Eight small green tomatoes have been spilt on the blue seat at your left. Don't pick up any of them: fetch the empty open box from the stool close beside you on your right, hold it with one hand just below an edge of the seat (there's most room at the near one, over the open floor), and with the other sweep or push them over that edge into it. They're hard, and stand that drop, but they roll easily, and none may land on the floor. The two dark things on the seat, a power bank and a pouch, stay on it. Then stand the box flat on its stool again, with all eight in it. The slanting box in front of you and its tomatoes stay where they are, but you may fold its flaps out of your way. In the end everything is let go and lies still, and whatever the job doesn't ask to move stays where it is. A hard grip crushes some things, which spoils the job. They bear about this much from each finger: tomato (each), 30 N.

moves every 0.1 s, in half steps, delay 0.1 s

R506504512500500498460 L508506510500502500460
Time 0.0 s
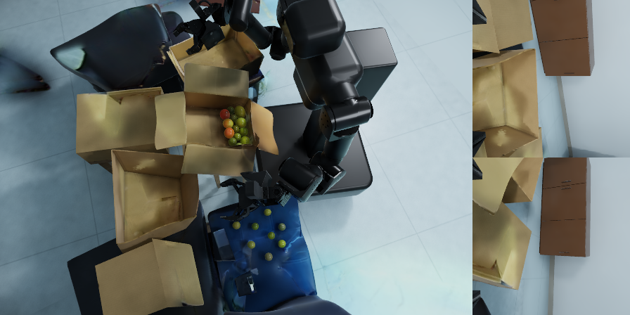C569 R439761474417527450449500586105e550789498 L480764313404529499499500600105e586791353

R509508523501500496460 L516512518500502498460
R523520552502500492460 L538526541499504496460
R532530575505498489466 L556536560499508494460
R543544608505500485479e554480571 L576550581500510492460e622492550
R550550626506502483489e565472576 L588556593498510491468e650474562
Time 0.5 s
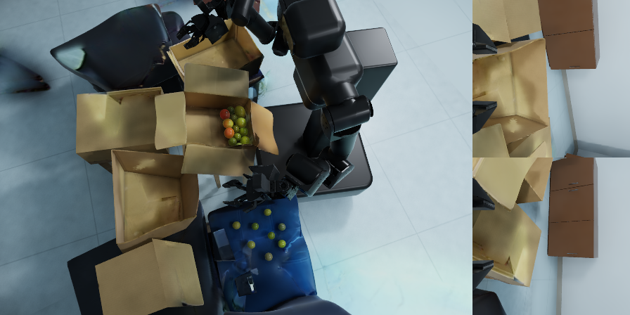C569 R444765485420532449447502585051e555788504 L489770323405532503503500600045e598791361

R554556641509504479500 L597564598498512489483
R557554638509500479500 L594566601498514489494
R557554638506500481500 L596566603499514487500
R557556638506502481500 L598568604501512488500e661364540
R558558636507502479500 L598568604501512488500e639346529
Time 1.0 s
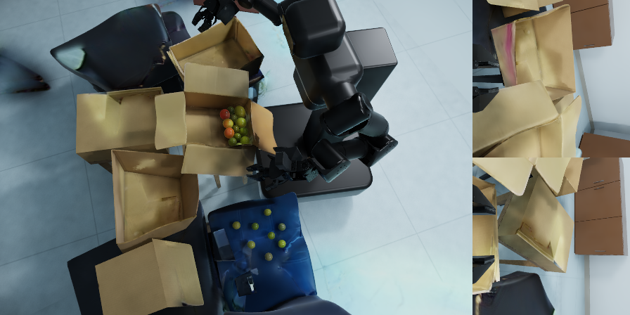C569 R458778517427547450446506584044e569780520 L512785348409539512514503599021e636774378

R560558634507500479500 L599572606501514486500
R561564630509502479500 L599572606501514486500
R562572625509502479500 L599572606503512486500e559366483
R563580614509500479500 L593576605503512486500e541396454
R563584611509502479500 L587580606501516486500
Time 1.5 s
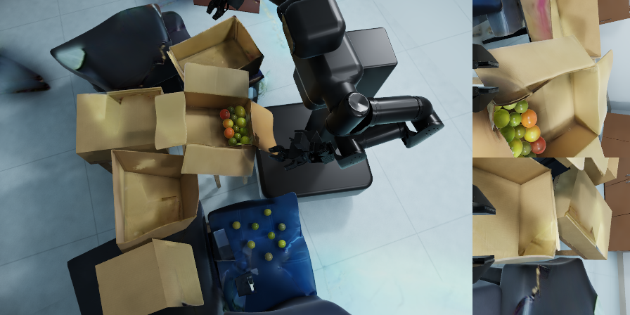C569 R473793548437562453447509584044e577770530 L535801373414547521525503597021e659741380

R556578590508502481500 L562586598501518488500
R547570572507502485500 L540594589501518488500e494534445
R533550544505500489500 L511590570498518489500e484566433
R523534526502500492500 L495584560498520489500
R510514510 L485558538499512496500
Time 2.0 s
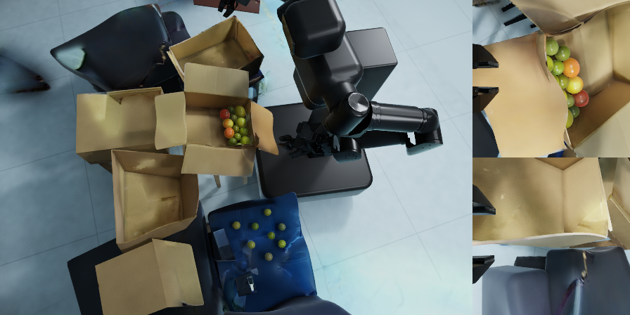C569 R484809567445572458449511585044e579766535 L546823395424556533540500592021e660741369

R503506503 L488536524498508498500e480542469
L495518511e489520469
L499504506
hold
hold
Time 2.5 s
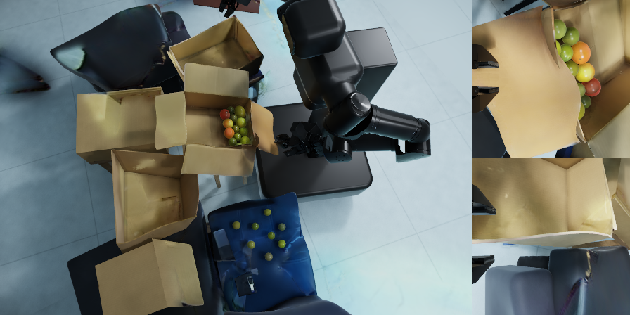C569 R485810568445572458449511585044e578765535 L544829399427558536544501590021e656750364

hold
L498508500
L494512499
L493512496
L492510498e490514479
L490512498e489516477
L490510500
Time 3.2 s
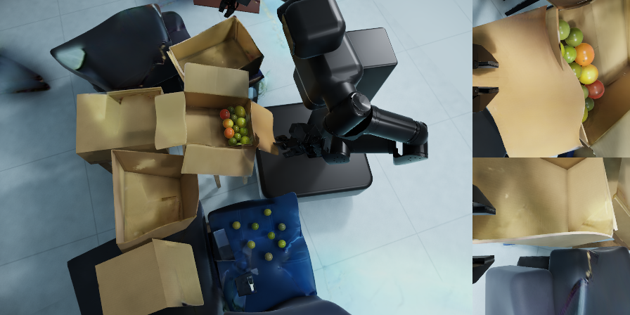C569 R485811568445572458448511585044e578765535 L543832399427558536544500590021e655752363

L490510498
L490512498
L490512498
L497512497
L499512496e493508484
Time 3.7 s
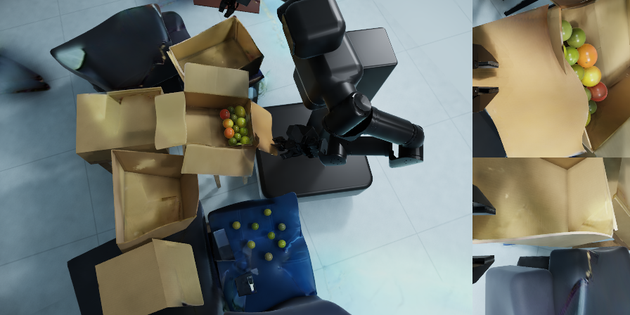C569 R485811568445572458448511585044e578765535 L541835398427558536545501590021e653756361

L501514496e493508484
L500514498
L500514498
L498508498
L495506497
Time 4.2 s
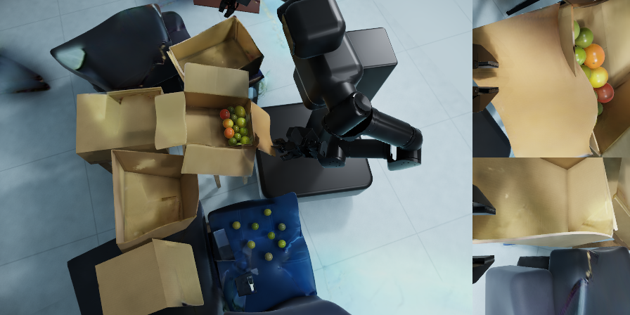C569 R485811568445572458448511585044e578765535 L541838397427558536545500590021e652757360

L491506496
L486508497
L490506498
L490506498
L490508500
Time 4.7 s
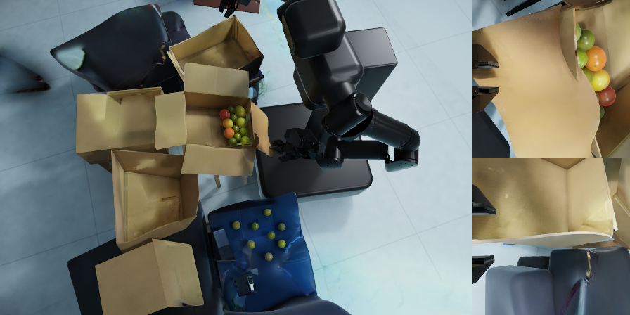C569 R485811568445572458448511585044e578765535 L539840397427558536545501590021e651759360

L488508499
L492506500
L490506498e492510490
L488506497e490512490
L488506497
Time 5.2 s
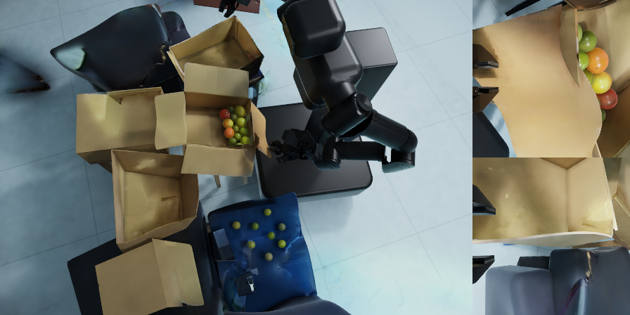C569 R485811568445572458448511585044e578765535 L537841396427558536544500590021e649762359

L488506499
L488506499
L488504499
L488504499
L488504499
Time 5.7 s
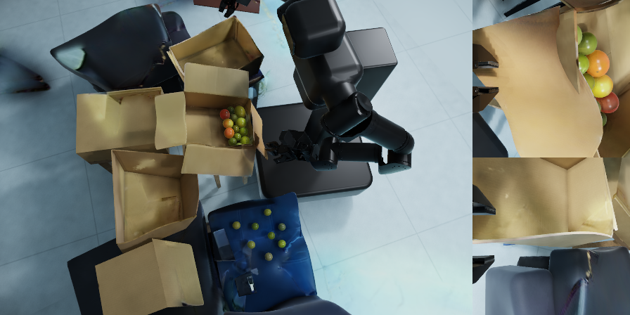C569 R485811568446572458448511585044e578765535 L534843396427558536545501590021e647764359

L488504499
L492508498
L495512497
L495512495
L493512494e490508490
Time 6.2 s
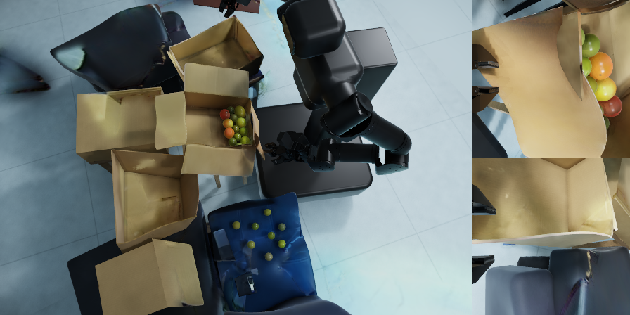C569 R485811568446572458448511585044e578765535 L532845395427558536545500590021e645766359

L493510494e490508488
L495506497
hold
hold
hold
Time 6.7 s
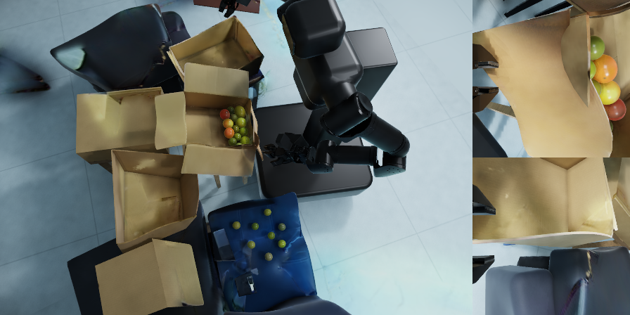C569 R485811568446572458448511585044e578765535 L531846394427558536544500590021e644767357

hold
L509490496
L518480492
L540456476
L556438461502498498500
L561426430503496495500
L558420406504496491500
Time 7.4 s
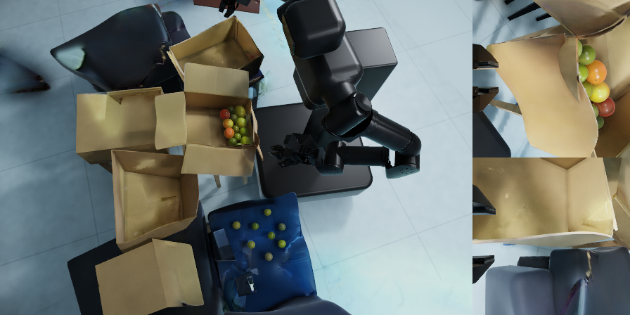C569 R485811568446572458448511585044e578765535 L540837388427558536544498590021e651756353

L547418381503494486500
L539422369503492484500
L535424360503492484500
L538426359504492482500
L538428357502492482500e512450511
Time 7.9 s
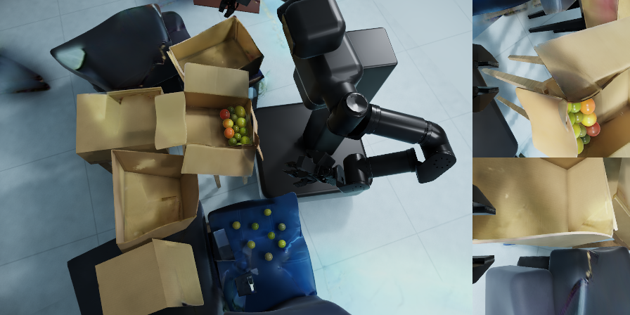C569 R485811568446572458448511585044e578765535 L552817358433564537537485592021e659732347

L538430357502494484500e507466506
L537434354502494484500
L542440350502494482500
L544444350504494482500
L546448348504494482500e482492453
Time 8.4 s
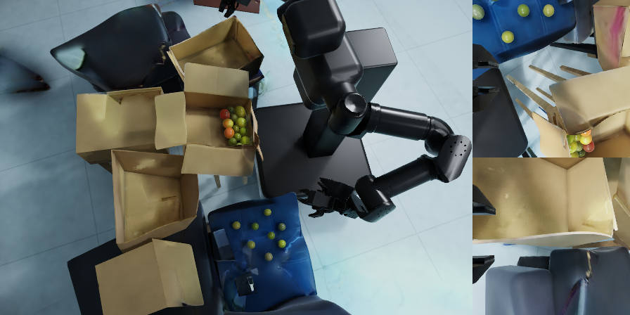C569 R485811568446572458448511585044e578765535 L562800324442571540530473592021e658723342

L548452349503494484500e475498447
L544452348503494486500
R494514499 L550456349505494485500
R486526497 L554460350506494483500
R481554494 L554464350506494483500
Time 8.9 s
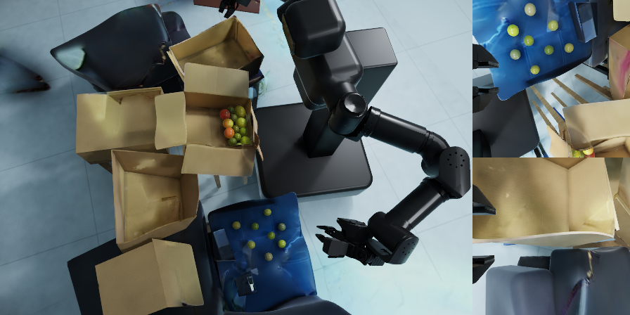C569 R484812568446573458448511585044e578766535 L574788287452576544523463590021e650720326

R481576492 L552462352508494483500e428496420
R492584488 L545468371505494487500e429500431
R499580487 L537472389502494490500
R502560492498502500488 L531482427502496492500
R501542494498502500488 L521490453501496494500
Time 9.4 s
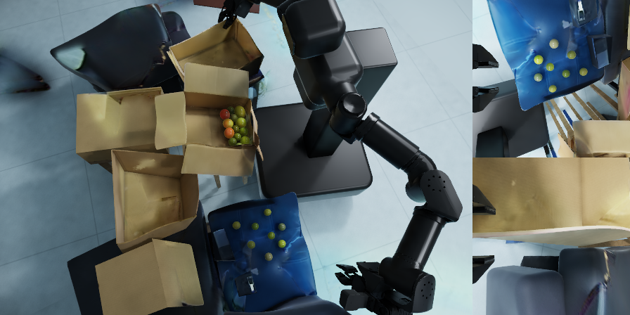C569 R482830566446573458448510585042e573769533 L584780257460578547517456588021e633718309

R499518496500500500491 L513496478
R499506496 L504500493
R496500499
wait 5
R500504498500500500494
R500508498500500500494
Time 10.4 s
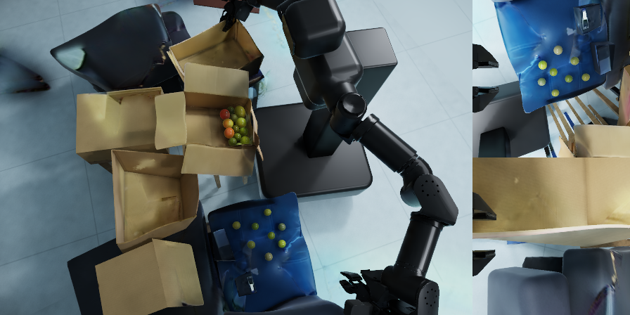C569 R482834565446573458448511585031e572770532 L586779252461579547515455588021e629718307

R502510498498500500491
R502510498498502500493
R503512497498502500492
R503514495498500500494
R506518493
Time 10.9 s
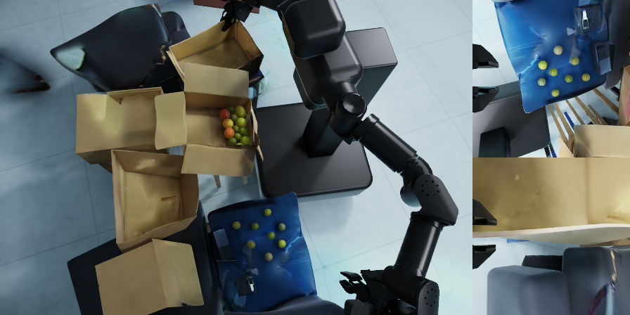C569 R482834566445573458448510585019e571770532 L586779252461579547515455588021e629718307

R506520493
R506520491497500497492
R509520488497500497493
R500500500500500500495
R500500500
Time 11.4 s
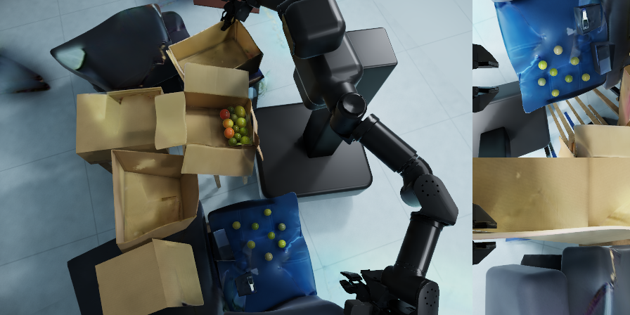C569 R481835567445572458448509585013e570770532 L586779252461579547515455588021e629718307

R502500498
hold
R504502501
R504502501
R504502501
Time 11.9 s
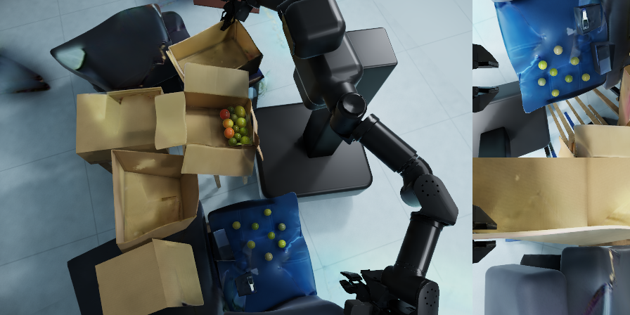C569 R481834566445572458448509585011e570770532 L586779252461579547515455588021e629718307

R504502501498500500489
R502502500500500500489
R502502500500500500491
R500502500500500500491
R500502500500500500491
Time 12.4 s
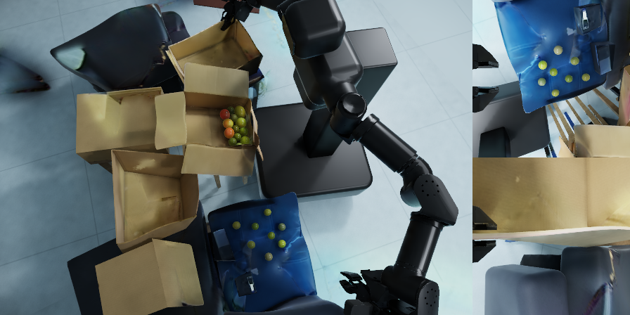C569 R481834567444572458448509585010e570770532 L586779252461579547515455588021e629718307

R501492506
R499482512
R510472529498504498491
R517466543496508499491
R532466556494514499491
R544470561493518496491
R532476548494514499491
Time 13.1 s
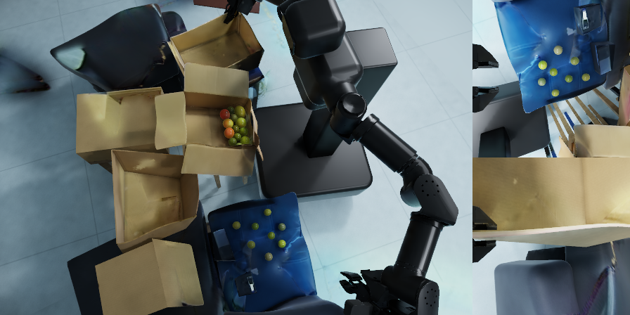C569 R487829576443572460455514588010e572768535 L586779252461579547515455588021e629718307

R518480531496508501491
R505486513
R499490506
R496490499
R494490499
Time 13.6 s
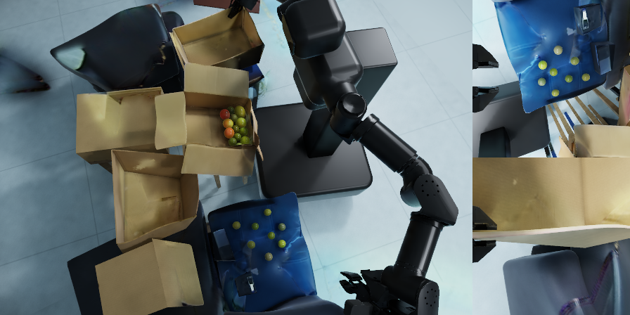C569 R492828581442572462461516591010e573766536 L586779252461579547515455588021e629718307

R494490499
R494492499
R494492499
R496496499
hold
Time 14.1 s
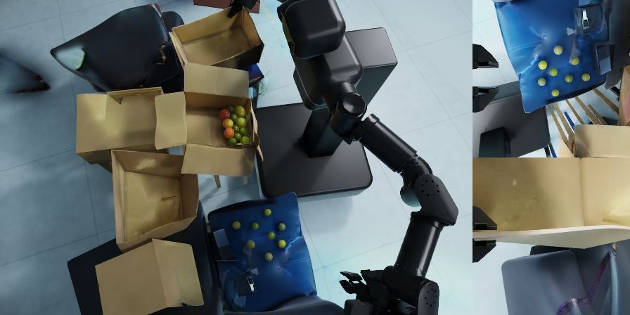C569 R491827581441571462460516590010e573766536 L586779252461579547515455588021e629718307

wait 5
R502486500498504500491
R502474502496508499491
R504442501489518502491
R509418498485526505491
R505384479483526511491 Le495480497
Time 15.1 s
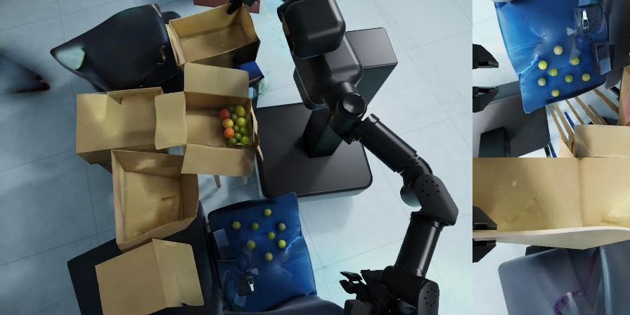C569 R491818581437569463469522593010e576766535 L586779252461579547515455588021e629718307

R500368463481526512491 Le495478497
R490366436484514517491 L506500499
R483374418489506522491
R480392399493498523491
R475404390495492523491
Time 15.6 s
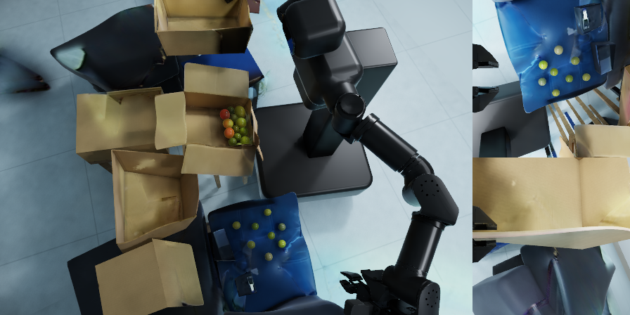C569 R488787566424553463478533592010e584770528 L586779252461579547515455588021e629715306

R472418377495488521491 Le493480496
R472426369496486520491 Le493480496
R474440361496482518491
R472450359497478516491
R471464354497478512491
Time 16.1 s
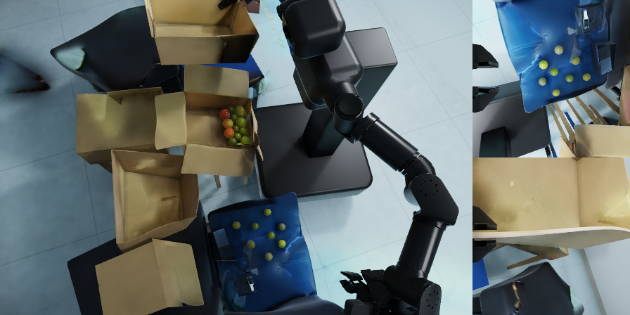C569 R482768533422538451461532586010e581778519 L586779252461579547515455588021e628713306

R472470350498476510491
R475476347498474508491
R473478346500474508491e463518482 Le491484496
R477480345500476508491e461516481 Le491482496
R483484347501476506490
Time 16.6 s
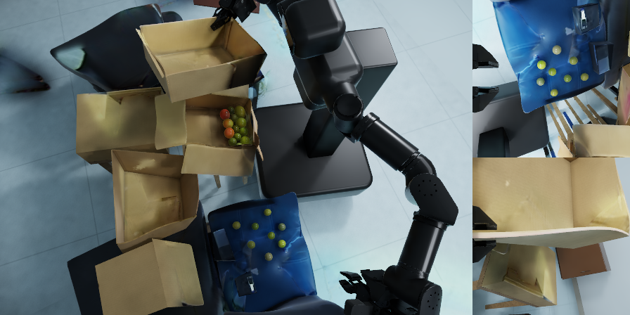C569 R475761496431532435442529576010e572784512 L586779252460579547515455588021e628712306

R489486346500478508490
R495484341500478510490
R503486341500480508491
R507488342502482511491e469512464
R515490339503484513491e486508470
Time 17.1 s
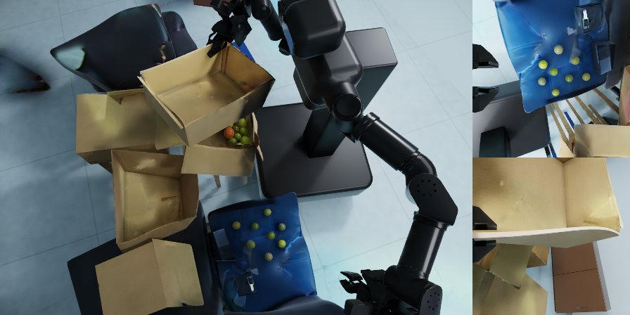C569 R472758458440529425429523566010e562789502 L586779252461579547515455588021e627711306

R525496342502484511491 Le491486496
R537500342502484509491 Le491486496
R544504342502484509491
R556510342500480508491e487500503
R565518347499476506491e479496514
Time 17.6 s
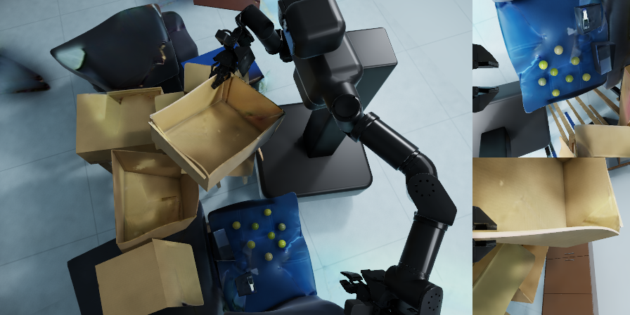C569 R478759420446526420420514559010e559791495 L586779252461579547515455588021e626709305

R575536359502472500491
R582540365502472500491
R592546375500468498491
R600554385501466496491e474496506 Le491488496
R604568400503466495491e475494511 Le491488496
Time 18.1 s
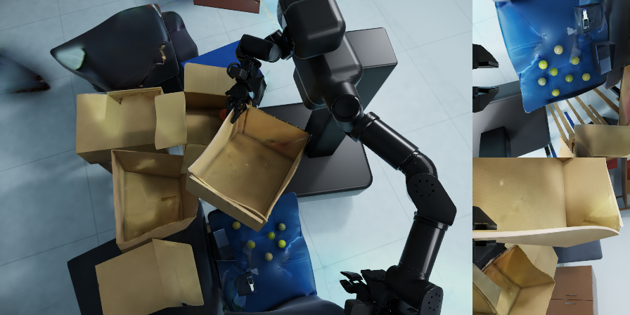C569 R497768387466526410409513539010e554790497 L586779252460579547515455588021e626709305

R608576411503464495491
R612588429506462493491
R613596443508462492491
R612602459512464490491
R609604469512464490491
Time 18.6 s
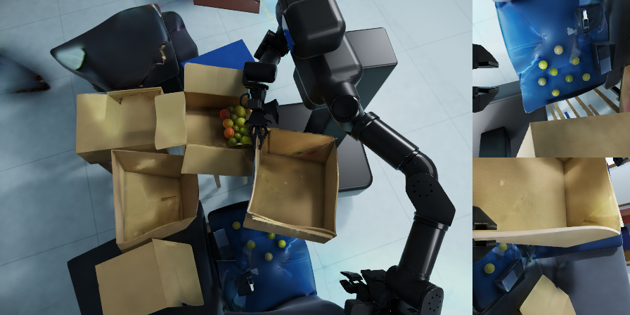C569 R524790369498532405402518508010e549789498 L586779252461579547515455588021e626707305

R608608477512464492491
R604612482513468495491
R605616489517472496491 L495512505498498500500
R604614493517474498491 L491522512497494497500e505484505
R597614497515478499491 L484550535493488494500e521476517
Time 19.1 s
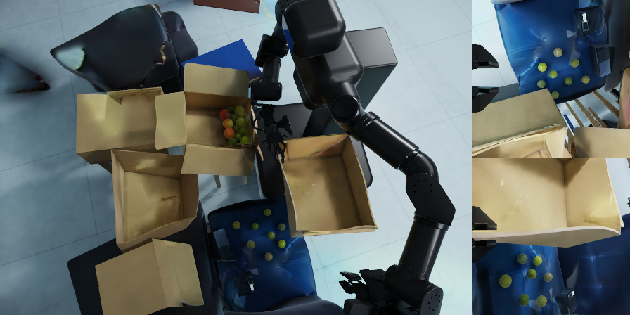C569 R550819365526544414404524484010e547789496 L585780252460580545513456589021e626707306

R589620504516482502491 L479572549490482490500
R572628508518488504491 L468596571490478488500
R556630508517490506491 L459612581487474487500
R537630510519496508491 L457618591487472487500e536524522
R524630510518498510491 L457616591486472489500e531540515
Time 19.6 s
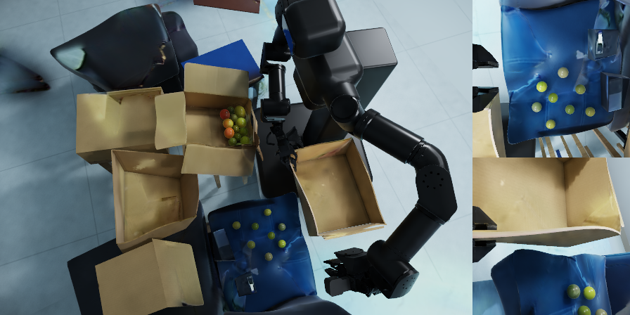C569 R566851367533557425406524477010e550791489 L578803264461589523488470595021e633704310

R513622507514500509491 L458598579488478491500
R508616508514502509491 L468584571492482492500
R488588499510502508491 L477558548495486495500
R473562492507500504491 L486536536498492498500
R467530484 L493514515
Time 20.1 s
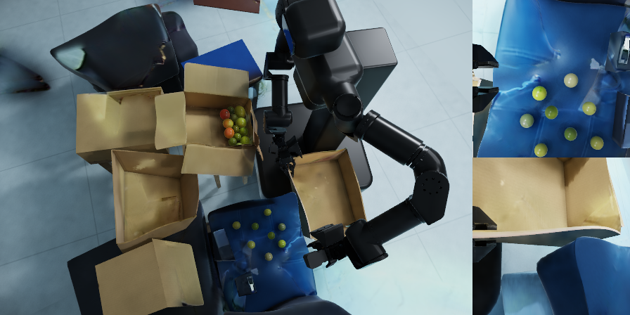C569 R566879370528569433404520480010e552792478 L571825278465594506468482593021e635711311

R467512482 L496504509
R485500486 L497500503
R496496489 L497500503
R504494491 L497500503
R504494491 L497500503
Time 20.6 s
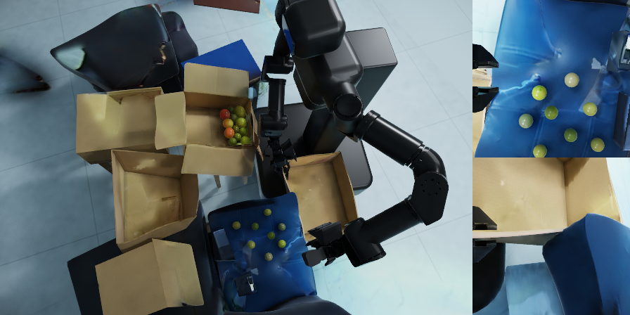C569 R560883369527570434404519481010e550791473 L570826279466594505467483593021e635712311

R504494491
R506494491
R503494495
R503496497
hold
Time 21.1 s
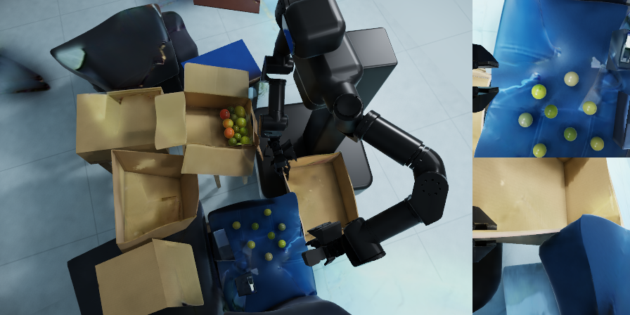C569 R561882367527569433404519480010e550791473 L570826280465594506467482593021e635712311

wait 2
R502498500496500499491
R502494500492502498491
R499494504492502498491
R497494505492504498491
R498492502492504498491
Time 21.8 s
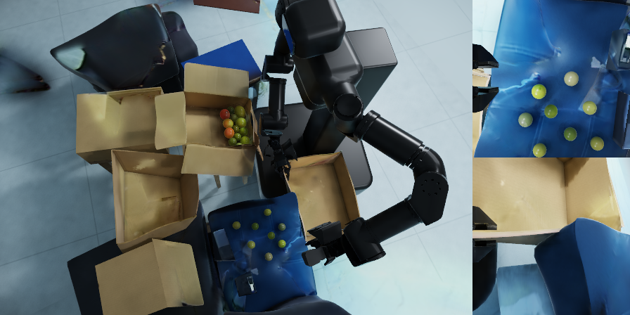C569 R561881367528566430404519480010e551791474 L570826280465594506467482593021e635712311

R498490502490504498491
R498490500490502498491
R497494503492502498491e490498508
R497498503e488498506
R495500503
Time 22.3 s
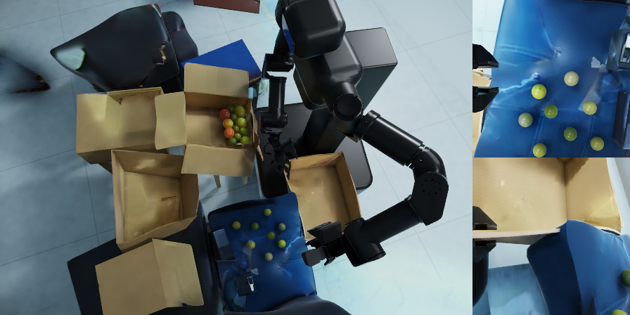C569 R561878367527560425404520481010e551791476 L570826280465594506467482593021e635712311

R496500501
R496500501
R496500501
R496500501
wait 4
R500502500 L484506500
R500506500 L467514501
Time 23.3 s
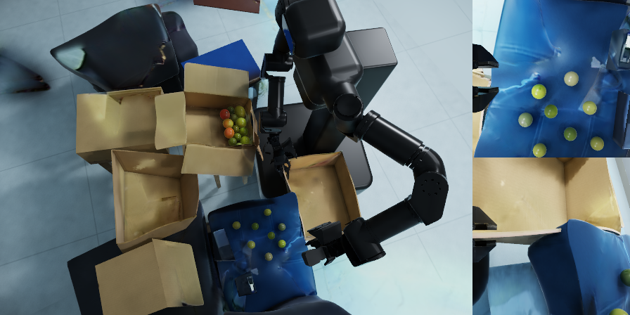C569 R561879367527560425404519481010e550791476 L569826280465594506467482593021e634713310

R500508498 L426528500499500496500
R501506496 L398538500498498491500
R501502496 L366540503499496487500
L363542500497492479500
R503498497 L355540498495490478500
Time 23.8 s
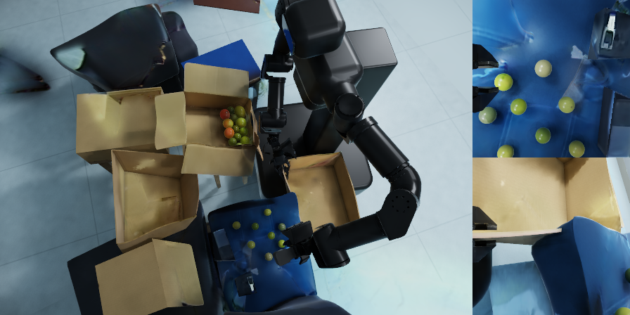C569 R560880368527560425404519481010e550791475 L545835281473596503463486592021e613721300

R503498497 L356542494495490478500
L364542492495490476500
Re488498499 L369542491495490476500
Re486498499 L406554489496492483500e338538548
L439564486494494488500e374544558
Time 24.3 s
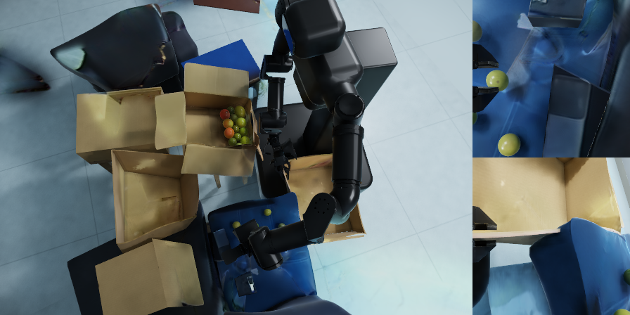C569 R561880367527559424404520481010e549791475 L508846284491600500454496589021e568732299

R497502503 L487576477494496490500
R500502502 L503584486
L526560492
L531532499
L534512512
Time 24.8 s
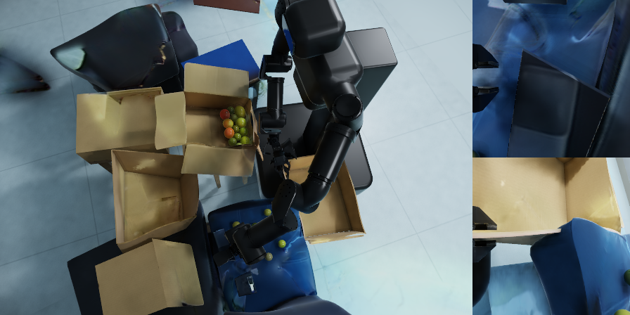C569 R561880367527560425404519481010e549791475 L504862282496600498452500588021e552743309

L541506528503500497500
L547502535
L549500538
L558500542
L559500546
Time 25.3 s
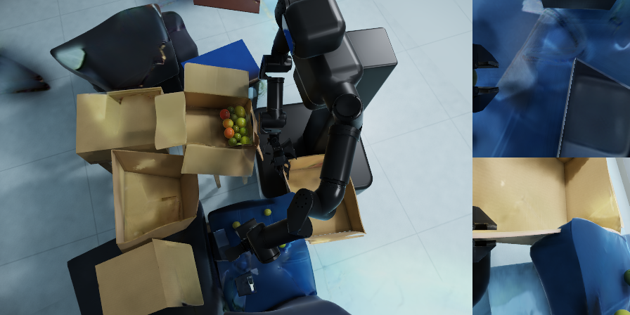C569 R561880367527560425404519481010e548791475 L517863287498600497451501587021e563739302

Re488498499 L559500546
Re488498499 L562500545
L566502543
L568504542
L568504542
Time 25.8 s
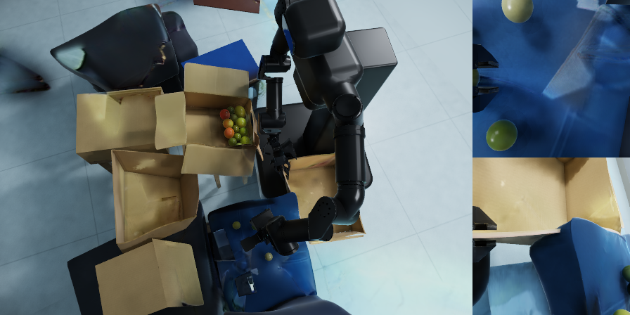C569 R561880367527560424404519481010e547791474 L532862296497600498451500587021e578735297

L568504542
L568502542
L569502540
L568502542
L568502542
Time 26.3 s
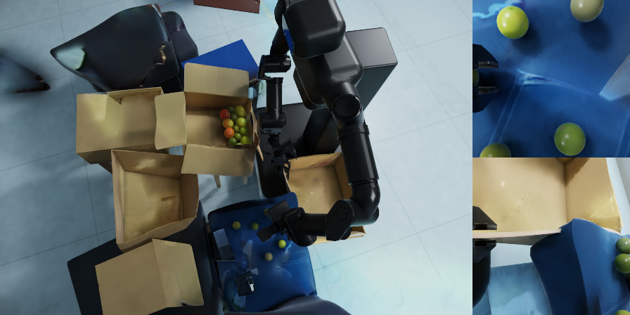C569 R561880367527560425404519481010e547791474 L548863305497600498452500587021e591732296

L569502540
L569502540
L567500540
L565498537500500500500
L547470527494484509500
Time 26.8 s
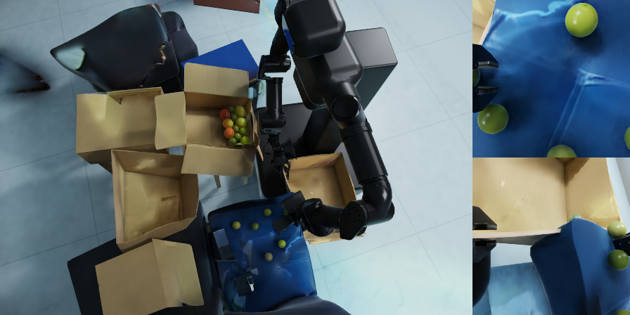C569 R561880367527560425404519481010e547791474 L564862314496600498452500587021e601729297

L534444520490470516500
L520446519493472515500
L516460518496480509500
L506480510497492505500
Re490498498 L506496508
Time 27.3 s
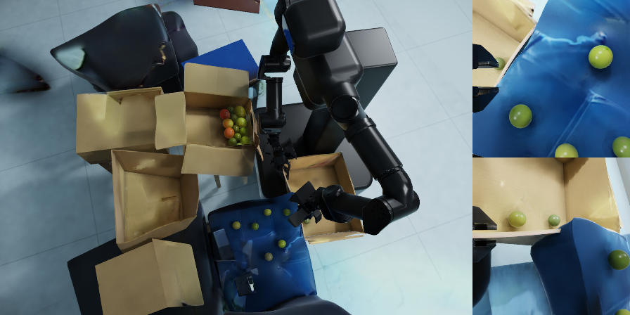C569 R561880367527560425404519481010e547791474 L571852317487599489435500576021e614722299

Re490498498 Le507502504
Le507502504
hold
hold
hold
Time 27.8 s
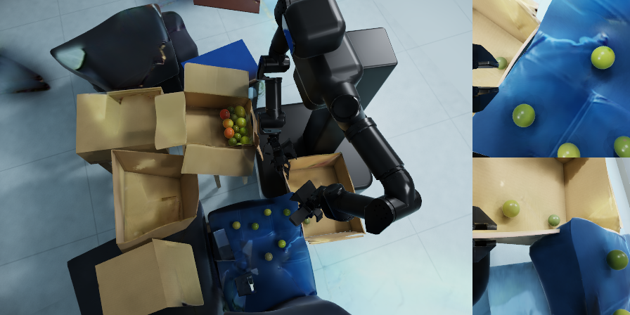C569 R561880367527560424404519481010e546791474 L571852318487599489435500576021e615722300

hold
hold
hold
hold
hold
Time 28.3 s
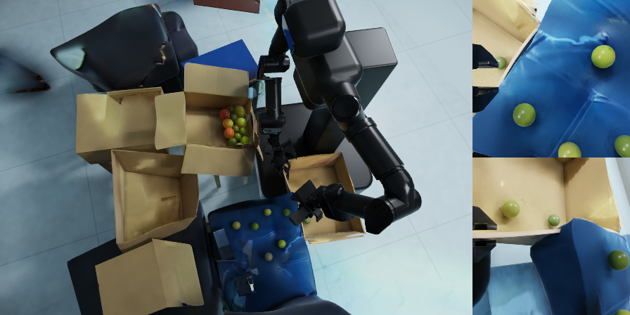C569 R561880367527560425404519481010e546791474 L571852318487599489435500576021e615722299

hold
L484500498500506498500
L469500501500512498500
L423500503502526498500
L398502508503538495500
L362498504501548494500
L352498504502554492500
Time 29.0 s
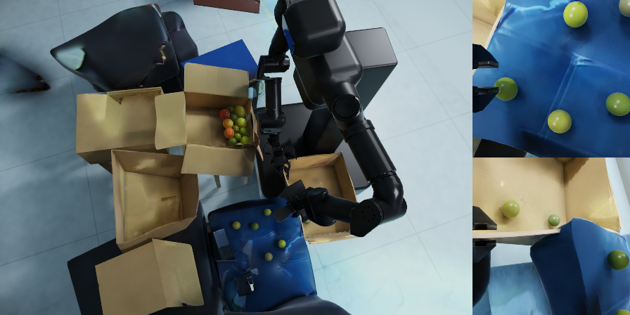C569 R561880367527560425404519481010e546791474 L556853321491599494455501589021e604726297

L350498501504552493500
L358500501502548492500
L394514499501534494500
L425528498500524498500
L473548494498512498500
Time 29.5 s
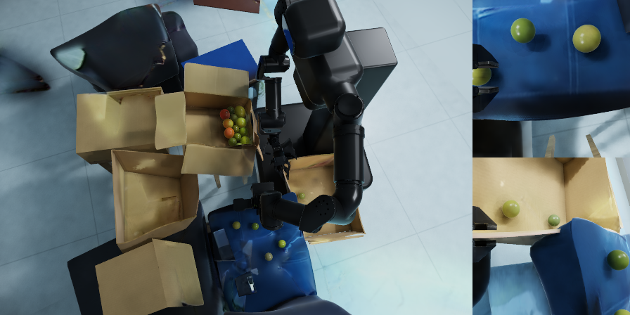C569 R561880367527560425404519481010e546791474 L524854323496600500495499600021e573733298

L497558497e459522518
L527542498e488512506
L539516499
L547504502
L554502508
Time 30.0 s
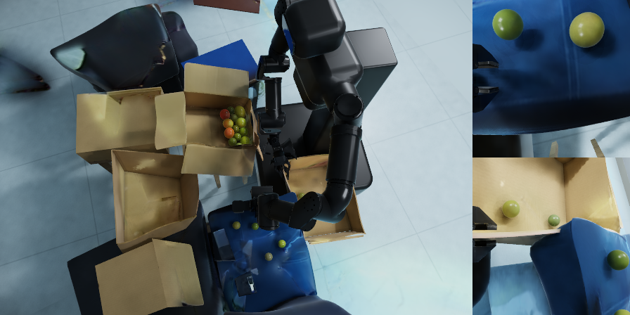C569 R561880367527560425404519481010e546791474 L526863322496600499498501600021e568736300

L562502508
L570502509
L575502511
L575502511
L574500510
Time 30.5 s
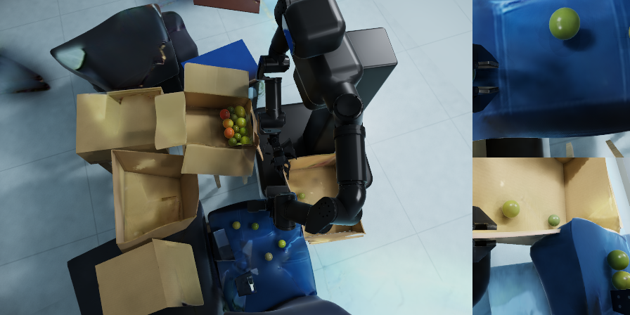C569 R561880367527560425404519481010e546791474 L542863322496600499498501600021e580734297

L574500510
L574502510
L574502508
L574498508502498500500
L569494511502496500500
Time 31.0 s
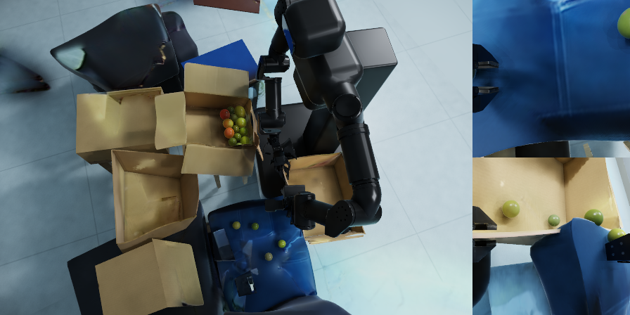C569 R561880367527560425404519481010e546791474 L560863322496600499498501600021e593731296

L551466511500482510500
L533442509500468520500
L522448511500472518500
L512460511501482513500
L504480509501492506500
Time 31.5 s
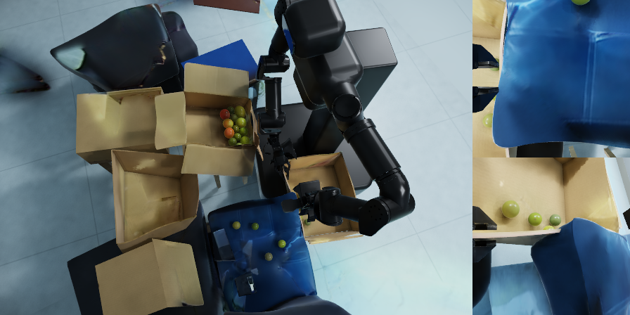C569 R561880368527560425404519481010e546791474 L570853322485599496480501598021e612724299

L501494504
L499498504
L499500504
L499500504
L501500504
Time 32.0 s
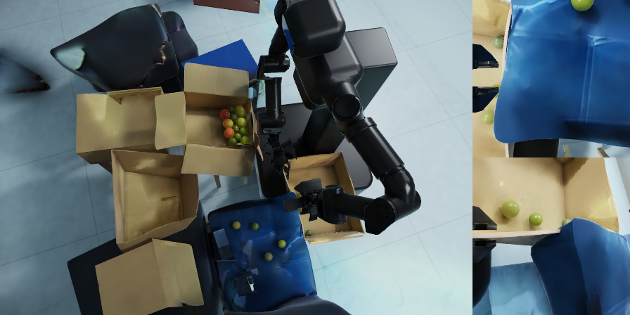C569 R561880368527560425404519481010e546791474 L570852323483599496477501597021e616722300

hold
hold
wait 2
L489500487500496500500
L477500472500492498500
L445500432501486496500
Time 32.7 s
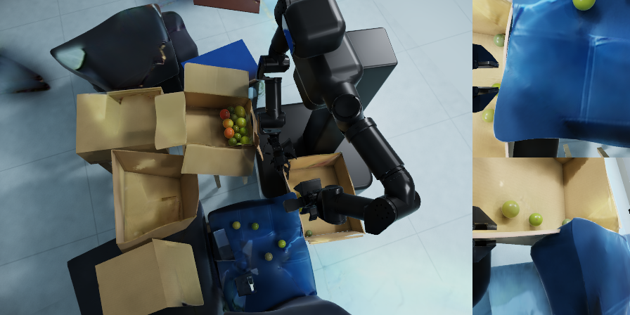C569 R561880367527560425404519481010e546791474 L569852322484599496475500597021e614723299

L421500404501482496500
L398498379498478498500
L397500373501474496500
L393500365501474496500
L396498362499474496500
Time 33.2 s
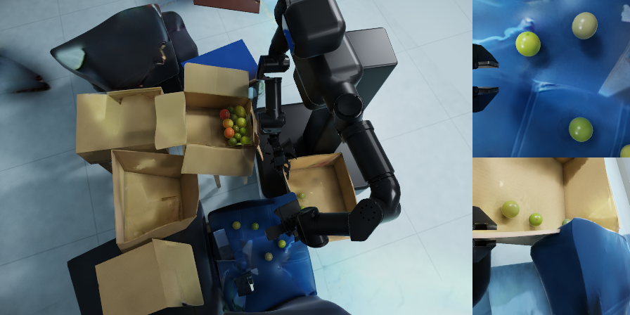C569 R561880367527560425404519481010e546791474 L549853299491600498458498591021e601727297

L399498365499474494500
L403498368499472494500
L422506392497478495500
L445514414497484497500e391534531
L484542451499490496500e418544535
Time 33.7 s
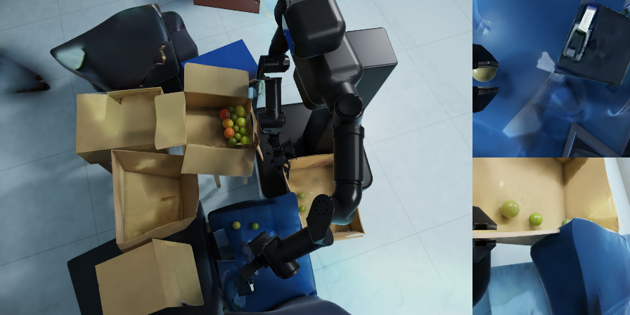C569 R561880367527560425404519481010e546791474 L525854272495600499440498580021e572734298

L501558467495496497500
L526546495
L532518511499500496500
L536502522
L531500534
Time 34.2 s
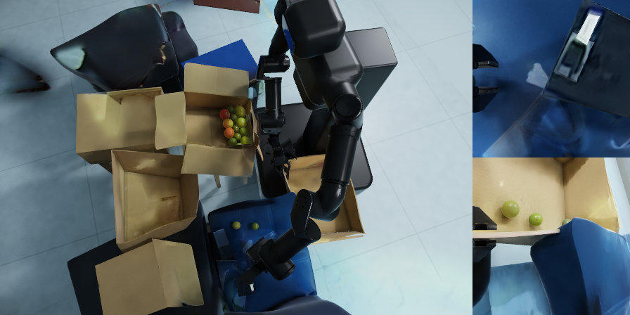C569 R561880367527560425404519481010e546791474 L528863268498600497438501578021e565740302

L542500540502496500500
L547498547502488500500
L548498552503478503500
L547498556503474503500
L549500558502476500500
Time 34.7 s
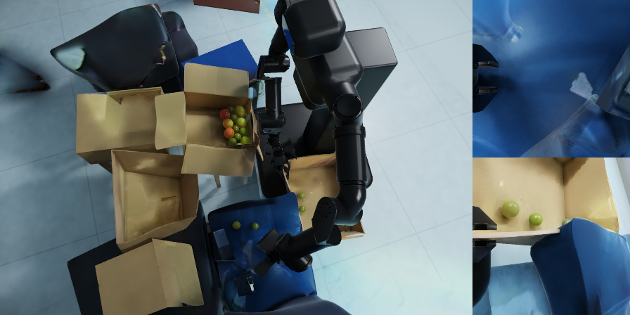C569 R561880367527560425404519481010e546791474 L540863278498600497429501570021e580734297

L550500562502480500500
L545500565502484500500
L545500565502486500500
L544502567504488501500
L547502566502488498500
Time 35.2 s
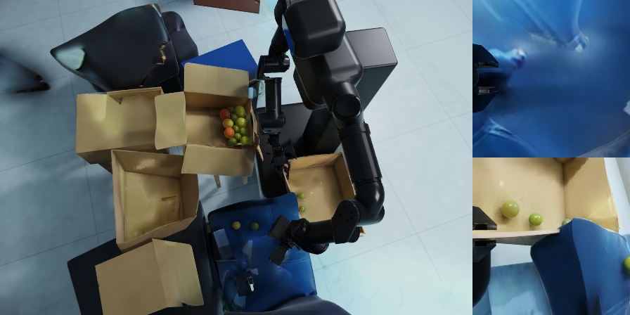C569 R561880367527560425404519481010e546791474 L552863292498600496418500557021e594731296

L544500567502494498500
L542500569
L542500567
L542500569
L539498564
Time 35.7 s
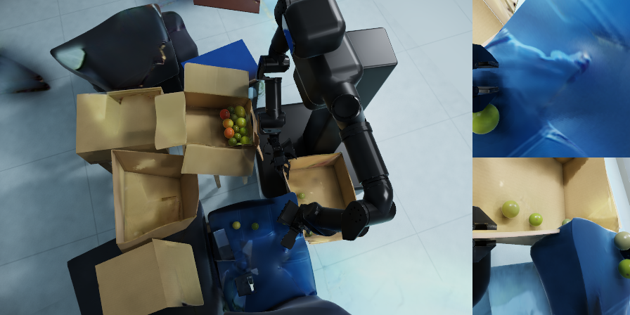C569 R561880367527560425404519481010e546791474 L563863308498600497416500554021e601729296

L536498557
L526470541492516506500
L520442529485532513500
L513446525487526511500
L508458520492520508500
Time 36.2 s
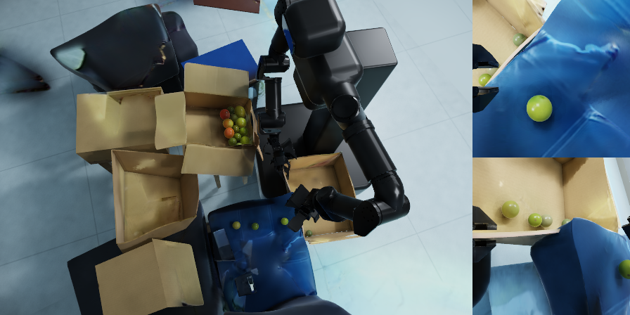C569 R561880367527560425404519481010e546791474 L569855318492599490424500565021e609725298

L502478511495510505500
L503494505
hold
hold
hold
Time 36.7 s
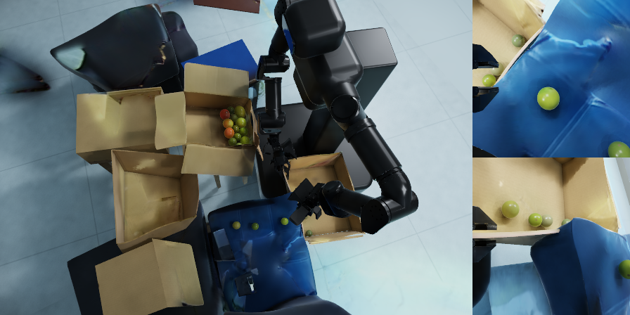C569 R561880367527560425404519481010e546791474 L570851320488598487428500570021e613723299

hold
L484502497502506498500
L467502493502510498500
L420500474500518498500
L390500467501528496500
L356498456500536498500
L346498453501538494500
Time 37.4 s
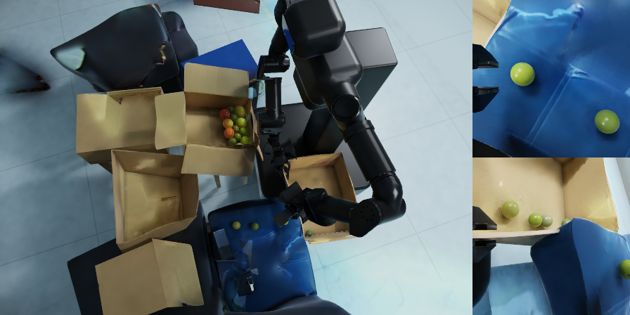C569 R561880367527560425404519481010e546791474 L555852317491599493442501582021e603727297

L339496450501538496500
L340496448501538496500
L359498450501534494500
L367496452501532496500
L410520461498520498500e394510534
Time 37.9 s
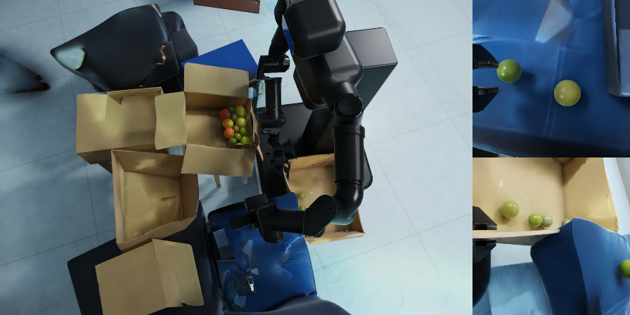C569 R561880367527560425404519481010e546791474 L518853309496600500476499597021e573733298

L445540471496510499500e421518534
L494550480497504497500
L507548489
L528528496
L536508502
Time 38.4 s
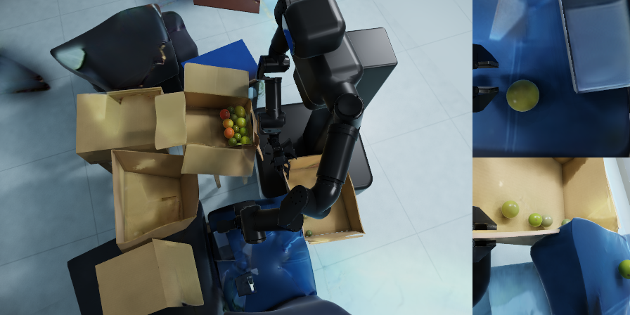C569 R561880367527560425404519481010e546791474 L509862305496600499483500599021e558737304

L548500507
L553500512
L562502514
L568500515
L572500516
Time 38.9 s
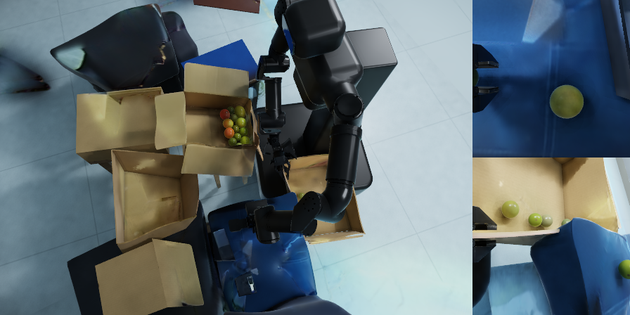C569 R561880367527560425404519481010e546791474 L523863307496600499483501598021e568736300

L572500516
L572502518
L570502516
L570500516502496498500
L570500516
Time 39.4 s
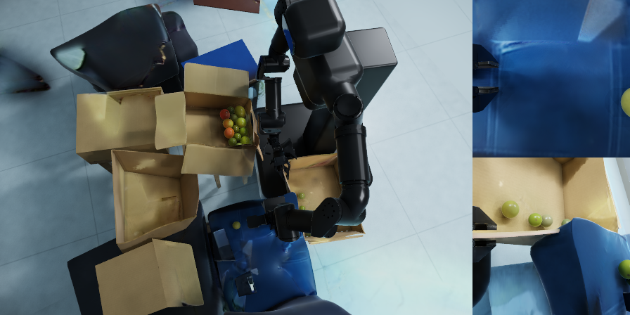C569 R561880367527560425404519481010e546791474 L541863310497600499482500598021e582733297

L570500516500496500500
L572500518
L574500519500496498500
L572500518
L568498517500498500500
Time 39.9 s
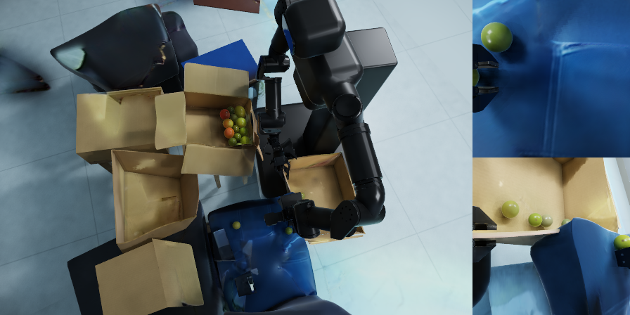C569 R561880367527560425404519481010e546791474 L559863313497600499479501598021e595730296

L566494517502496502500
L550468513497482512500
L533442509494468519500
L520446513496472518500
L510460510497480514500
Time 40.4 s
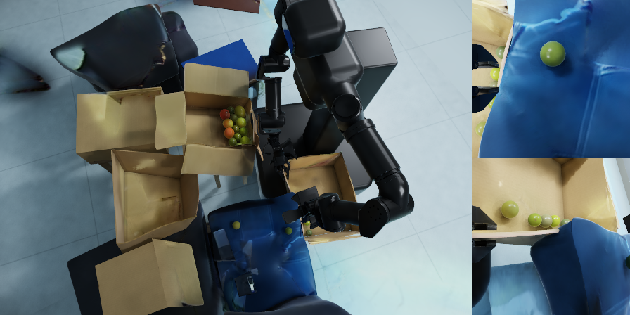C569 R561880367527560425404519481010e546791474 L571855315488599494465501594021e612724299

L503480505499490506500
L502494502e517500508
Le509504504
hold
hold
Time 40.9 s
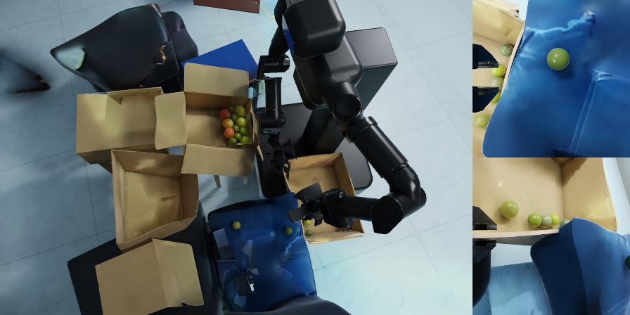C569 R561880367527560425404519481010e546791474 L572851316485599493459500591021e619721301

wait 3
L490500490502492500500
L482502480502484498500
L458502452503468495500
L442502432506454493500
L425500414505448495500
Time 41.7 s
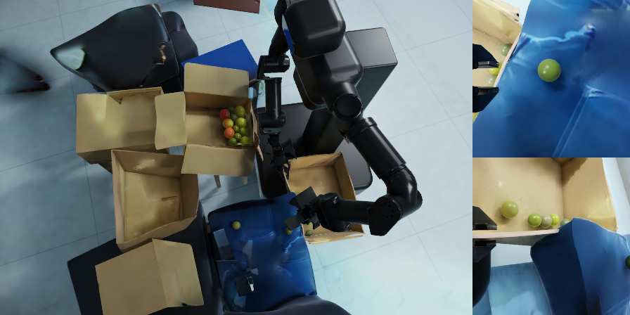C569 R561880367527560425404519481010e546791474 L567852311490599494443499582021e616723300

L429502414506446493500
L434508420504452493500
L440512427504458493500
L466536451501474496500
L484560472498488500500
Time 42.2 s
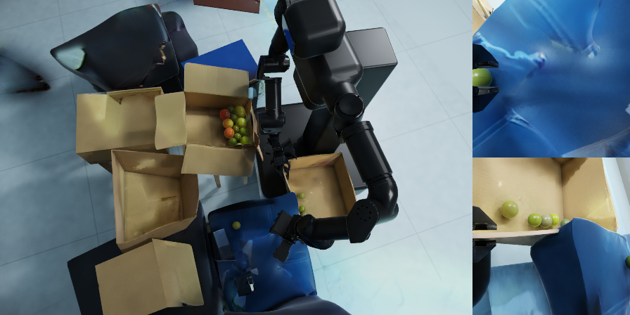C569 R561880367527560425404519481010e546791474 L551855293497600497414499551021e601727296

L514552501
L522528511
L523512528
L523504542
L529502552
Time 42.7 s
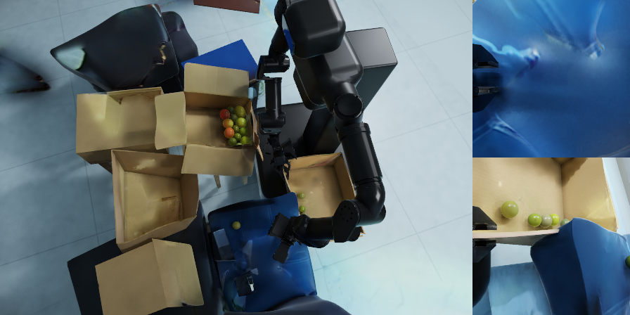C569 R561880367527560425404519481010e546791474 L552863295498600496412500548021e594730296

L534502557
L537502566
L539500566
L538500570
L538502568
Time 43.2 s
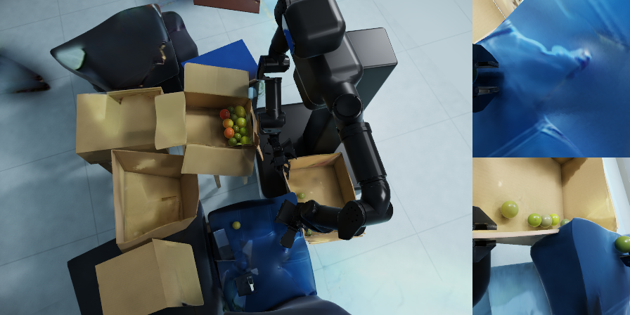C569 R561880367527560425404519481010e546791474 L560863309498600496412500548021e599730296

L539498566502502498500
L537494564500504500500
L528468547492518506500
L521442533486532509500
L513448523488524510500
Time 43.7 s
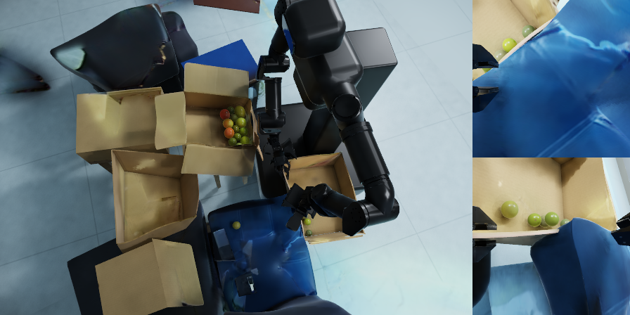C569 R561880367527560425404519481010e546791474 L567858321494599491417500556021e603729297

L507462522492518506500
L506482512495508503500
L503494507e515500505
Le511502505
hold
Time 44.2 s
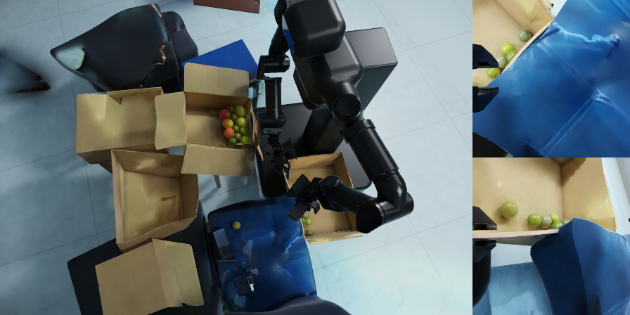C569 R561880367527560425404519481010e546791474 L569851324489598487424500565021e611726299

hold
hold
hold
L484496497
L469490493
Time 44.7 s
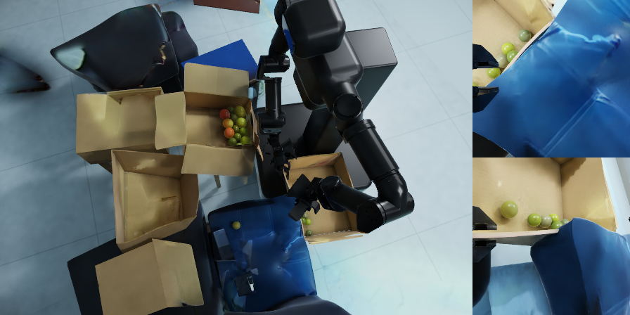C569 R561880367527560425404519481010e546791474 L568851325489599487424500565021e611726299

L424480481500502500500
L394474472502506500500
L357478460502516502500
L350490454500522498500
L341494450501526496500
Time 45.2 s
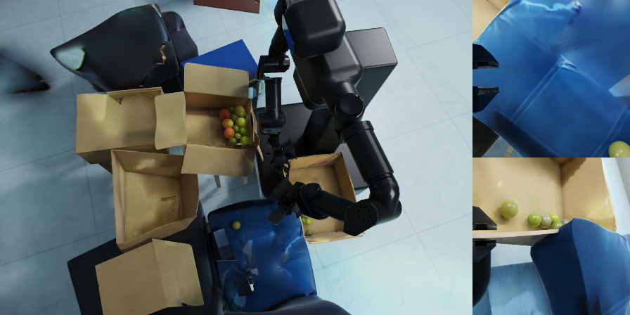C569 R561880367527560425404519481010e546791474 L546848320491599491430500571021e600727297

L343496451503528497500
L345496449503526497500
L348496448501526494500
L356496447501524496500e348492546
L362494449501522496500e355500564
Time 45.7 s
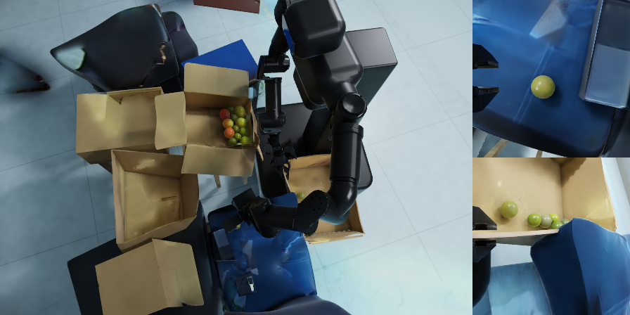C569 R561880367527560425404519481010e546791474 L508848312495600498451499587021e565729300

L406516452497516495500
L436538463497508497500
L481568477
L496580483
L518562492496502499500
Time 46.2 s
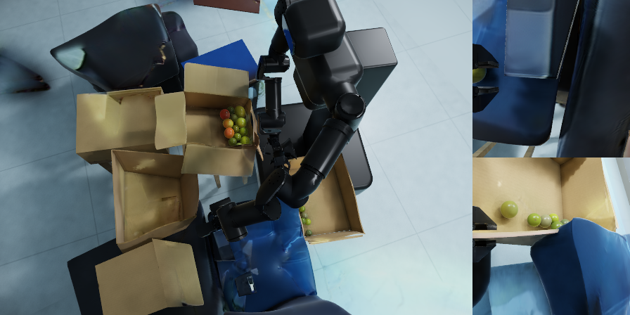C569 R561880367527560425404519481010e546791474 L488856306496600500462499592021e541735314

L525534499498506500500
L531510509500512500500
L539504517500516500500
L549498521500522498500
L554498524500524498500
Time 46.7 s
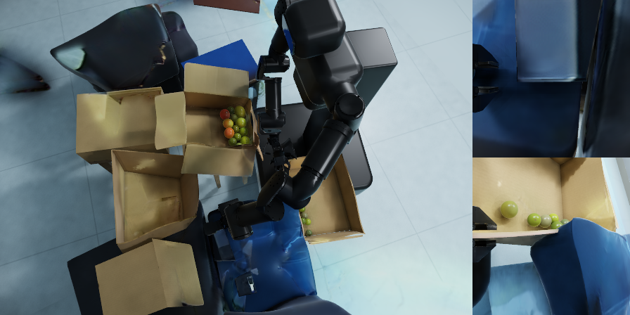C569 R561880367527560425404519481010e546791474 L496863308497600499471500596021e544738313

L562498524502522500500
L569498522502522500500
L570498518500518500500
L568498517502514500500
L569498513502508500500
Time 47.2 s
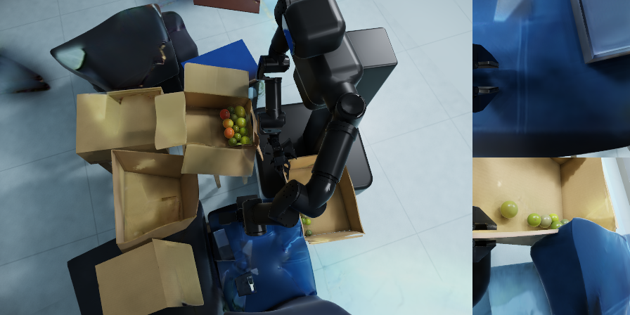C569 R561880367527560425404519481010e546791474 L513863312497600499490500599021e554733305

L572500510
L572500510
L572498510
L570498509
L570498509
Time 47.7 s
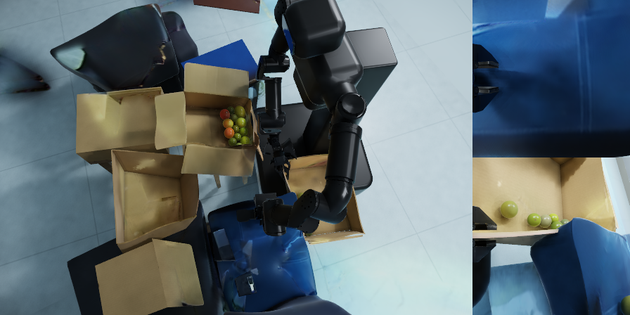C569 R561880367527560425404519481010e546791474 L531863314496600499492500600021e567731299

L570500507
L568500507
L570500507
L570498509
L570498509500496498500
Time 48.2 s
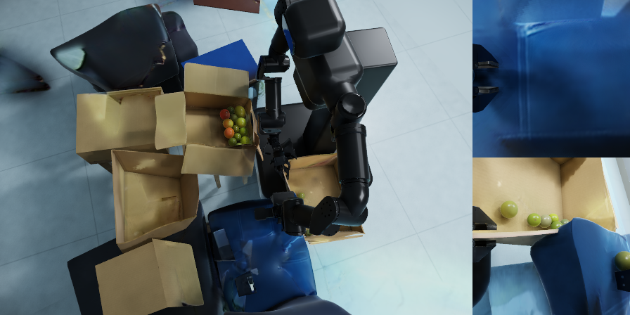C569 R561880367527560425404519481010e546791474 L549863315496600499492500600021e581730296

L570500507500492498500
L570500507500490500500
L574500508500490500500
L559478511500482508500
L541456509499472514500
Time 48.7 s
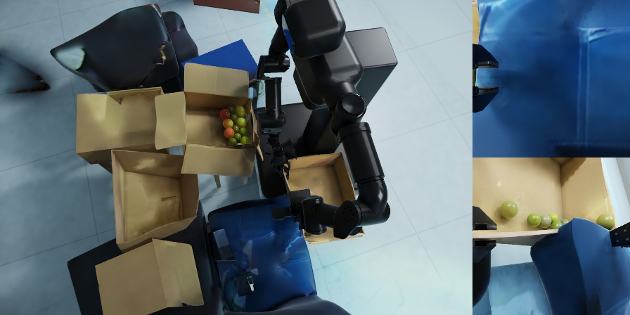C569 R561880367527560425404519481010e546791474 L566862317496600498484501599021e599728297

L522440501498470520500
L507432489497472524500
L497430450502484519500
L494432419507496516500
L487426382504500517500
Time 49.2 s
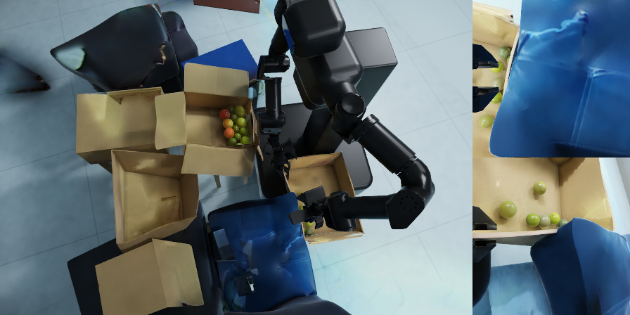C569 R561880367527560425404519481010e546791474 L572847312480598498465495594021e631723308

L495422374507500516500
L495426374505498513500e524486520
L498430383503498513500e515496514
L496450417502498511500
L498468444501498506500
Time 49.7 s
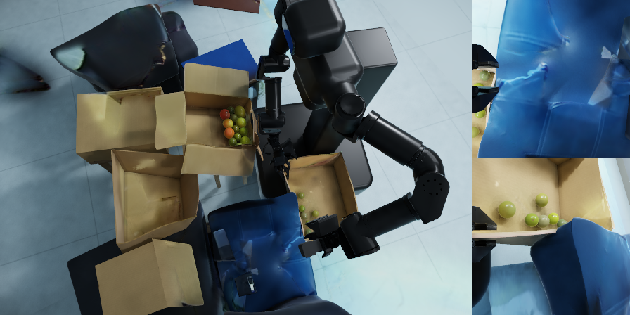C569 R561880367527560425404519481010e546791474 L570829285467594505468484593021e638717313

L501488476
L503498488
hold
hold
hold
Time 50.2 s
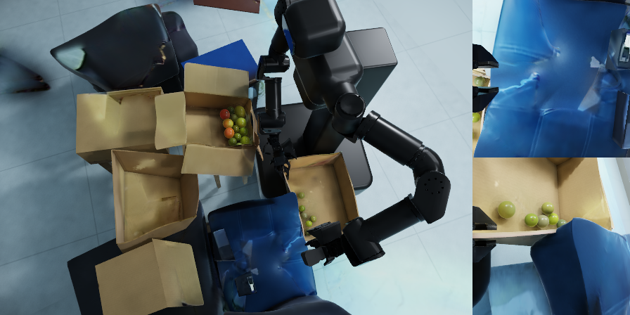C569 R561880367527560425404519481010e546791474 L570826280465594505468483593021e638717313

hold
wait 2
R512502503494502499491 L504488493502502500500
R524502503490502498491 L507478487503506503500
R541494509484500497491 L516450465507512506500
R549480509479500493491 L525428452510518508500
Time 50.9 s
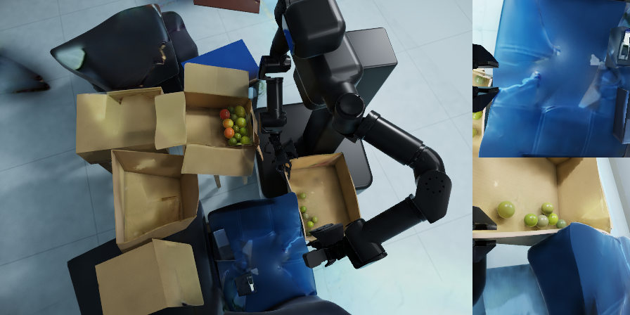C569 R563879367527555421404519481010e547791475 L571823279465593511472479593021e638715313

R538444506482498490491 L535402428512522511500
R521416505488498489491 L542386421515528514500
R500374492486498491491 L544380412513528513500e482492488
R489352483482500490491 L544382414513528513500e472506477
R471348483481502492491e484490562 L532398423513524513500
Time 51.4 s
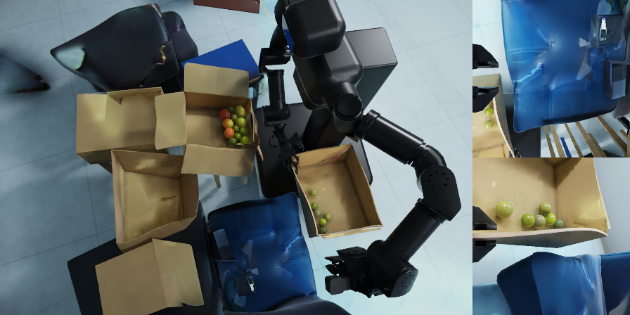C569 R569859367532541414406524476010e547791487 L581796263461585536499461592021e635710311

R462354487481504492491e490490553 L529414433510518510500
R443360489481510494491 L521444453505510507500
R432368491483514494491 L515464469501506504500
R415378495484518498491 L507484487
R406380499483522502491 L501496494
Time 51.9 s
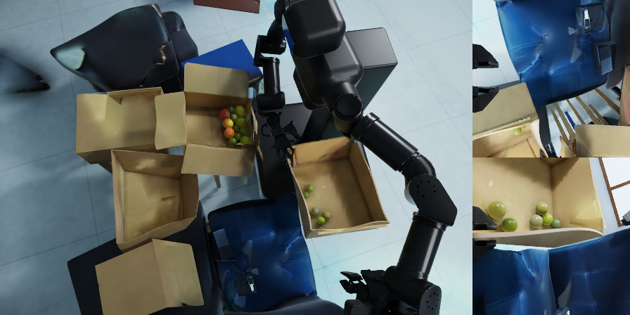C569 R557824364527525407406527480010e543788499 L586780252461579547515454588021e627712305

R400386506485526505491e500490535
R399388510484528507491e507492532
R398392518486532507491 Le495488497
R399394522486532507491 Le493486496
R398396533488534508491
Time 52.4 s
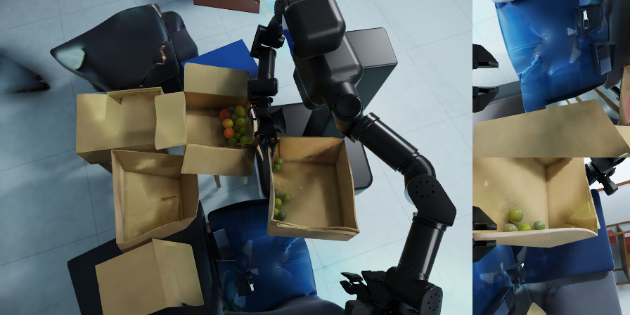C569 R531796366502513401402520501010e542785507 L587779252461579547515455588021e626711305

R397400540490536508491
R398408555492536508491e513488534
R399414568494534509491e516486536
R402426583496534507491
R403434593497532505491
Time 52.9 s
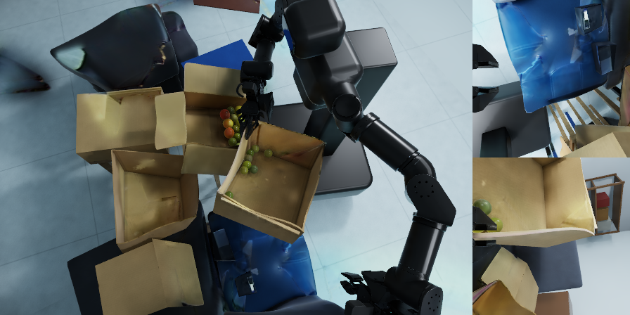C569 R505772379471504405406515530009e543781515 L587779252461579547515455588021e626710305

R411446605499528504491 Le493488496
R415450614499528504491 Le491486496
R425460623502526502491e531440581
R434468629500524500491e540426585
R445478637499520496491
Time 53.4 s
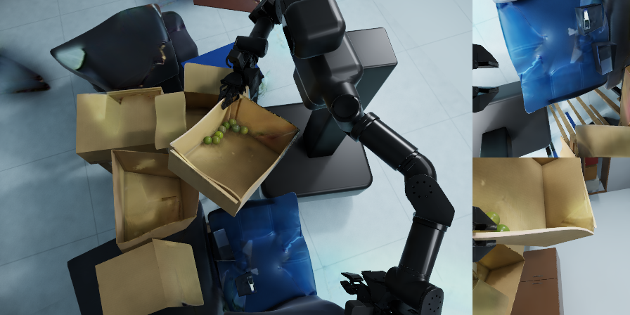C569 R484759406449502414415515551009e547768533 L587779252461579547515455588021e625709305

R452488641501516494491
R464500644504514493491
R472508645502512492491e587398550
R479518649503512488491e631448519
R478516663501516488491
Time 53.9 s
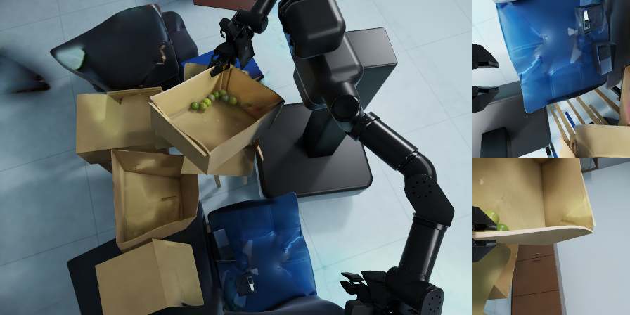C569 R475755440440503420422521559009e561742550 L587779252461579547515455588021e625708305

R484516662500518490491 Le493488496
R489516657502520490491 Le491488496
R498518655502522490491
R503518652502522492491e592488463
R511522652502524490491e583494459
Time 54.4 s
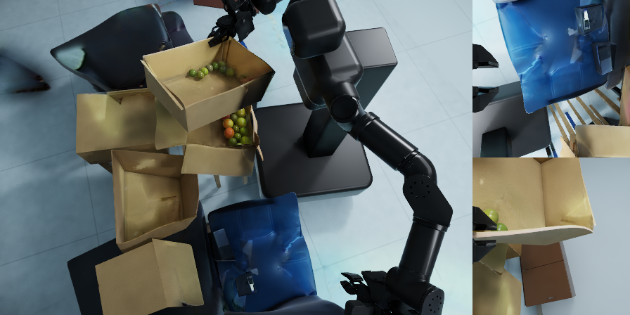C569 R474758478430507429433528569009e591735546 L587779252461579547515455588021e624707304

R513518653500526492491
R520518650501526494491
R522522648502526492491
R524526649502524490491
R524530649502524490491e523504481
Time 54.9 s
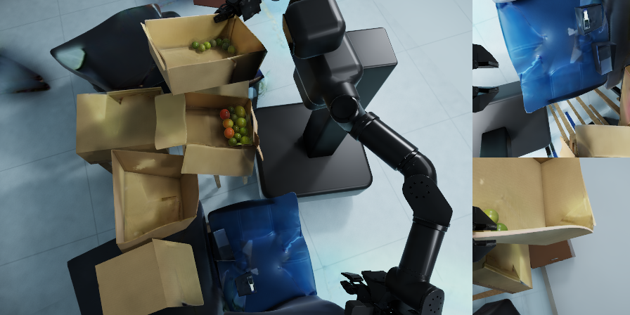C569 R478763515417512445451532581009e606733538 L587779252461579547515455588021e624707304

R525542647503524488491e513512487
R521542642505522489491 Le490490498
R523554636505518485491 Le491490496
R524566632506516483491
R523580624507514479491e471514518
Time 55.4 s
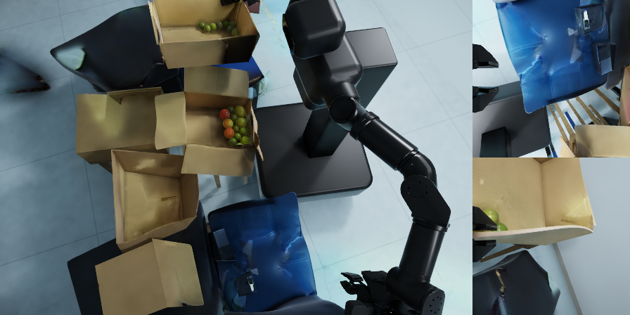C569 R485775551411523461470533589009e607733537 L587779252461579547515455588021e623706304

R523590616507512477491e462520522
R518596602509506479491
R514604591509500479491
R509610568510492484491
R504614554513484487491
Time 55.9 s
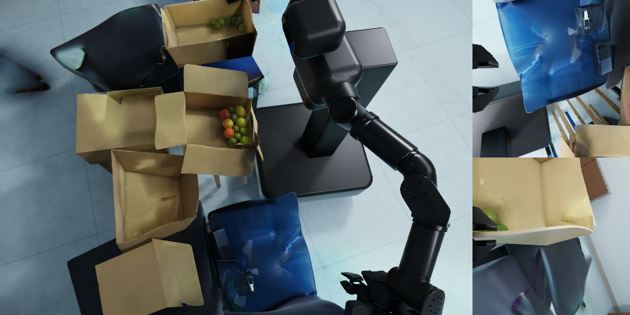C569 R491799576415542468480530593009e596738543 L587779252461579547515455588021e623706304

R496612528512478490491
R489602512512474494491e402576499
R473582482510474500491e416570491
R454560465509478504491 Le490492498
R445534451509478504491 Le490490498
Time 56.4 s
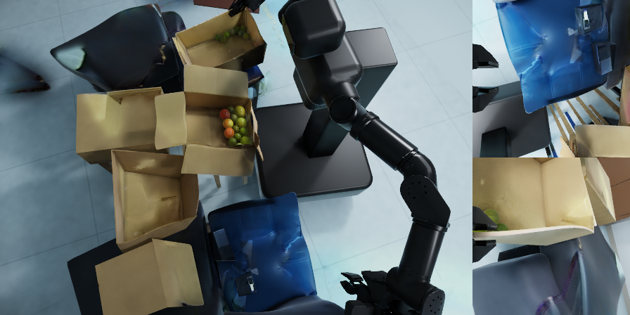C569 R491824579426551456461521590009e576752545 L586779252461579547515455588021e623705304

R450526448507482504491
R463516457506486501491
R474510470504490501491
R485504486
R495502497
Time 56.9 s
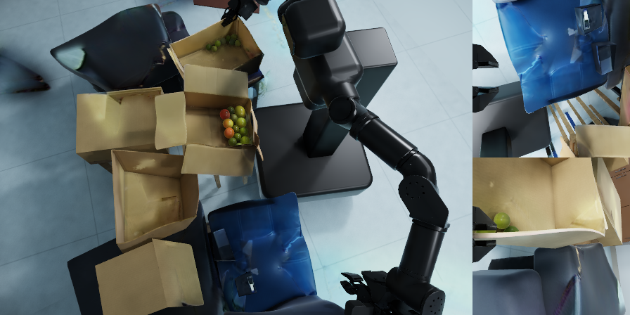C569 R482829568431551449449514585009e569757543 L587779252461579547515455588021e622704304

hold
R499502504
R499502504
hold
hold
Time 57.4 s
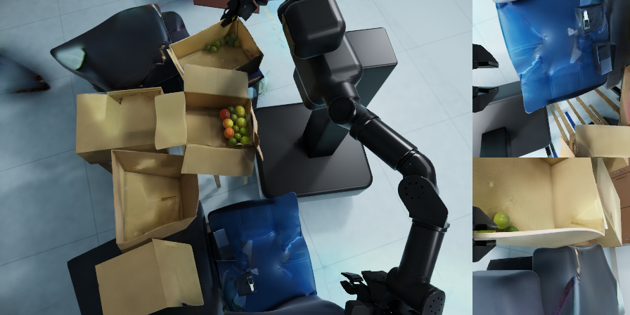C569 R481829568431551449448514584009e568757543 L587779252461579547515455588021e622704304

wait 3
R502502500
R502504500
R500504500500500500535
R500502500500500500535
R500490500500500500528
R500478502500500500510
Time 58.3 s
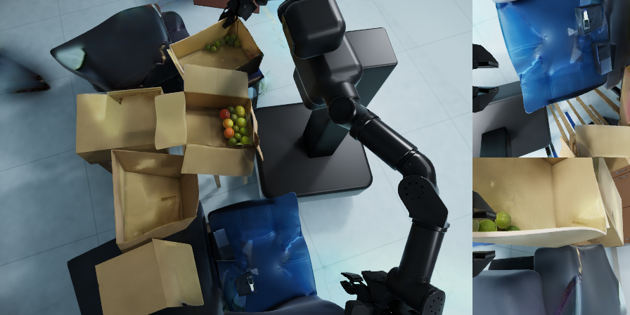C569 R481829568431552449448515584037e568756544 L587779252461579547515455588021e622704304

R496448507
R496428509
R501416513
R507418514
R506440512
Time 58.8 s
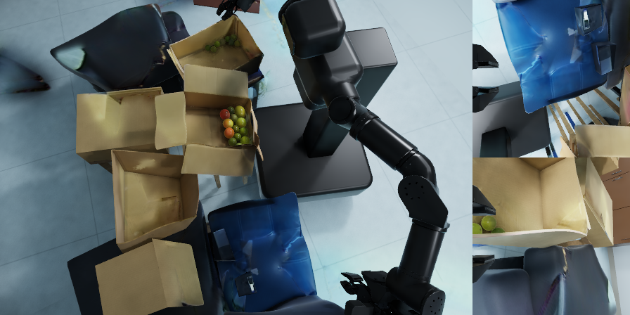C569 R480814570431551449448515584043e574748547 L587779252461579547515455588021e622704304

R504462509
R503482505
R502492502
hold
hold
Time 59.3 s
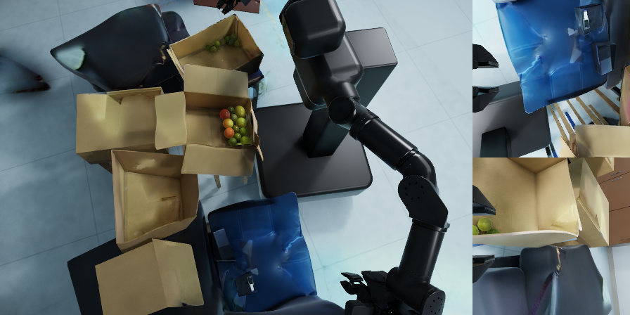C569 R481808571432552449448515584043e577743549 L587779252461579547515455588021e622704304

hold
hold
hold
hold
hold
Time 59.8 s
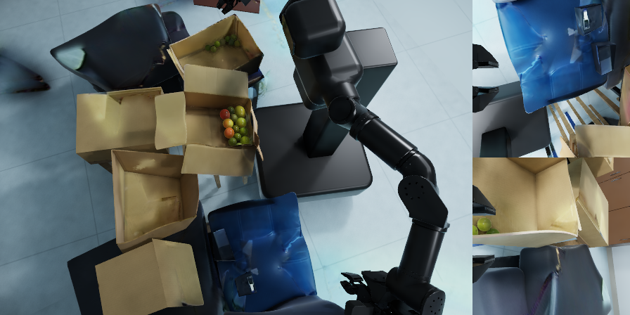C569 R481808571431552449448515584043e577743549 L587779252461579547515455588021e622704304

hold
hold
hold
hold
hold
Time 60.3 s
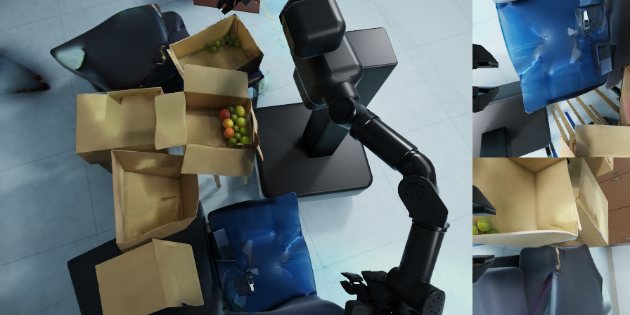C569 R481808571431552449448515584043e577743549 L587779252461579547515455588021e622704304

done
